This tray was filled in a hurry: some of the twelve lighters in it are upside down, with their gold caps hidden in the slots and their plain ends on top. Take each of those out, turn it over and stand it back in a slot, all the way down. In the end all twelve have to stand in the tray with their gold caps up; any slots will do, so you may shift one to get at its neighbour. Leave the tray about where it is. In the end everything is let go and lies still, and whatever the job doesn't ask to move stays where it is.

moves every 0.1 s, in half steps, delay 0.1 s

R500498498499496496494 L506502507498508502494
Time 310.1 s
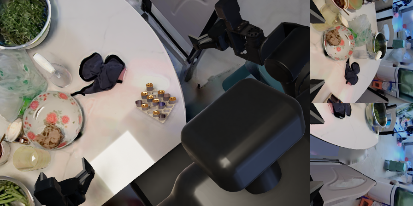C579 R536719353443560555570501571107e616711271 L443718252474558577594498534107e520687156

R499498496499492494494 L512502516495516505494
R497492495502484491488 L522508526492526510488e436470461
R500492490501480487488e524494564 L530510532490534512488e417464457
R500490492501478485488 L535514531488538511488
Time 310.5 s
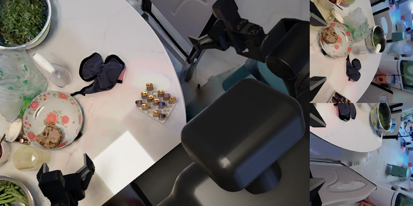C579 R535719351441564549563498577097e618710277 L445718256481559578598505520097e512684152

R502488500503480485488 L532512534488536513488
R503492497500482484488 L534512534488536513488
R507492503500482484488e547450611 L536512533488538513488
R507490503500480484488e541444606 L534510532490538512488
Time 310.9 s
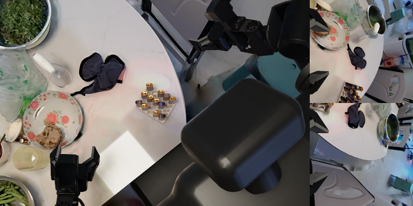C579 R535718347441570539550493586080e626705294 L452721263495565576599515493081e495680148

R508490507502480483488 L534510532490536512488
R501494496501480485488 L533512530488536513488
R499494494501480485488 L535512529488538513488
R498494492501478485488e514440573 L535514527489536515488
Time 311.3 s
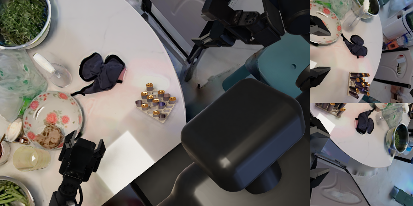C579 R535717346444577531535489593064e631695312 L459723269508571570591523466065e476676150

R501494494501478485488e513436569 L534514525491536514488
R500494492500478484488 L536514525490538512488
R498494492501480485488 L536514525488538513488e396458558
R499492494501480485488e498440556 L538514522489536515488e395446570
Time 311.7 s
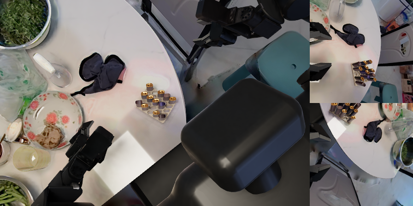C579 R535715344449583521517486598046e632683327 L468726275520578559573528438048e455669160

R500492490501478485488e497434554 L535516521489536515488
R501494494501478485488 L537516519489538515488
R498494492501478485490 L531514520489536515488
R497490495501480485494e483442543 L538514524491536514488
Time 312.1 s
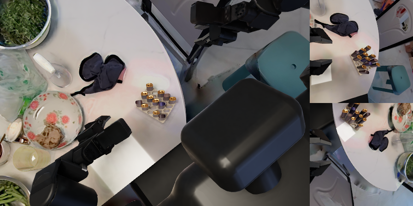C579 R535715341454588513501486599032e630674335 L474729278525585547554528421034e441665173

R501490496501480485500e484438540 L545512527492536512490
R501492494501478485500 L544514521490536512494
R499492494503478487500 L544516521490536512500
R498490492503480487500 L545518519490536512500
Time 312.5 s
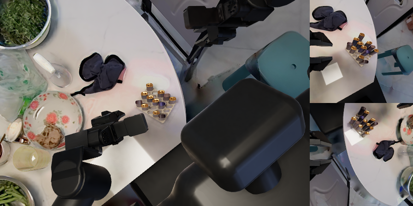C579 R535714339463593506484488598029e625663343 L482733282526591533528526408023e441679184

R500490492501480485500 L545518519490536512500
R499492494501478485500 L545518517490536512500
R499492496503478485500 L545518517490536512500
R500492490501478485500 L544520515490536512500
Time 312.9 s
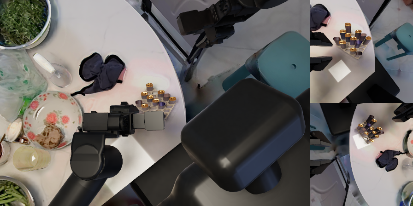C579 R536712336474596500466491594029e619653349 L492737285524596517497518402023e443688200

R498490492501478487500 L544520513490536512500
R500492490501478487500 L545522511490536512500
R500492490501480487500 L543520511490534512500
R499496494502486491500e481460508 L528512508494522510500
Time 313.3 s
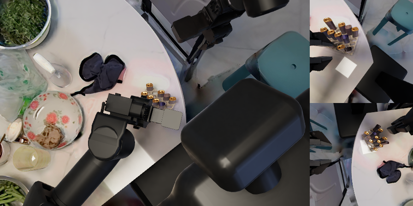C579 R535711335482598496453495588029e614647351 L500741287519598506473511404023e445692211

R499496496501490494500e485458507 L522510507497516507500e495492544
R502496500500490492500 L521512504495518507500e491486545
R500496498501490494500 L519510504495518507500
R499498496501492496500 L517508502495514505500
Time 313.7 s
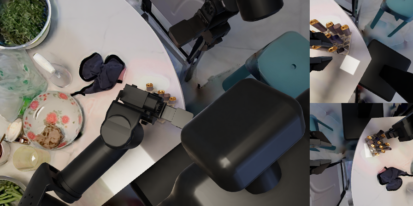C579 R536710334488599495446498584029e611641353 L505743288514599500460506408023e445692221

R499498496501494496500e488470503 L513506501497510503500
R499498496501494496500e490466502 L511506502498510502500e492482530
R499496504 L510506500497508505500e489478533
R500498500500496498500 L507504503497508505500
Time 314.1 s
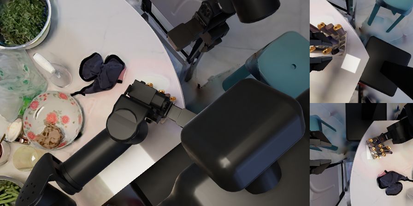C579 R536710333491599495442499582029e609636353 L508744288512599497454503411023e445691226

R500498498500496498500 L508504500498508502500
R500498498501496496500e492474500 L508504500498506502500
Re492470500 L506504501498506502500e493482526
R499498504 Le490480521
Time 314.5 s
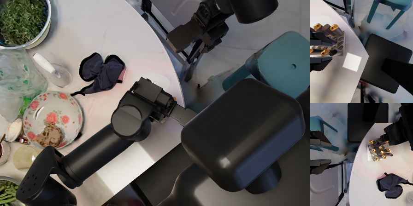C579 R535710332493600494440500580029e608634353 L510745289510599495449501414023e445690230

L496500501
hold
hold
hold
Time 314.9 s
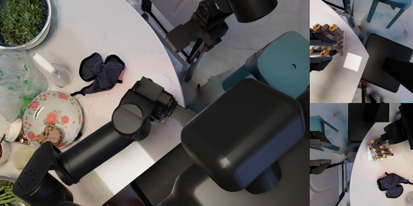C579 R535710333493600495440500580029e607632353 L510745289509599495448500414023e444688232

L505504495503500505500
L508508488506500509500
L511514485506502511500
Re502480498 L509522486507500513500e504496518
Re501476496 L510522490504500507500e498490519
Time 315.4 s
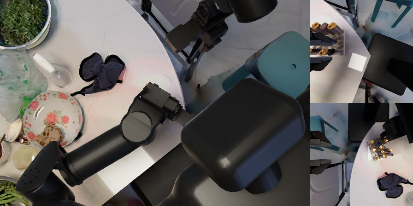C579 R535710332493600495440500580029e607631353 L511748287502600500449501414023e445689233

R501498506 L502518498
L498518500
L498520498
L502516498
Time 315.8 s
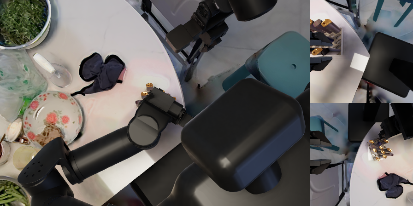C579 R535710333493600495440500580029e607628353 L511751287500600501449501414023e445688235

Re501480496 L502512498e496490511
Re501480496 L502506500500502500494e494488511
R501498504 L496500501500502500494
L500500500500500500489
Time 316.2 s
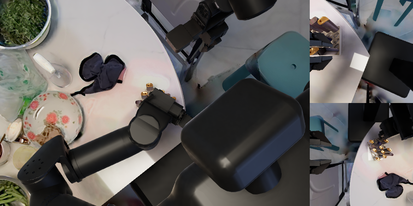C579 R535710333493600495440500580029e607626353 L512753286500600501449501414020e445687236

L498500500500500500490
L498500500500500500492
L500500500500500500495
L500500500500500500495
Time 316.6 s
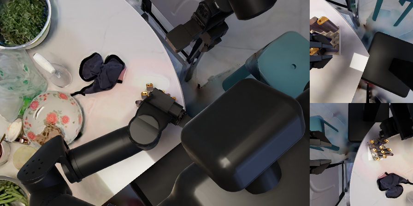C579 R535710333493600495440500580029e607626353 L512753286500600501448501414015e445687236

L498494500500500500504
L498486500
L498478500
L500474502
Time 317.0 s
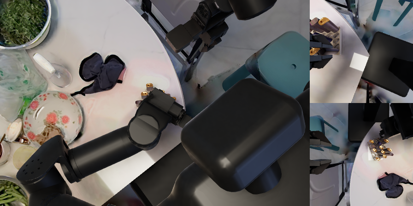C579 R535710333493600495440500580029e607626353 L511751286500600501448501414015e444685237

Re501482496 L497456503497500497500e485470516
Re499480496 L495436505496500491500e476458513
R498498502498500502500 L487426513495500487500
R495500497495502505500 L485426516492500481500
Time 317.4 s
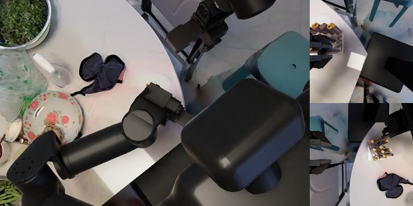C579 R535710332493600494440500580029e607624352 L511742286505600496448500414015e441681237

R498500498495502503500 L483434516492498481500
R494500493487504507500 L483450518502494479500
R488500490480508513500 L485462518511488475500e473478451
R485502489473510518500 L487466513514486470500e474482438
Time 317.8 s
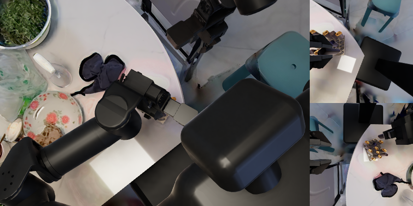C579 R534709331488598487442503581029e611626351 L509730288521598494451506413015e436676232

R483502487470512521500 L487464513514488470500
R485504487469514519500 L486466511512486471500
R484504485469512519500 L486468511514486470500
R486502485469512519500 L486472511514486470500
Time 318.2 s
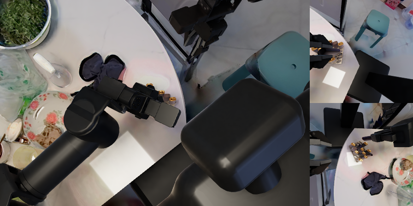C579 R529709328472591468447513584029e621632349 L507723291543590507463525411015e432673219

R486502485469512519500 L484474512512486469500
R484504485467512519500 L484476512512486469500
R484504485467512517500 L482478512512486471500
R487504487469512517500 L484480510512486471500
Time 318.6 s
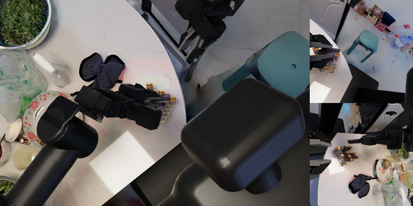C579 R525708324456576452451524584029e628638346 L505717294561576520479541411015e431671207

R484504485469512519500 L484482512512486469500
R486506485467512519500 L484486510512486469500
R486506485467512517500 L484486510512486471500e511510465
R487506487469512517500 L484488510510486471500e512514471
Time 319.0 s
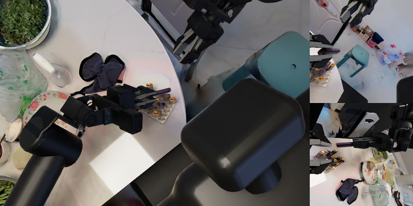C579 R521708321441555441453536581029e631643344 L503712297574558534498552415015e432670199

R486504485469510519500 L484488510512486469500
R488506482467510517500 L484492510512486469500
R486506483467512517500 L486494509512486469500
R488508484471510517500e494536499 L488496509510488471500
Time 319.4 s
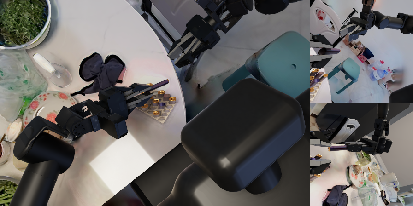C579 R517707319429531437453547575029e630647344 L500708299581535546520558421015e434673195

R491508486476508513500e492536500 L489498506507490476500
R491504488480506511500 L491498506506490480500
R494502489484504510500 L491498506506492482500
R494504493488504509500 L493500506508492482500
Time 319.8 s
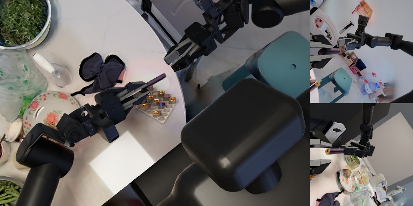C579 R514707316423513437452554569029e628653344 L498707301582518554535558427015e436677194

R494504491487504507500 L491500506508492482500
R496502493489504505500 L495502503505496487500
R498502492491502504500 L493500506503494487500
R497502495491502506500 L493498506505492485500
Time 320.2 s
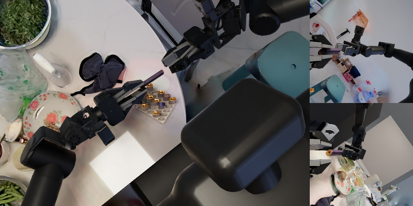C579 R513707315421504439451557566029e626656345 L497706302581506559545557432015e438681195

R499502496495502503500 L496502501504496491500e514520499
R502504498 Le510514498
hold
hold
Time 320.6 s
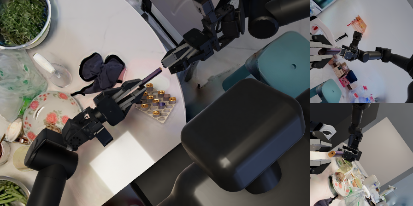C579 R512708315420500440451558565029e626658345 L496706303579500561550556434015e440683195

hold
R488502492498498498500
R477502487496498499500
R476500483
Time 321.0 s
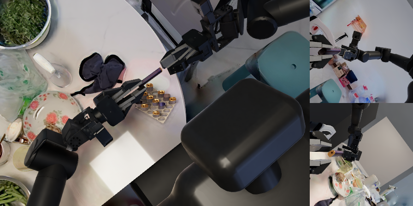C579 R511708314420500439451559564029e624658345 L496706302579500561550556434015e440683195

R480500484
R485498487
R490498490
R495498495500500500494
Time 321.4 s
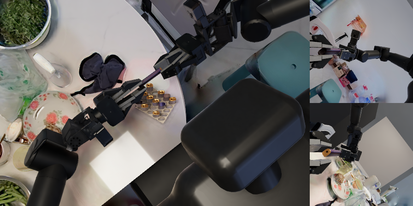C579 R507708311421500439451559564029e621660346 L496706302579500561550556434015e440683195

R497498497500500500494
R498498498500500500488
R500498500500500500488
R500498498500498500488
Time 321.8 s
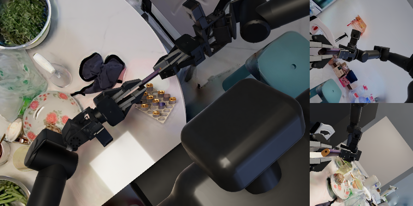C579 R507708311420500439451559564018e621660347 L496706302579500561550556434015e440683195

R500498498500498500491
R500498498500500500491
R500498498500500500495
R500498498500500502495
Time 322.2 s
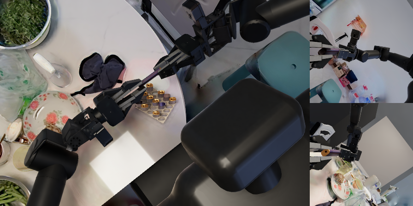C579 R507708311420500439451560564015e621660347 L496707302579500561550556434015e440683195

R500498498500498502494 L500500500500500500514
R500498498500498500504 L500500500500500500514
L500500500500500500510
hold
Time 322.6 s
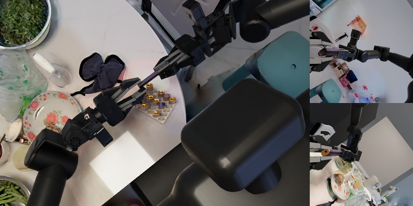C579 R507708311421500439451559564015e621660347 L496706302579500561550556434026e440683195

hold
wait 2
R505500503 L488500490495500505500
R508500507 L473502479490500512500
R508504500503504493500 L452500469486500519500
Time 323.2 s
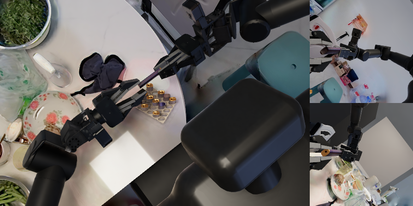C579 R507708311421500439451559564015e621659347 L495707301580504560548556433027e439681193

R505508493505506487500 L443500463483500524500
R504502491504502491500 L460496476489500517500
R505506487506506482500 L464496477491500514500
R506516480512512469500 L456500467486500519500
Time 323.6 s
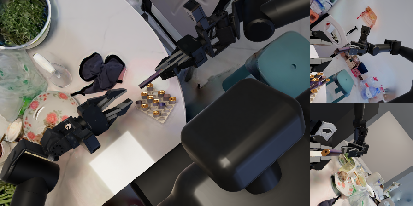C579 R508710310419509442459561567015e624657346 L486708294578521559540555427027e436670187

R506512472514510468500 L455498471488498519500
R506508472512510469500 L467496481490498512500
R507510474512512469500 L484498491495500505500
R507512474514510468500 L494496499
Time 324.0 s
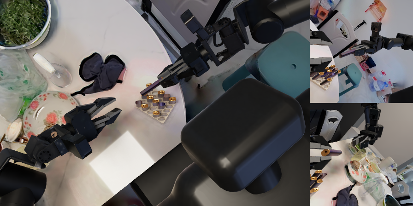C579 R509714305419535452482562576015e628653345 L478708289575534557535552422027e434662182

R506512472514510468500
R504512472514510468500e483504508
R506514470514510468500e472510514
R503516469512510469500
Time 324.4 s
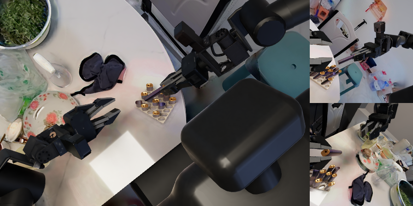C579 R511718301428559465505555583015e625652346 L478708289575534556535552422027e434662182

R505518466511510467500
R504518471514510468500
R504518471512510469500
R504520471511510467500
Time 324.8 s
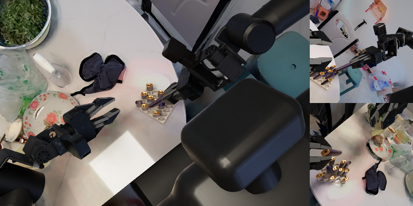C579 R512723296443579478527543586015e613654351 L478708289575534557535553422027e434662182

R504522471514510468500
R502520473512510471500e421534505
R502514479504506483500e453528500
R499512484503504487500
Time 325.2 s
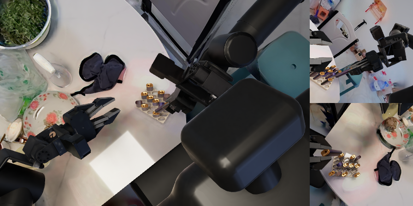C579 R514727290462592489542527587015e596659353 L478708289575534557535553422027e434662182

R504514489506506482500
R501512485505504485500
R499512488504504489500
R500510492504504491500
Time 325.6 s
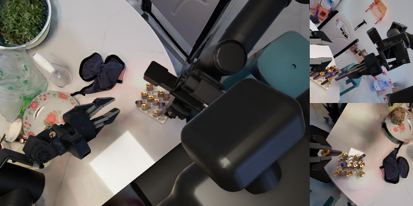C579 R514729289471596494547519586015e589661353 L478708289575534557535553422027e434662182

R502508491502504491500
R502508491502504491500
R503510493502504491500e465492499
R500508492502502491500e463484500
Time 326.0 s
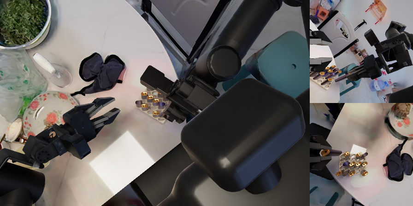C579 R515731286478598497552514585015e583662352 L478708289575534557535553422027e434662182

R500504500
hold
hold
hold
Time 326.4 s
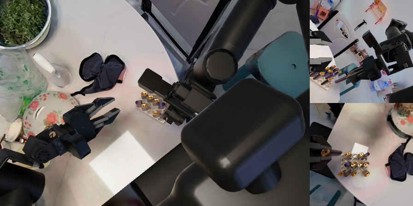C579 R515732286480598498552512585015e579661352 L478708289575534557535553422027e434662182

R495508503499506496500
R491512506497508495500
R491518504494504493500
R492524502494500489500e478486501
R490538502491498488500e471488498
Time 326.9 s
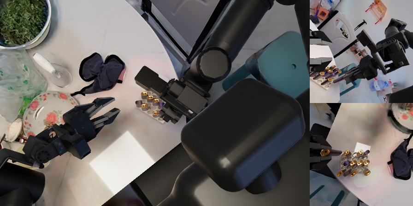C579 R514735287487599495555512582015e577661352 L478708289575534557535553422027e434662182

R490544508493498487500
R493532508496500491500
R495526503497500495500
R498528500497498495500
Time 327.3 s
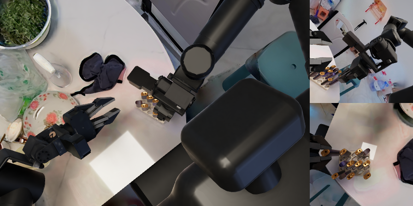C579 R512742288493599491555511583015e573660351 L478708289575534557535553422027e434662182

R498526500497498495500
R498520498
R500516498497500497500
R502514498
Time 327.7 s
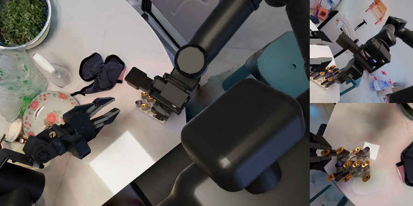C579 R512746289496599489555511583015e572662351 L478708289575534557535553422027e434662182

R500514498
R501512496
R502510498
R500510498
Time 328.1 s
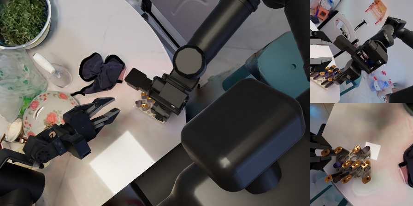C579 R512748288497599489555511583015e571663350 L478708289575534557535553422027e434662182

R500508498
R500506498500502500500
R500504498
hold
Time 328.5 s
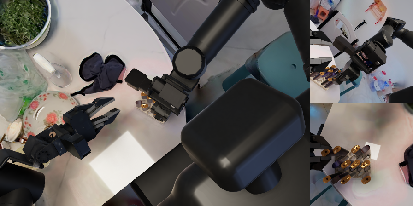C579 R511750288496599489556511582015e571663350 L478708289575534557535553422027e434662182

hold
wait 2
R500502500502500498500
R498502502503502497500
R498502502506502499500
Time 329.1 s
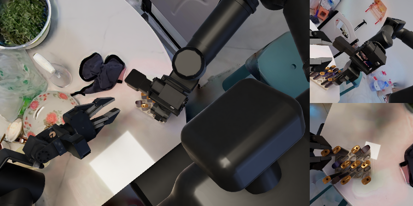C579 R511750288497599489556510582015e571664350 L478708289575534557535553422027e434662182

R500504500506502499500
R499502496506502499500
R499504494505502497500
R500504492505502497500
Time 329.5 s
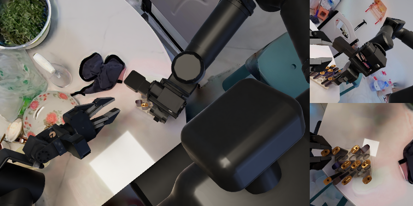C579 R511751288498600494558506581015e569665349 L478708289575534557535553422027e434662182

R500506492506502499500
R500508492506500499500
R500508492e476490495
R501508494504500499500e479486496
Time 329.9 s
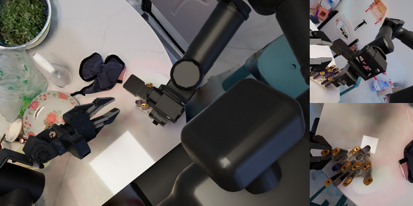C579 R511752287500600498559502581015e566666347 L478708289575534557535553422027e434662182

R500506502
R500506502
R498504502
R498504502
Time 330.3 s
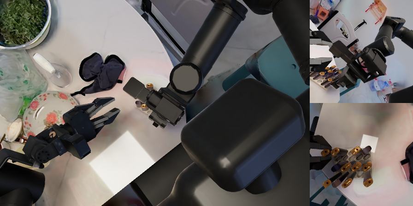C579 R511753287500600500559500581015e563665347 L478708289575534557535553422027e434662182

R500500500
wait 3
R500500500500500500514
R500500500500500500507
hold
hold
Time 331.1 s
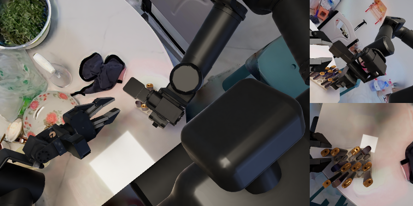C579 R511753287500600500559500581023e563665347 L478708289575534557535553422027e434662182

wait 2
R500494500
R500486500
R498476500
R498472502
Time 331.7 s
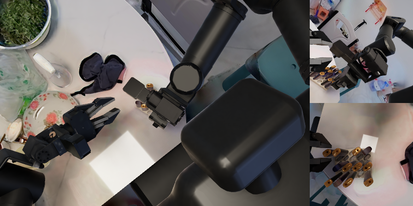C579 R511751286500600500559500581022e563664347 L478708289575534557535553422027e434662182

R498476519500496500500
R497484531500494500500e505462513
R493488534500496500500e503462512
R498492527
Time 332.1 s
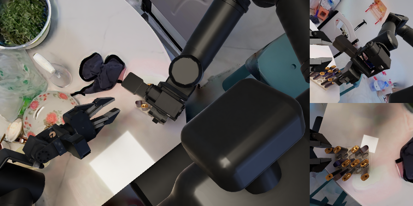C579 R511747290500600499556501583022e564659349 L478708289575534557535553422027e434662182

R498500521500498500500
R501504516500496500500
R500506518
R500504516
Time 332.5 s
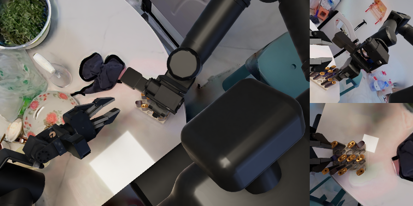C579 R511747293500600499554500584022e565656350 L478708289575534557535553422027e434662182

R499504515500498500500
R499504513
R499504515500498500500
R500504510
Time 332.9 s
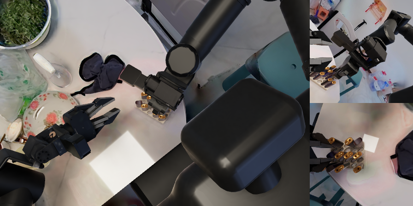C579 R510748296500600499553501585022e565656350 L478708289575534557535553422027e434662182

R499502506
hold
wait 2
R500508502
R500518502502500502500
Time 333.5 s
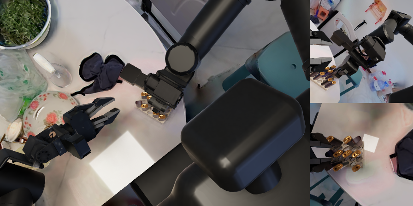C579 R510749297500600499553501585022e566656350 L478708289575534557535553422027e434662182

R502522500
R503522495
R502516498
R502510498
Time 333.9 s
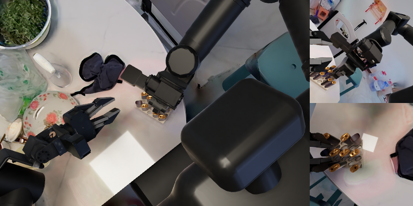C579 R510753297500600500552500585022e565657350 L478708289575534557535553422027e434662182

R500504498500502498494
R500502498500500498494
R500500498500500500489
R502500498500500500490
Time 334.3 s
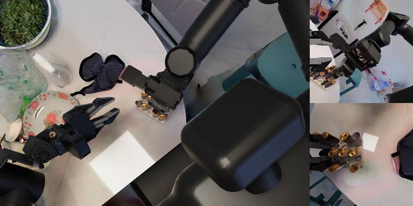C579 R510753297500600500553500585017e565658350 L478708289575534557535553422027e434662182

R502500498500500500491
R500500498500500500495
R500500500500500500495
R502494500500500500495
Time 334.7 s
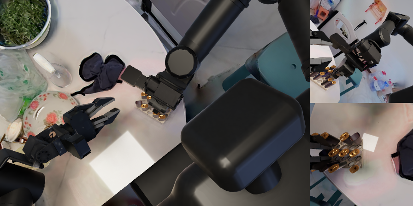C579 R510753297500600500553500585015e565658350 L478708289575534557535553422027e434662182

R502486498500500500504
R500478498
R498474498
R500454498503500505500
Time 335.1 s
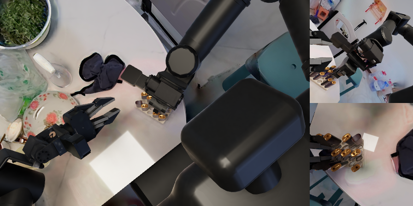C579 R511750297500600500553499585015e566656350 L478708289575534557535553422027e434662182

R503436497504500509500
R507428494508500517500
R510428492513500522500
R513438487510498518500
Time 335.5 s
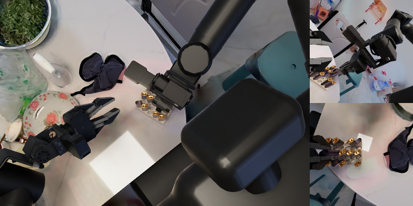C579 R512738297491599506553499585015e571652352 L478708289575534557535553422027e434662182

R505454497498494521500
R495462507489490527500
R497466515488490529500
R499466515488488529500
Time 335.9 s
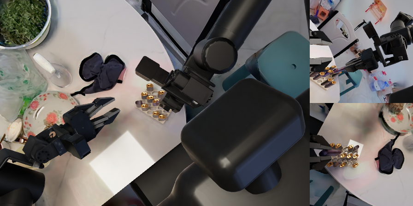C579 R511728296473596503548511587015e581648355 L478708289575534557535553422027e434662182

R499468515488488529500
R498470517488490529500
R500472516486490530500
R500474516486488530500
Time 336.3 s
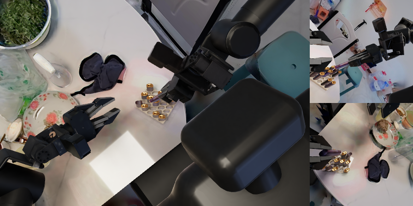C579 R510722299452587490534529589015e600645355 L478708289575534557535553422027e434662182

R500476516488490529500 L502500502
R498476517488490529500 L507500505502500498500
R499480515486488528500 L512500508505500493500
R500484516486490528500e563516472 L516500509506500490500
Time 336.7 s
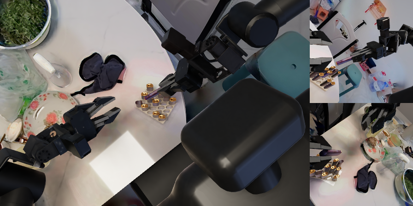C579 R509716301435572476516545588015e616645351 L479707290575532557535553423027e434663183

R500486516486490530500e556520474 L521504512506500489500
R500486516486490530500 L525502513508500488500
R498488519486490528500 L525504513508500488500
R498490517486490528500 L525504513507500486500
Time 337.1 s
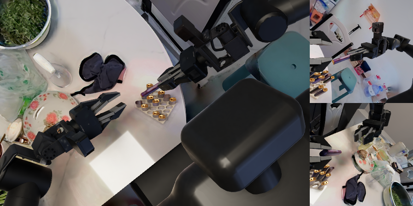C579 R508712304423552462496555583015e626648346 L483707293577523559540555426027e435668185

R498494517486490530500 L525504513509500486500
R499494515486490530500 L525504513509500486500
R502502510493496514500 L516504507503500493500
R500504508494496511500 L515504505503500493500
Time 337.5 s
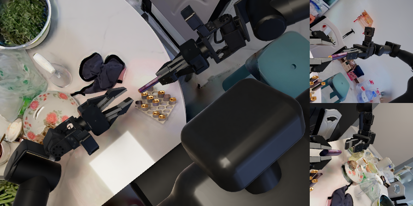C579 R508709307418531452478560577015e628651345 L487707296579512560545555430027e437674189

R497496507492492518500 L516502507505500493500
R500502508491492516500 L518504506505502493500
R499502504494496510500 L511504504
R499502504494496510500 L509504504501500496500
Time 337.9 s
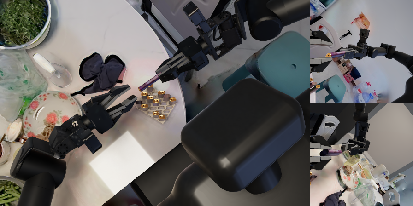C579 R508708309418519447467561573015e626653345 L489706297580507560547556432027e438677191

R499498504493494514500 L509504504503500495500
R497502507493494516500 L511504504503500493500
R499502504493494514500 L511504502
R499504504494496511500e490524500 L509502502501500496500
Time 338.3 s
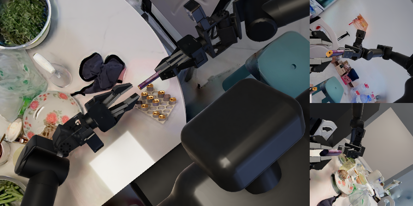C579 R507708310419508442458560568015e624656346 L491706298580503560549556433027e438680192

R497502507493496514500e487526499 L509502504503500495500
R499500504496496509500 L506504501
L504504499
L503504497
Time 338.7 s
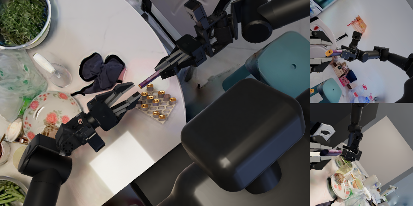C579 R507708311420500440452559564015e622659346 L492706299580500561550555434027e439681193

L503504497
L503502497
L502502500
hold
L502502498
L502504498
L502502500
hold
L504502499
L503502497
L502502498
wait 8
L507502505
L514504507503498503500
L519502512
L519498514
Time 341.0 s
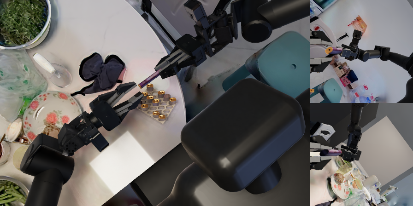C579 R507708311420500440451559565015e622659346 L494707300579501561550556434027e439682193

L516496515
L513496512
L506496507500500500494
L501496504500500500494
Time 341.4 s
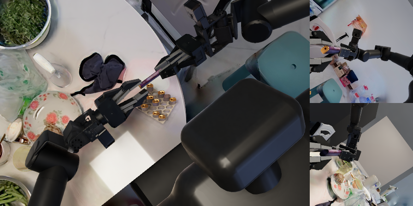C579 R507708311420500440451559565015e622659346 L497708302579501561550556434027e440683194

L501496504502500500488
L500498502502500500488
L500498502500500500489
L500498502500500500491
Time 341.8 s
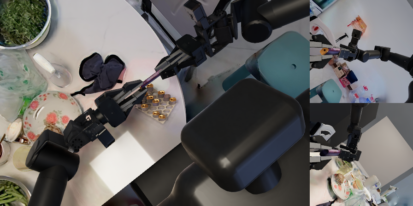C579 R507708310420500439451559564015e622659346 L497707302579500561551556435016e440683194

L500498502500500500495
L500498502500500500495
R498500500500502500514 L500500502500500500495
R498500500500502500513 L500500502500500500504
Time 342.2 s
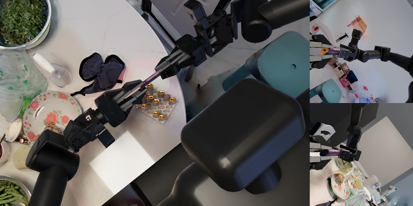C579 R507708311420500440452559565018e622659346 L497707302579500561551556435015e440683194

R502500498498500500509 L500498500
L500498500
L500500502
L500500502
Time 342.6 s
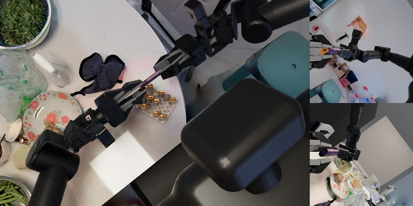C579 R507708311420500440452559565026e623658346 L497707302579500561551556435015e440683194

hold
R512502508503498495500 L498500498
R522502516506500490500 L493500495
R533498530512500487500 L497502495498504509500
R542498534515500482500 L502506498493506514500
R550496542517500482500 L509506502489512523500
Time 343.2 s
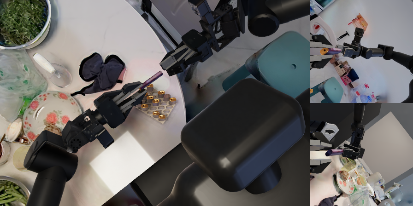C579 R513709314421510440456560567026e627655344 L496708301580504560547557433015e439682194

R553496546518500480500 L511510502486516530500
R532494532512502489500 L505500503494508518500
R524492525510502492500 L506502501494508520500
R534500525512500487500 L510514500486514530500
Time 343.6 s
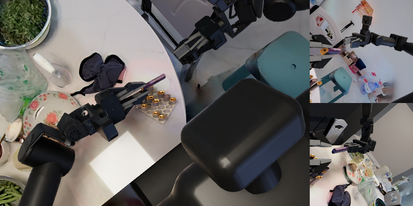C579 R521708322423525442464558573026e636649340 L498711301582522552532557424015e437679195

R531496528510500490500 L511508502486516532500
R523496522508500492500 L513508503486516532500e495500524
R511496512505500497500 L515510503486518532500e496506529
R501496504 L513506505488516531500
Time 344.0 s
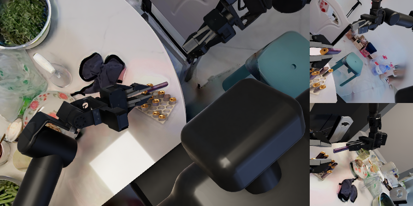C579 R527708326425534444468556576026e640646337 L500715300580548537509551415015e435677199

L511510506488516531500
L515512503486516532500
L513512503486516532500
L515512503486518532500
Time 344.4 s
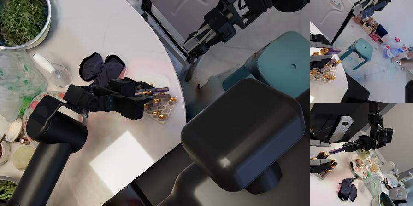C579 R527708326425534444468556577026e640646336 L502719300569569522488541409015e434678208

L513516503486518532500
L515514503486516530500
L515516503486516532500
L515518503486518532500e517510570
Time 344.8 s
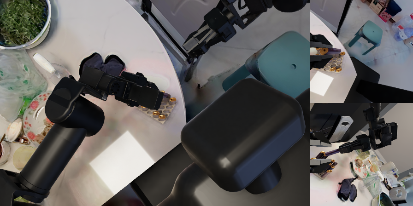C579 R527708326425534444468555577026e640646336 L505724300550587503467522408015e436679223

L515518501486518532500e520506571
L513520503486514528500
L507510505492508518500
L505510503493508516500
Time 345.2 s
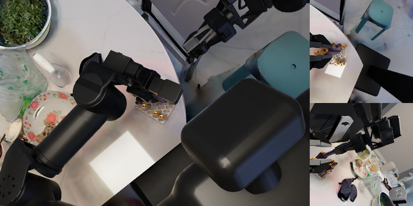C579 R527708326425534444468555577026e640646336 L507728299532594490455506411015e439679236

L502512502493508516500
L505510503495508513500e503472542
L503508503495506513500e499464541
L499504504496504511500
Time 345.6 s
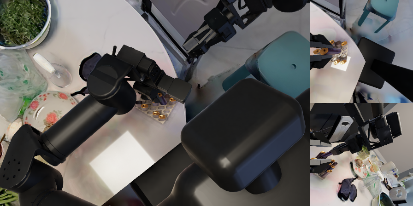C579 R527708326425534444468555577026e640646336 L508730299523596484450498413015e441677242

L500504502496504509500
L502506502494504511500
L503508503494506511500e506468538
L500504502497504507500e500470527
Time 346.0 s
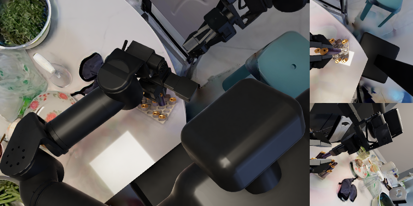C579 R527708326425534444468555577026e640646336 L509732299515597479447490416015e442674248

L493498504
L498500502
hold
hold
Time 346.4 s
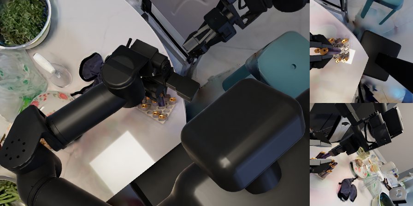C579 R527708326425534444468555577026e640646336 L509732299513597479447489416015e442671250

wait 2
L504514499506502507500
L507530494511506514500
L513542487511508514500
L512544487509504512500e511494520
L510532488504502509500e508490519
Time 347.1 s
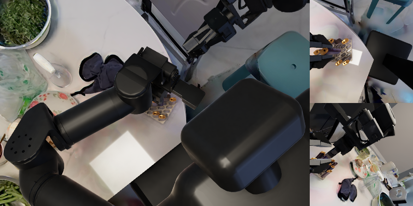C579 R527708326425534444468555577026e640646336 L510739299504599486446491416015e443672252

L504524491502504508500
L505526497503502505500
L503526497
L505520493500500502500
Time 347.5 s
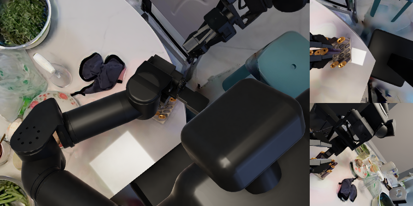C579 R527708326425534444468555577026e640646336 L511744298498599489445490417015e445671255

L503516495
L503514497500502502500e504496507
L502512498e504496507
L500510498
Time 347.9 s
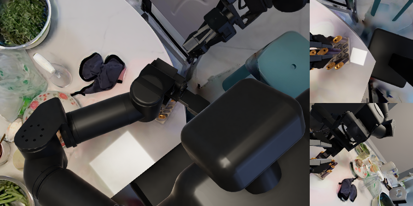C579 R527708326425534444468555577026e640646336 L511748298497599490445490417015e446672255

L500506498
L502506498
L502508500
L502508500
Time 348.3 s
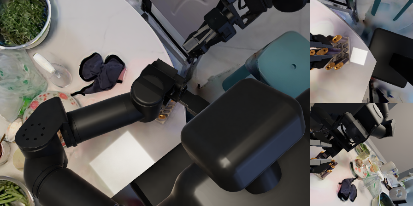C579 R527708326425534444468555577026e640646336 L511749298496599490445490417015e446672256

L502506498
L503504497
L503504497
hold
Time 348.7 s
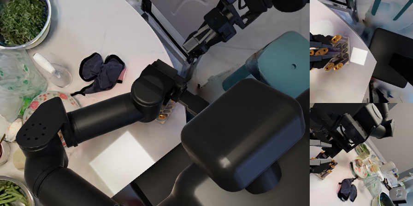C579 R527708326425534444468555577026e640646336 L511750298496599490445490417015e446673256

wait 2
L502500500502502500500
L500500502
L500502500504500499500
L498500500506500499500
L497500497505502497500
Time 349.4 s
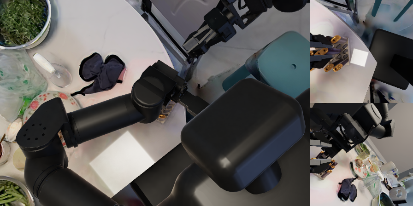C579 R527708326425534444468555577026e640646336 L511750298497600492444492417015e446673255

L499502496505504497500
L499502494506504499500
L500504492506504499500
L500506492505504497500
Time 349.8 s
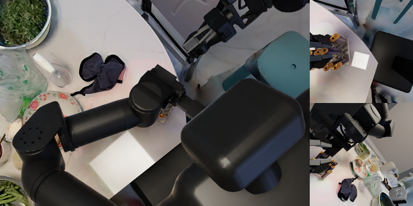C579 R527708326425534444468555577026e640646336 L511751298498600497442496418015e445673253

L498506490505502497500
L498504492
L501504494
L501506496502500500500
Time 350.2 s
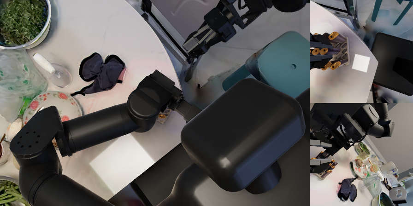C579 R527708326425534444468555577026e640646336 L511752297499600500441500419015e443673251

L499508496
L499508496
L500504498
hold
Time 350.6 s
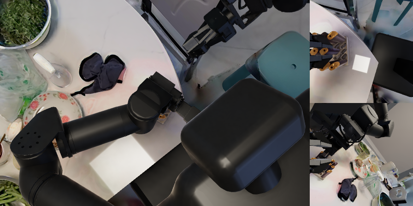C579 R527708326425534444468555577026e640646336 L511753296500600501441501419015e443673251

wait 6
L500502498500500500514
L500502498500500500508
hold
hold
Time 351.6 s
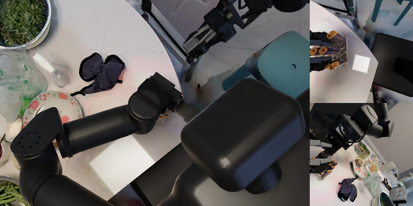C579 R527708326425534444468555577026e640646336 L511753296500600501441501419023e443673250

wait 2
L500494500
L500486500
L500476500
L498468502
L505474515500496500500
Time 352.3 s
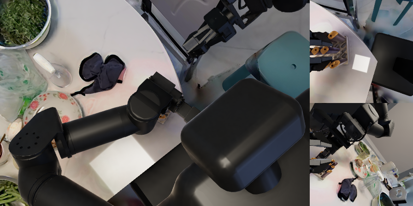C579 R527708326425534444468555577026e640646336 L511750296499600501441500419023e443673251

L512482526500494500500
L514486526500494500500
L508490517
L507498515500496500500
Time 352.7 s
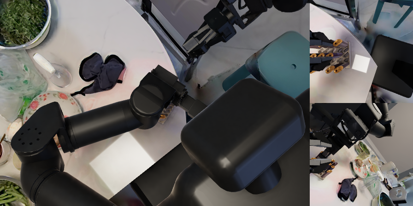C579 R527708326425534444468555577026e640646336 L512747299499600501444500417023e444672253

L507502513
L506502511
L506502509500496498500
L506502509
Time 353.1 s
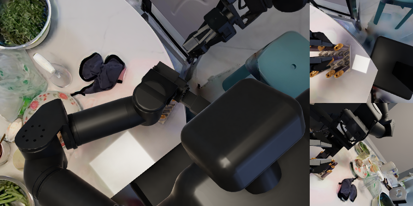C579 R527708326425534444468555577026e640646336 L513748302499600501446500416023e446673255

L506504509
L506502509500498500500
L505500505
L505500503
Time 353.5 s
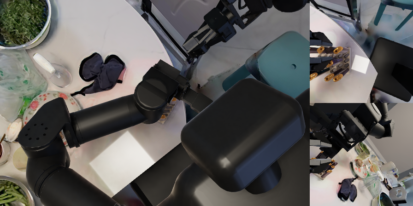C579 R527708326425534444468555577026e640646336 L514748303499600501447501415023e447674256

hold
hold
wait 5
L500508500
L500518502
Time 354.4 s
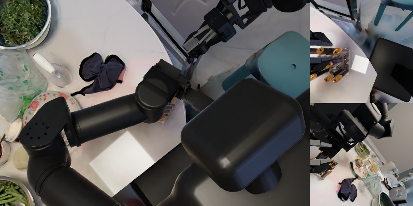C579 R527708326425534444468555577026e640646336 L515749304500600501447501415023e448674256

L500522500
L500522498
L500516498
L500510498
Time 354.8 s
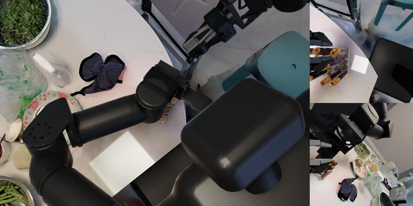C579 R527708326425534444468555577026e640646336 L514752304500600501448501415023e448675256

L502506500500500502494
L502504500500500502494
L500502498500502500488
L498502498500502500490
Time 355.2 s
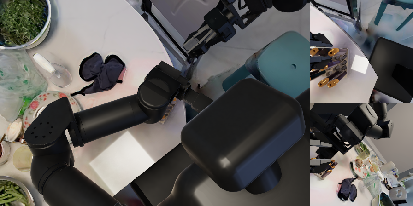C579 R527708326425534444468555577026e640646336 L515753304499600501447500415015e449676256

L498502500500500500492
L498502500500500500495
L498502500500500500495
L498494500500500500504
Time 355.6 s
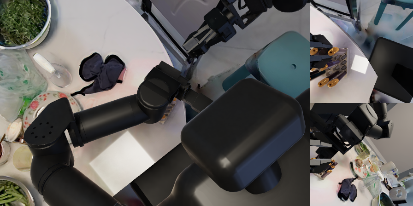C579 R527708326425534444468555577026e640646336 L515753304499600501447500415015e449676256

L498488500
L498478500
L498474500
L495454503497500497500e488494490
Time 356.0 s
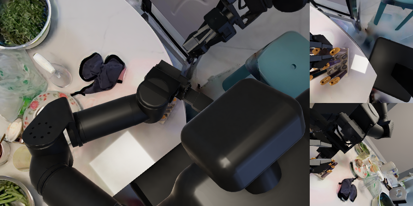C579 R527708326425534444468555577026e640646336 L515751303499600500447500415015e448675256

L493436506496500493500e481488488
L492428510494500483500
L488426511489500480500
L483434518492498481500
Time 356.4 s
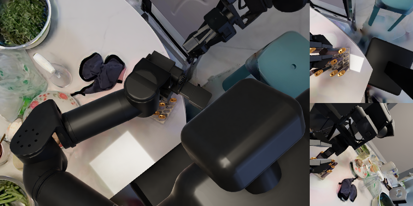C579 R527708326425534444468555577026e640646336 L514738303508599494447499415015e444672253

L485450514502494479500
L483462506511488475500
L485466497514488470500
L487466495514488468500
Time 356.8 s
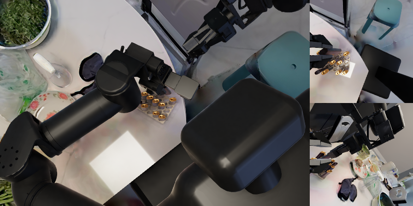C579 R527708326425534444468555577026e640646336 L511729305526597497453510413015e439671245

L487468497514486468500
L487468495514486468500
L485470495514488468500
L485472497514488468500
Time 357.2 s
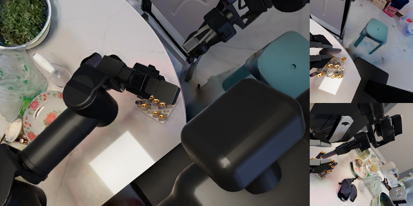C579 R527708326425534444468555577026e640646336 L509722305548587510466529411015e433672229

R498500498 L485476495512486471500
R495500495498500502500 L483478496512486471500
R488500490495500507500 L485478495512486469500
R485502487492500508500 L481480496512486469500
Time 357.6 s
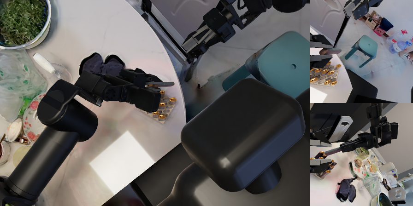C579 R526708326424532444466555577026e640647337 L506716304565572523483544412015e431672216

R482504481490500508500 L481484496512486469500e506510443
R477502480490500510500 L481486496512486469500e509512449
R477504478490500512500 L485488495512486469500
R477504480490500512500 L483488496512486471500
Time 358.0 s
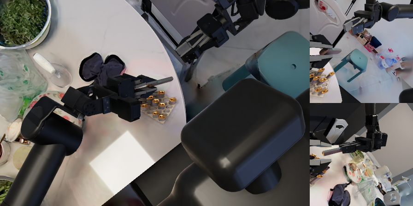C579 R520707322421521442461556573026e635649340 L503711304578550538506555417015e433674204

R479506478490498510500 L483490496512486469500
R477504478490498510500 L483492496512486469500
R480504482490500510500 L485496495511486473500
R482504485492500508500 L487498495509490476500
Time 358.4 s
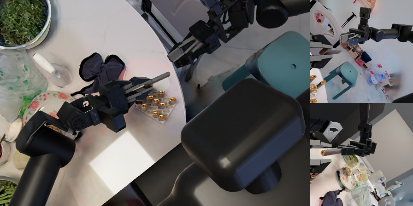C579 R515707318421510440455557569026e630653343 L500708304582528550527559424015e434675199

R487506487493500506500 L489498496506492480500
R494504491 L494500499504494489500
R495504495497500503500 L496498499506496489500
R493500495497500505500 L494496499507494486500
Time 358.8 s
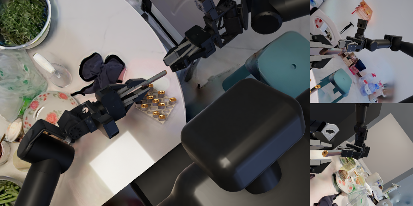C579 R513708316420506440453558567026e627655344 L498708303582517554536558427015e436677197

R492502493497500505500 L493500497505494487500
R492502493 L493498497505494487500
R497502495496500501500 L496498499504496489500e511516494
R495502497497500503500 L496498499504496489500e513518495
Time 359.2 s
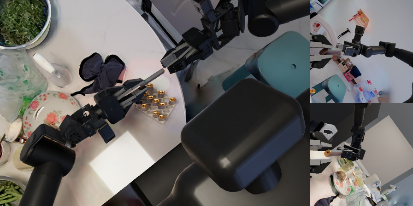C579 R512707315420503439452558566026e625657345 L497708303581507558544558431015e437680197

R495502495497500503500 L494496499505494487500
R497502497 L496500499504496491500
hold
hold
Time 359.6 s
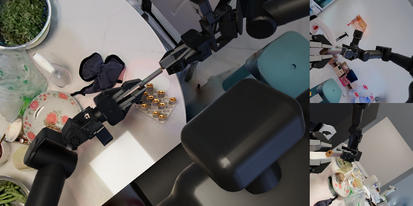C579 R511708314421501439451558565026e624657346 L496707303580501560550556434015e439683196

hold
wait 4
R495502495
R490504492497502497500
R485504487
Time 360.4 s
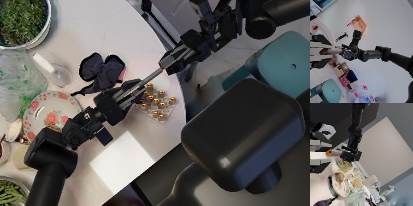C579 R510708314420500440451559565026e624658346 L496707303580500560550556434015e439683196

R484500483
R486498485
R488498490
R493498495500500500494
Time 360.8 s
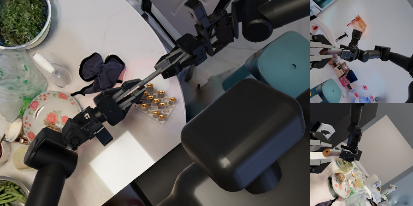C579 R507708311420501440453560564026e622659346 L496707303580500560550556434015e439683196

R498498498500500500494
R500500500500500500488
R500500500500500500488
R500500500500500500490
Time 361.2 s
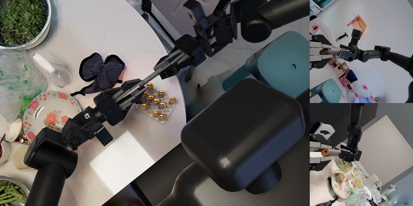C579 R507708311420501440452560564017e621659347 L496707303580500560550556434015e439683196

R500500500500500500491
R500500500500500500494
R500498500502500500494
R500498500502500500504 L500500500500500500514
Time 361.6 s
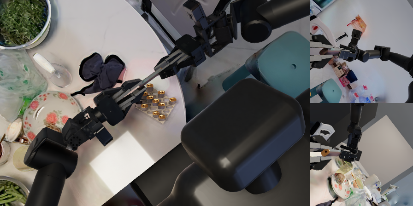C579 R507708311420501440452560564016e621659347 L496707303580500560550556434015e439683196

R500500500 L500500500500500500514
L500500500500500500510
hold
hold
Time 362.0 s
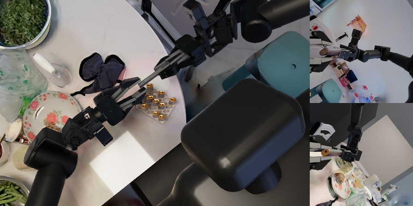C579 R507708311420501440453560565016e621659347 L496707303580500560550556434027e439682196

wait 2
R503498503 L490500492497500503500
R506498507 L480500484495500507500
R507502503503502493500 L466500477492500512500
R505508495505506487500 L459500472488500513500
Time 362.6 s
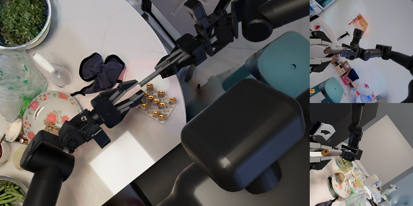C579 R508708311420503440454560565016e622658346 L494708300580504560548556432027e438680194

R507508486509508477500 L450498466487500515500
R510512481512510469500 L447498463487500517500
R510508479512512469500 L445498463488498519500
R510510479511512467500 L447498463488498519500
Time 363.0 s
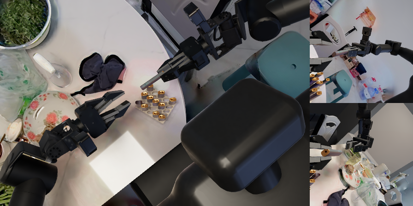C579 R509712309418523448471562573016e627654345 L483708293579519559541555427027e435670187

R509512477511512467500 L452498468489500515500
R508508480512512469500 L457498473490500512500
R509510477512510469500 L469498478494500510500
R508512480514510468500 L476496485495500507500
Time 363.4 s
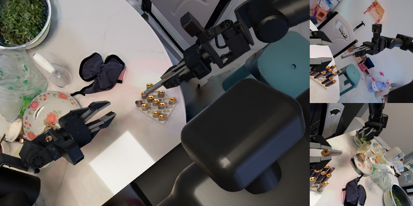C579 R511716306423548459495560580016e629650344 L474708286576531557536553423027e434661182

R507514478512510469500e478506511 L488496492
R507514476512510469500e470510515 L496496499
R509518474511510467500
R508518472512510469500
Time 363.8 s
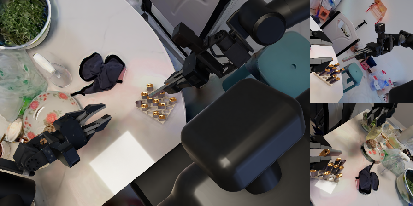C579 R514721302437573474521548585016e622651348 L472708284575534556535553422027e434659181

R507518476512510469500
R507520476511510467500
R507520476512510469500
R507518476510508471500
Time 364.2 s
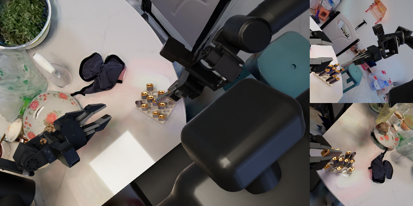C579 R516726299453587486537534586016e611653352 L472708285575534556535553422027e434659181

R504512481506504480500
R503512487505504485500e464522502
R506514490505508485500e465524499
R503514485503506485500
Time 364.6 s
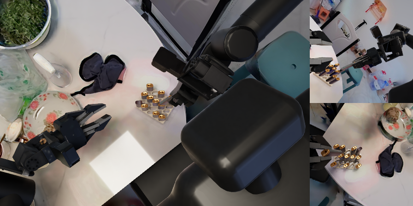C579 R517728297466594493546523586016e600656354 L472708285575534557535553422027e434659180

R504512489503504487500
R504508491502502491500
R504508491502502491500
R505510493504504489500
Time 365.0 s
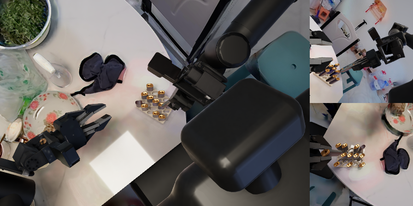C579 R518730295475597497551516585016e593658354 L472708285575534557535553422027e434659180

R504510491502504489500
R504508491500502492500
R503504495
Re490492502
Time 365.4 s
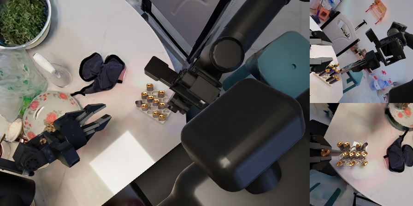C579 R518732294480598499553512584016e589659354 L472708285575534557535553422027e434659180

Re492492502
hold
hold
hold
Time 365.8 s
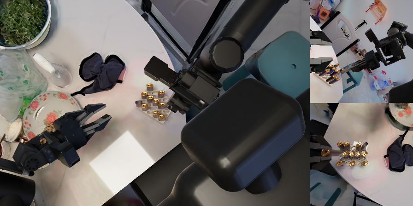C579 R518732294480598499553511584016e588658354 L472708285575534557535553422027e434659180

hold
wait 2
R496516501494504493500
R492534502490506484500
R489546506490502482500
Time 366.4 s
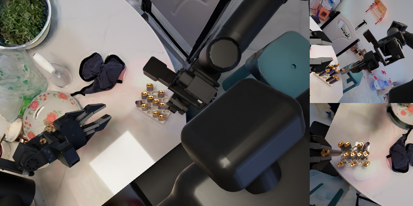C579 R518734293484599496555512583016e587659354 L472708285575534557535553422027e434659180

R487546507491500486500
R493534508494500491500
R497528505497500495500
R498528502497500495500
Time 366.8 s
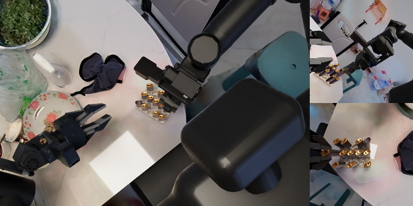C579 R516743295493599490556512582016e582661353 L472708285575534557535553422027e434659180

R498526502497500495500
R498520502
R500516500499500496500
R502516500
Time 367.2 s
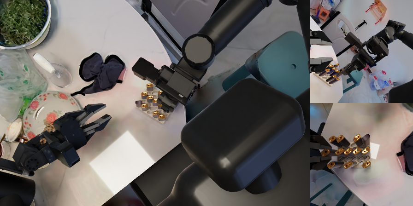C579 R516746295496599489556512582016e580662352 L472708285575534557535553422027e434659180

R500514500
R500512502
R500510500
R500510500
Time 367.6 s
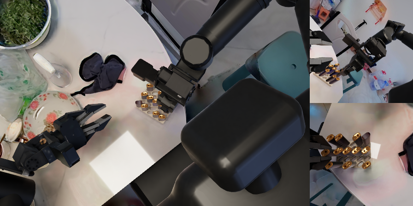C579 R516749295497599489557511582016e579663352 L472708285575534557535553422027e434659180

R500510500
R500508502500502498500
R502504500
hold
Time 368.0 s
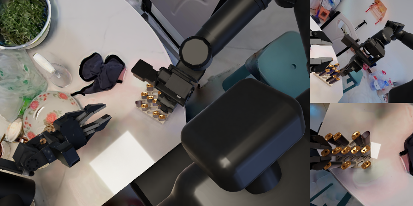C579 R516750295497599488557511581015e579664351 L472708285575534557535553422027e434659180

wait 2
R500502502
R501502504502500500500
R499502504504502499500
R499502504506502499500
R500504500506502499500
R499504496508502498500
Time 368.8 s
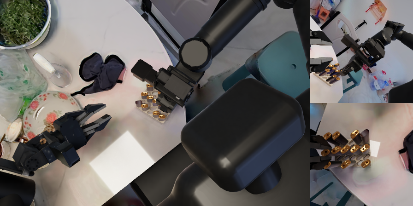C579 R516750295498600492559508581015e578664351 L472708285575534557535553422027e434659180

R499504494508502498500
R499504494506502499500
R501506494505500497500
R500508492505500497500
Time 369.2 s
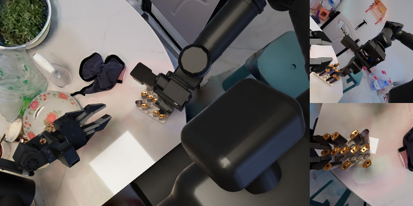C579 R515751294500600497560503580015e575665350 L472708285575534557535553422027e434659180

R499508494e479492498
R499510496504500499500e480488500
R498508502
R500508502
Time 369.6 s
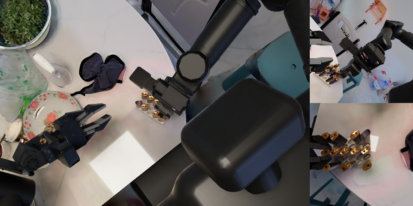C579 R515753293501600499560500580015e572665350 L472708285575534557535553422027e434659180

R499504504
R499504504
R501504504
R501504504
R501502504
R501502504
R501502504
R501502504
R501502504500500500514
R501502504500500500507
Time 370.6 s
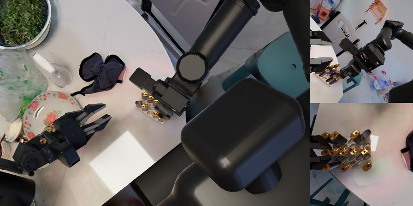C579 R515753293501600499560500580016e571665349 L472708285575534557535553422027e434659180

R498502502
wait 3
R500494502
R500486502
R500476502
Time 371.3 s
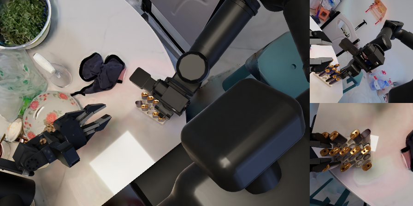C579 R515753293501600499560500580022e572665350 L472708285575534557535553422027e434659180

R498472502
R479476507500498502500
R459484511e465472499
R440488515502496502500e449470493
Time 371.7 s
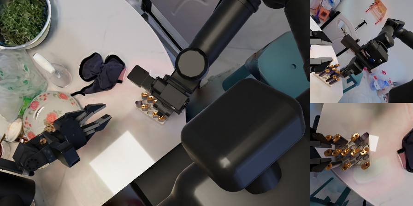C579 R513748293501600499559501581022e570662350 L472708285575534557535553422027e434659180

R433490521504492501500
R450492515
R458496513
R461502510500498500500
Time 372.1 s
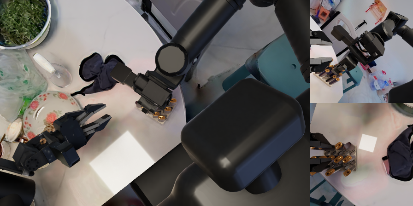C579 R502747296501600500556500583022e561658348 L472708285575534557535553422027e434659180

R461502510
R470500511500498502500
R475500508
R479500507500498500500
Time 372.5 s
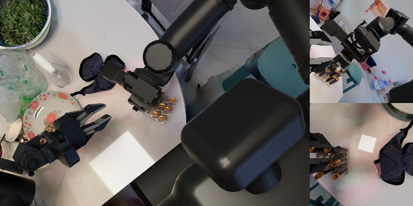C579 R496748298500600500555500584022e557658346 L472708285575534557535553422027e434659180

R484500503
R485500505
R486502503
R486502503500498500500
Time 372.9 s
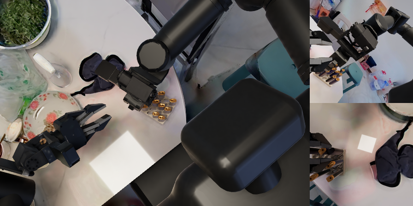C579 R493748299500600500554500584022e555658345 L472708285575534557535553422027e434659180

R488500503
R491500504e502514498
R495498503e504514499
hold
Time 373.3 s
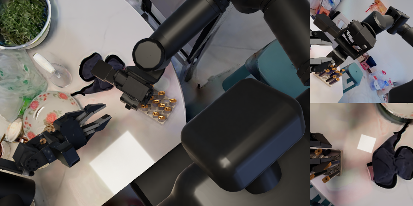C579 R491748299500600500553500585022e554659344 L472708285575534557535553422027e434659180

hold
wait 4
R500510500502502500500
R498520500502506500500
R501524496
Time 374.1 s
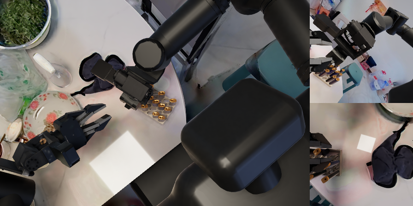C579 R490750300500600501555499583022e554660344 L472708285575534557535553422027e434659180

R502522498
R502516498
R500510498e505516497
R499504496500498500494e506514499
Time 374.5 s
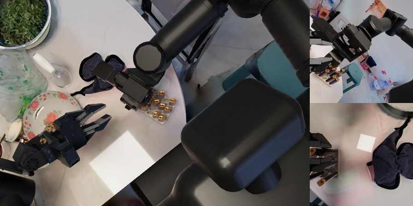C579 R491753300501600501555499583022e554662343 L472708285575534557535553422027e434659180

R501502496498500500494
R500500500498500500489
R500500500500500500490
R500500500500500500491
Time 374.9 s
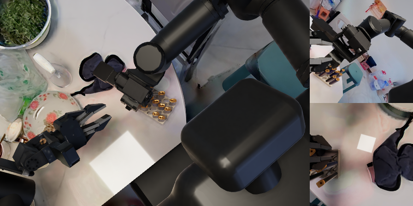C579 R491753299501600500555499583015e555664343 L472708285575534557535553422027e434659180

R500500498500500500495
R500500498500500500495
R500492498500500500495
R500486498500500500504
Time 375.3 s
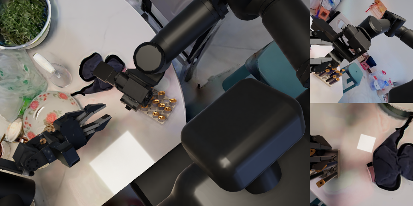C579 R491753299501600500555499583015e555664343 L472708285575534557535553422027e434659180

R498478498
R498476500
R502454498503500505500
R503436497506500509500
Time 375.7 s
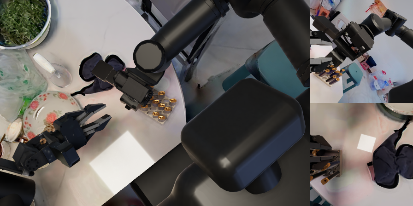C579 R491749299500600501555499583015e556662344 L472708285575534557535553422027e434659180

R507428492508500517500
R510426492511500522500
R512436489511498520500
R509452496501494522500
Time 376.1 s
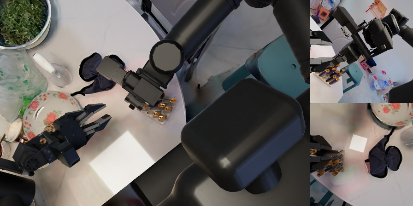C579 R492735298488599508556500583015e562657348 L472708285575534557535553422027e434659180

R509464504491490526500e557468526
R513466512488488529500e576470528
R514464515488486529500
R515468513488486529500
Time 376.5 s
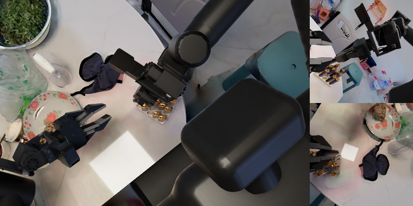C579 R494726299465594499546518587015e577652353 L472708285575534557535553422027e434659180

R513468513488488531500
R515470511486488530500
R515472513486488530500
R515474513486488530500 L505500503
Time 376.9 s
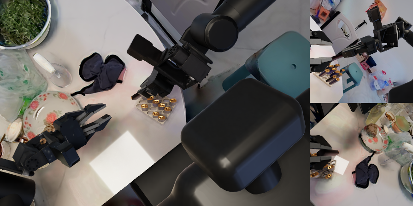C579 R496719302445582486530536588015e596651355 L472708285575534557535553422027e434659181

R517476511486488530500 L508500507502500498500
R517478511488488529500e582512480 L515500511505500495500
R517482511488488527500e577514477 L522502516506500490500
R515482511486488530500 L529504518508500488500
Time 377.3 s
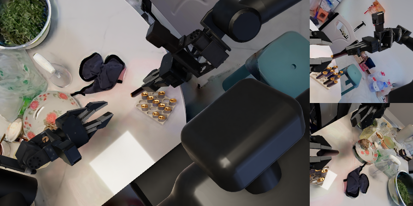C579 R499714304430565472511549586015e612652352 L475707287576530558537554424027e434662182

R514484515486488530500 L531504520508500488500
R514488515486490528500 L533504519507500486500
R516490515486490528500 L533504521509500486500
R515492513486488530500 L533506521507500486500
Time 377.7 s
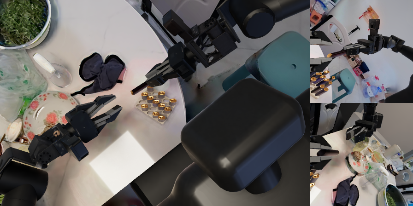C579 R501710306421547460492557582015e622653348 L480707291578520559541555427027e435667185

R515492513486488530500 L533504521507500486500
R515496511487490525500 L531504520508500488500
R511500512488492521500 L526506517506500490500
R508500508491494516500 L521504512505502493500
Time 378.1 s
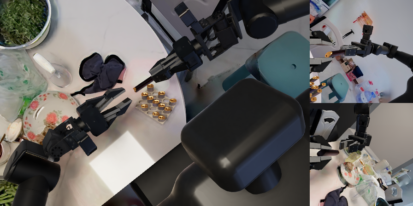C579 R504707309418525449472561575015e626655345 L486707296579510561546555431027e436674190

R505502503496496509500 L513504505
R504500501494496510500 L511504506503500495500e511520504
R505498503493494514500 L511504506503500495500e511522504
R507502505495494513500 L511502506503500495500
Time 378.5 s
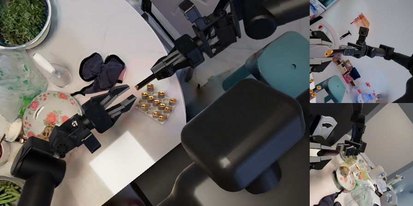C579 R505707310418515445464561571015e626657345 L489707298580505560548555432027e438678192

R505502503494494511500 L510502506
R504502501494496510500 L507502505502500498500
R505500503496496509500 L507502505501500496500
R505500503494494511500 L507502505
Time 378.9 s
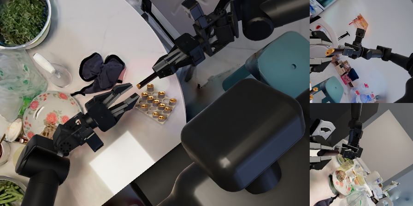C579 R506707311419505441455560566015e624660345 L491708299580502560549555433027e439681193

R502500502496496509500 L507502505501500496500
L502502502
hold
hold
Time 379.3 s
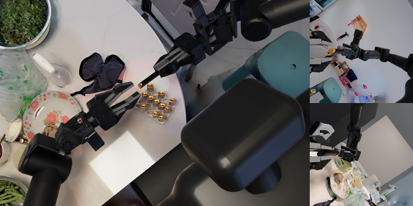C579 R506707311420501440452559565015e623661345 L491707299580501560550555433027e439682194

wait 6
L507502505495498497500
L512502508491498496500
L518500508
L519500510
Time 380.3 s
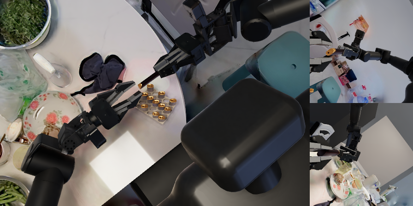C579 R506707311420500440452559565015e623661345 L493708301579501561552551432027e439682194

L517498511
L512498510
L508498507502500500494
L503498503502500500494
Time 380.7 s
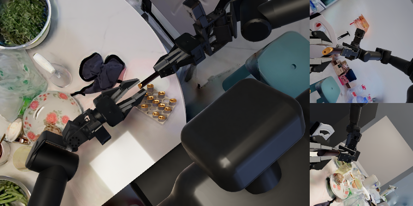C579 R506707311420500440452559565015e623661345 L496708302579501561552551431027e440683195

L500500500500500502488
L500500500500500502488
L500500500500500502489
L500500500500500500492
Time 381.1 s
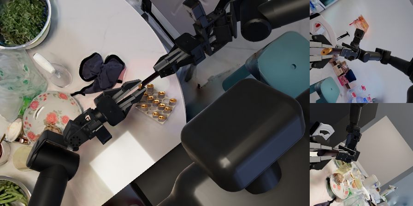C579 R506707311420500440452559565015e623661345 L496708303579500561553551432015e440683195

L500500500500500500495
L500500500500500502495
R500500500500500500514 L500500500500500502504
R500500500500500500513
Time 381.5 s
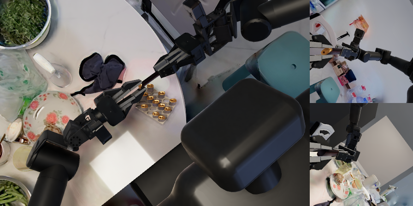C579 R506707311420500440452559565016e623661345 L496708303579500561553551432015e440683195

R500500500500500500509
hold
hold
hold
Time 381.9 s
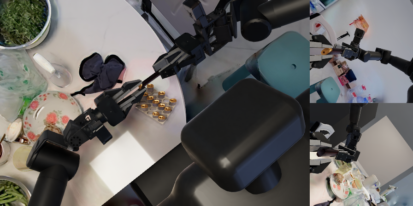C579 R506707311420500440452559565026e624660345 L496708302579501561552551432015e440683195

hold
R515502511505500495500 L495498497
R529502522510500488500 L490498494
R543500538514502481500 L493502495497504505500
R552500542518500478500 L496506499494506511500
R534496532513500487500 L497500503498504509500
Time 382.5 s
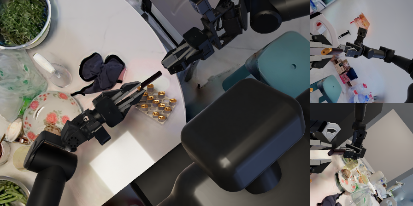C579 R515709317422517440459560569026e631654342 L495709302580506559549552429015e439682195

R529494530514502489500 L500504500493510516500
R544500533517500482500 L498512500487514525500
R539496537515502484500 L497508503488516529500
R527494529512502489500 L496510501488518529500
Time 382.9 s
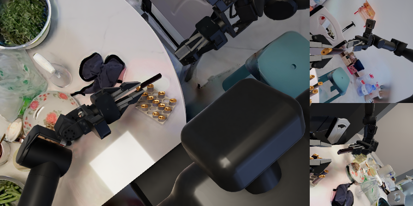C579 R523709323424531443466557575026e637649339 L494712302583523551533552421015e436678196

R514496515505500495500 L496510501490516529500
R504496507 L497512503488516531500
L498512502488516529500
L499508504490516529500e498504527
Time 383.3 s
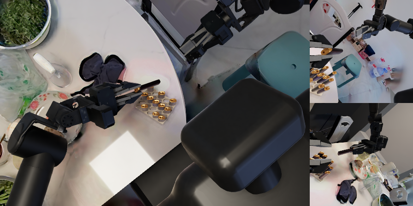C579 R525708324425534443467556576026e639647337 L493715301581544539515550414015e434676200

L500512502488518529500e499506531
L499510504490516529500
L497512505488516529500
L498514502488518529500
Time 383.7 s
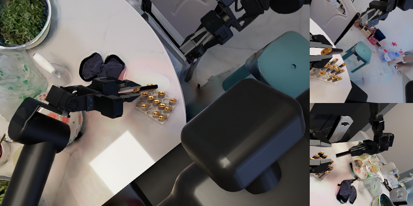C579 R525708324425534443467556576026e639647337 L492718301573564524493542409015e433676206

L500514502488518529500
L500514502488516527500
L501514504488516527500
L498518502488518529500
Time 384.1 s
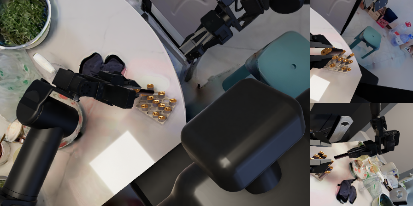C579 R525708324425534443467556576026e639647337 L491722301559580509474529408015e433676215

L498518502488518529500
L497520503486516530500e512506553
L497520503486516530500e512502555
L500520502488516527500
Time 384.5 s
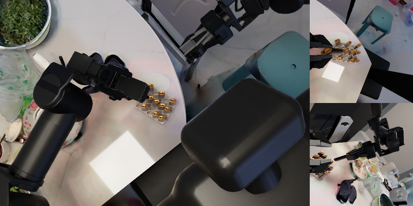C579 R525708324425534443467556576026e639647337 L490727301537593492457510410015e435676227

L498512502493510516500
L500510502494508511500
L496512501493508516500
L500512500493508516500e499472535
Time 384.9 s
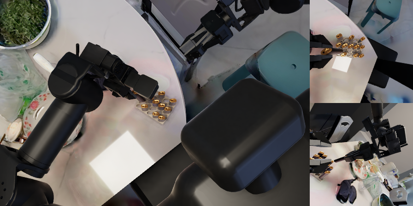C579 R525708324425534443467556576026e639647337 L490729302526596486450501413015e436675233

L498510500493508514500e495466534
L494504501496506509500
L498506498495504507500
L498510498494506511500
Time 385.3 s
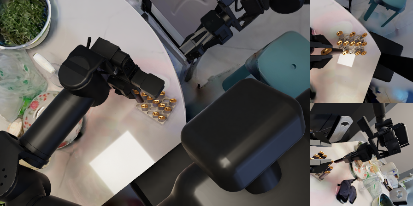C579 R525708324425534443467556576026e639647337 L489731302517597482447494416015e436671239

L498510500494506510500e500472529
L500504500e496472517
L494500501
hold
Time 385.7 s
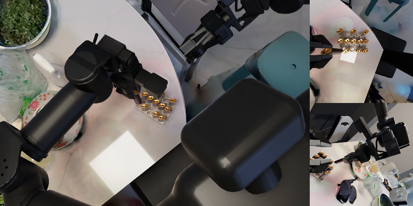C579 R525708324425534443467556576026e639647337 L489732302512597479445489417015e436668242

hold
hold
L505516497506502507500
L509532494509504514500
L513546487510506516500
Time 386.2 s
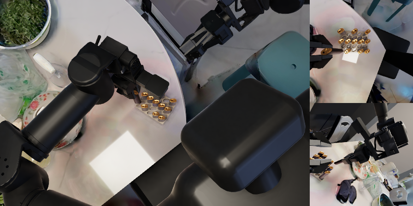C579 R525708324425534443467556576026e639647337 L489734302508598482445489417015e436668243

L515548486509504512500e506504507
L513534487504502507500e502496508
L505524493504502507500
L503526497503502505500
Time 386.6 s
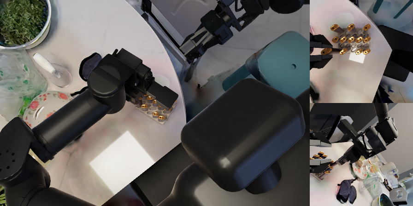C579 R525708324425534443467556576026e639647337 L491742300499599487445489418015e437669244

L505526495501502504500
L503522495
L503516497502500502500
L502514498
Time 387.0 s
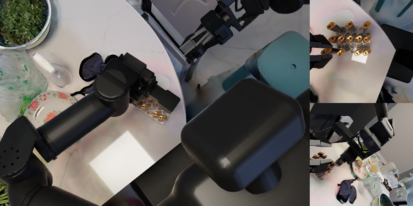C579 R525708324425534443467556576026e639647337 L491746300496599489444489418015e438670244

L503514495e501496506
L503512497e502494508
L500506500
L500506500
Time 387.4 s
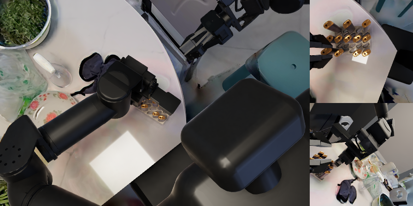C579 R525708324425534443467556576026e639647337 L492749300496599490444489418015e438670245

L500508500500500502500
L500508498
L500506498500502500500
L500504498
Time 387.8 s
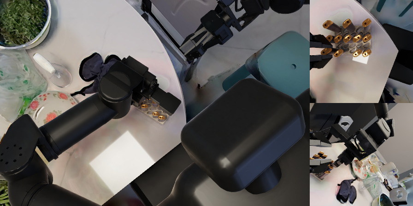C579 R525708324425534443467556576026e639647337 L492750300495599490444489418015e438670245

hold
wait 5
L500502500
L498500500502498500500
L498500502
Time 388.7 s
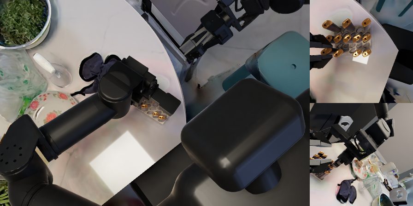C579 R525708324425534443467556576026e639647337 L492750300496599490443490418015e438670245

L498502502506498499500
L500502500508500498500
L501504496507502496500
L501504494505504497500
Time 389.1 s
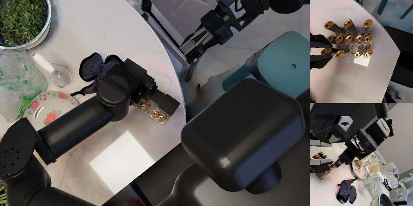C579 R525708324425534443467556576026e639647337 L491750300497600495444494418015e437670243

L502506489503506497500
L502504491506506499500
L501506494506504499500
L501508494503502497500
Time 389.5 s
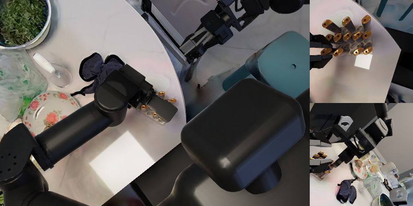C579 R525708324425534443467556576026e639647337 L491751299498600499441498419015e436670240

L501508496503500497500
L503508495
L503508497
L502504500
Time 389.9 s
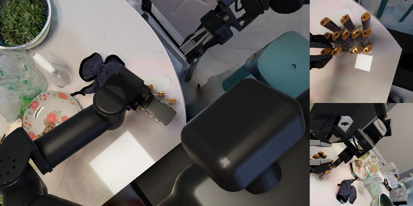C579 R525708324425534443467556576026e639647337 L491753298499600501441500419015e436671238

L502504500
L502502500
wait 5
L502502500500500500514
L502502500500500500508
hold
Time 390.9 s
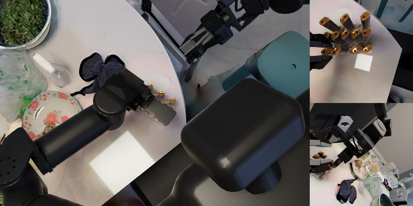C579 R525708325425534443467556576026e639647337 L491753298499600501441500419023e436671238

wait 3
L500492502
L500486500
L500474502
L500468502
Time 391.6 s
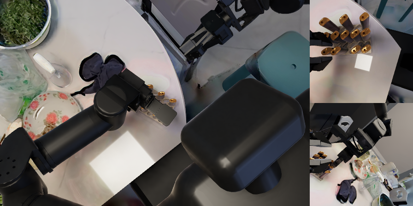C579 R525708325425534443467556576026e639647337 L491752298499600501441500420023e435670239

L497454515
L495440526500496500500
L495434542502494500500
L497434552502494500500
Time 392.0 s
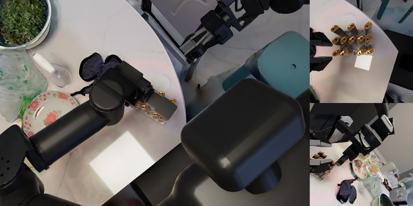C579 R525708325425534443467556576026e639647337 L491743301499600500442499418023e435667240

L494458540
L497482523
L498494509
L498492511500498500500
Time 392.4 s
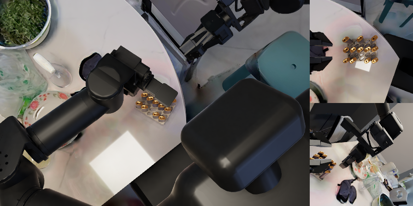C579 R525708325425534443467556576026e639647337 L490736307499600501444500417023e435664244

L498492511
L498494509
L499496504
L500496502
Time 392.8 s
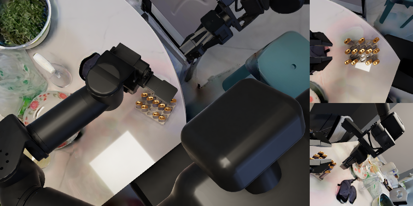C579 R525708325425534443467556576026e639647337 L490735309499600501445500416023e436664244

L500496502
L500496502
L500496502
L500496500
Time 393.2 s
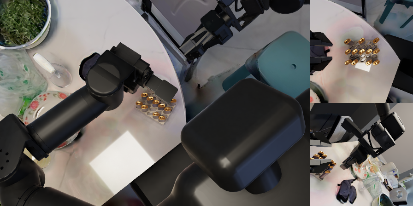C579 R525708325425534443467556576026e639647337 L490735309499600501445500417023e436664245

L498496500
hold
hold
hold
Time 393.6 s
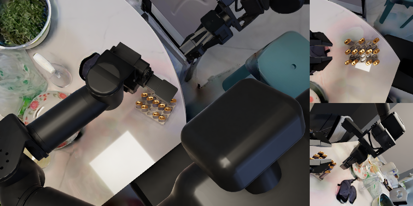C579 R525708325425534443467556576026e639647337 L490735309499600501445500417023e436664245

hold
hold
hold
hold
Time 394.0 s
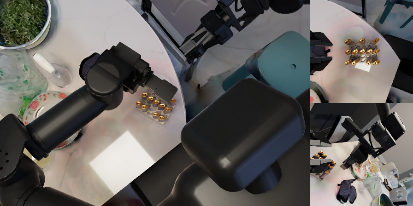C579 R525708325425534443467556576026e639647337 L490735309499600501445500417023e436664245

done
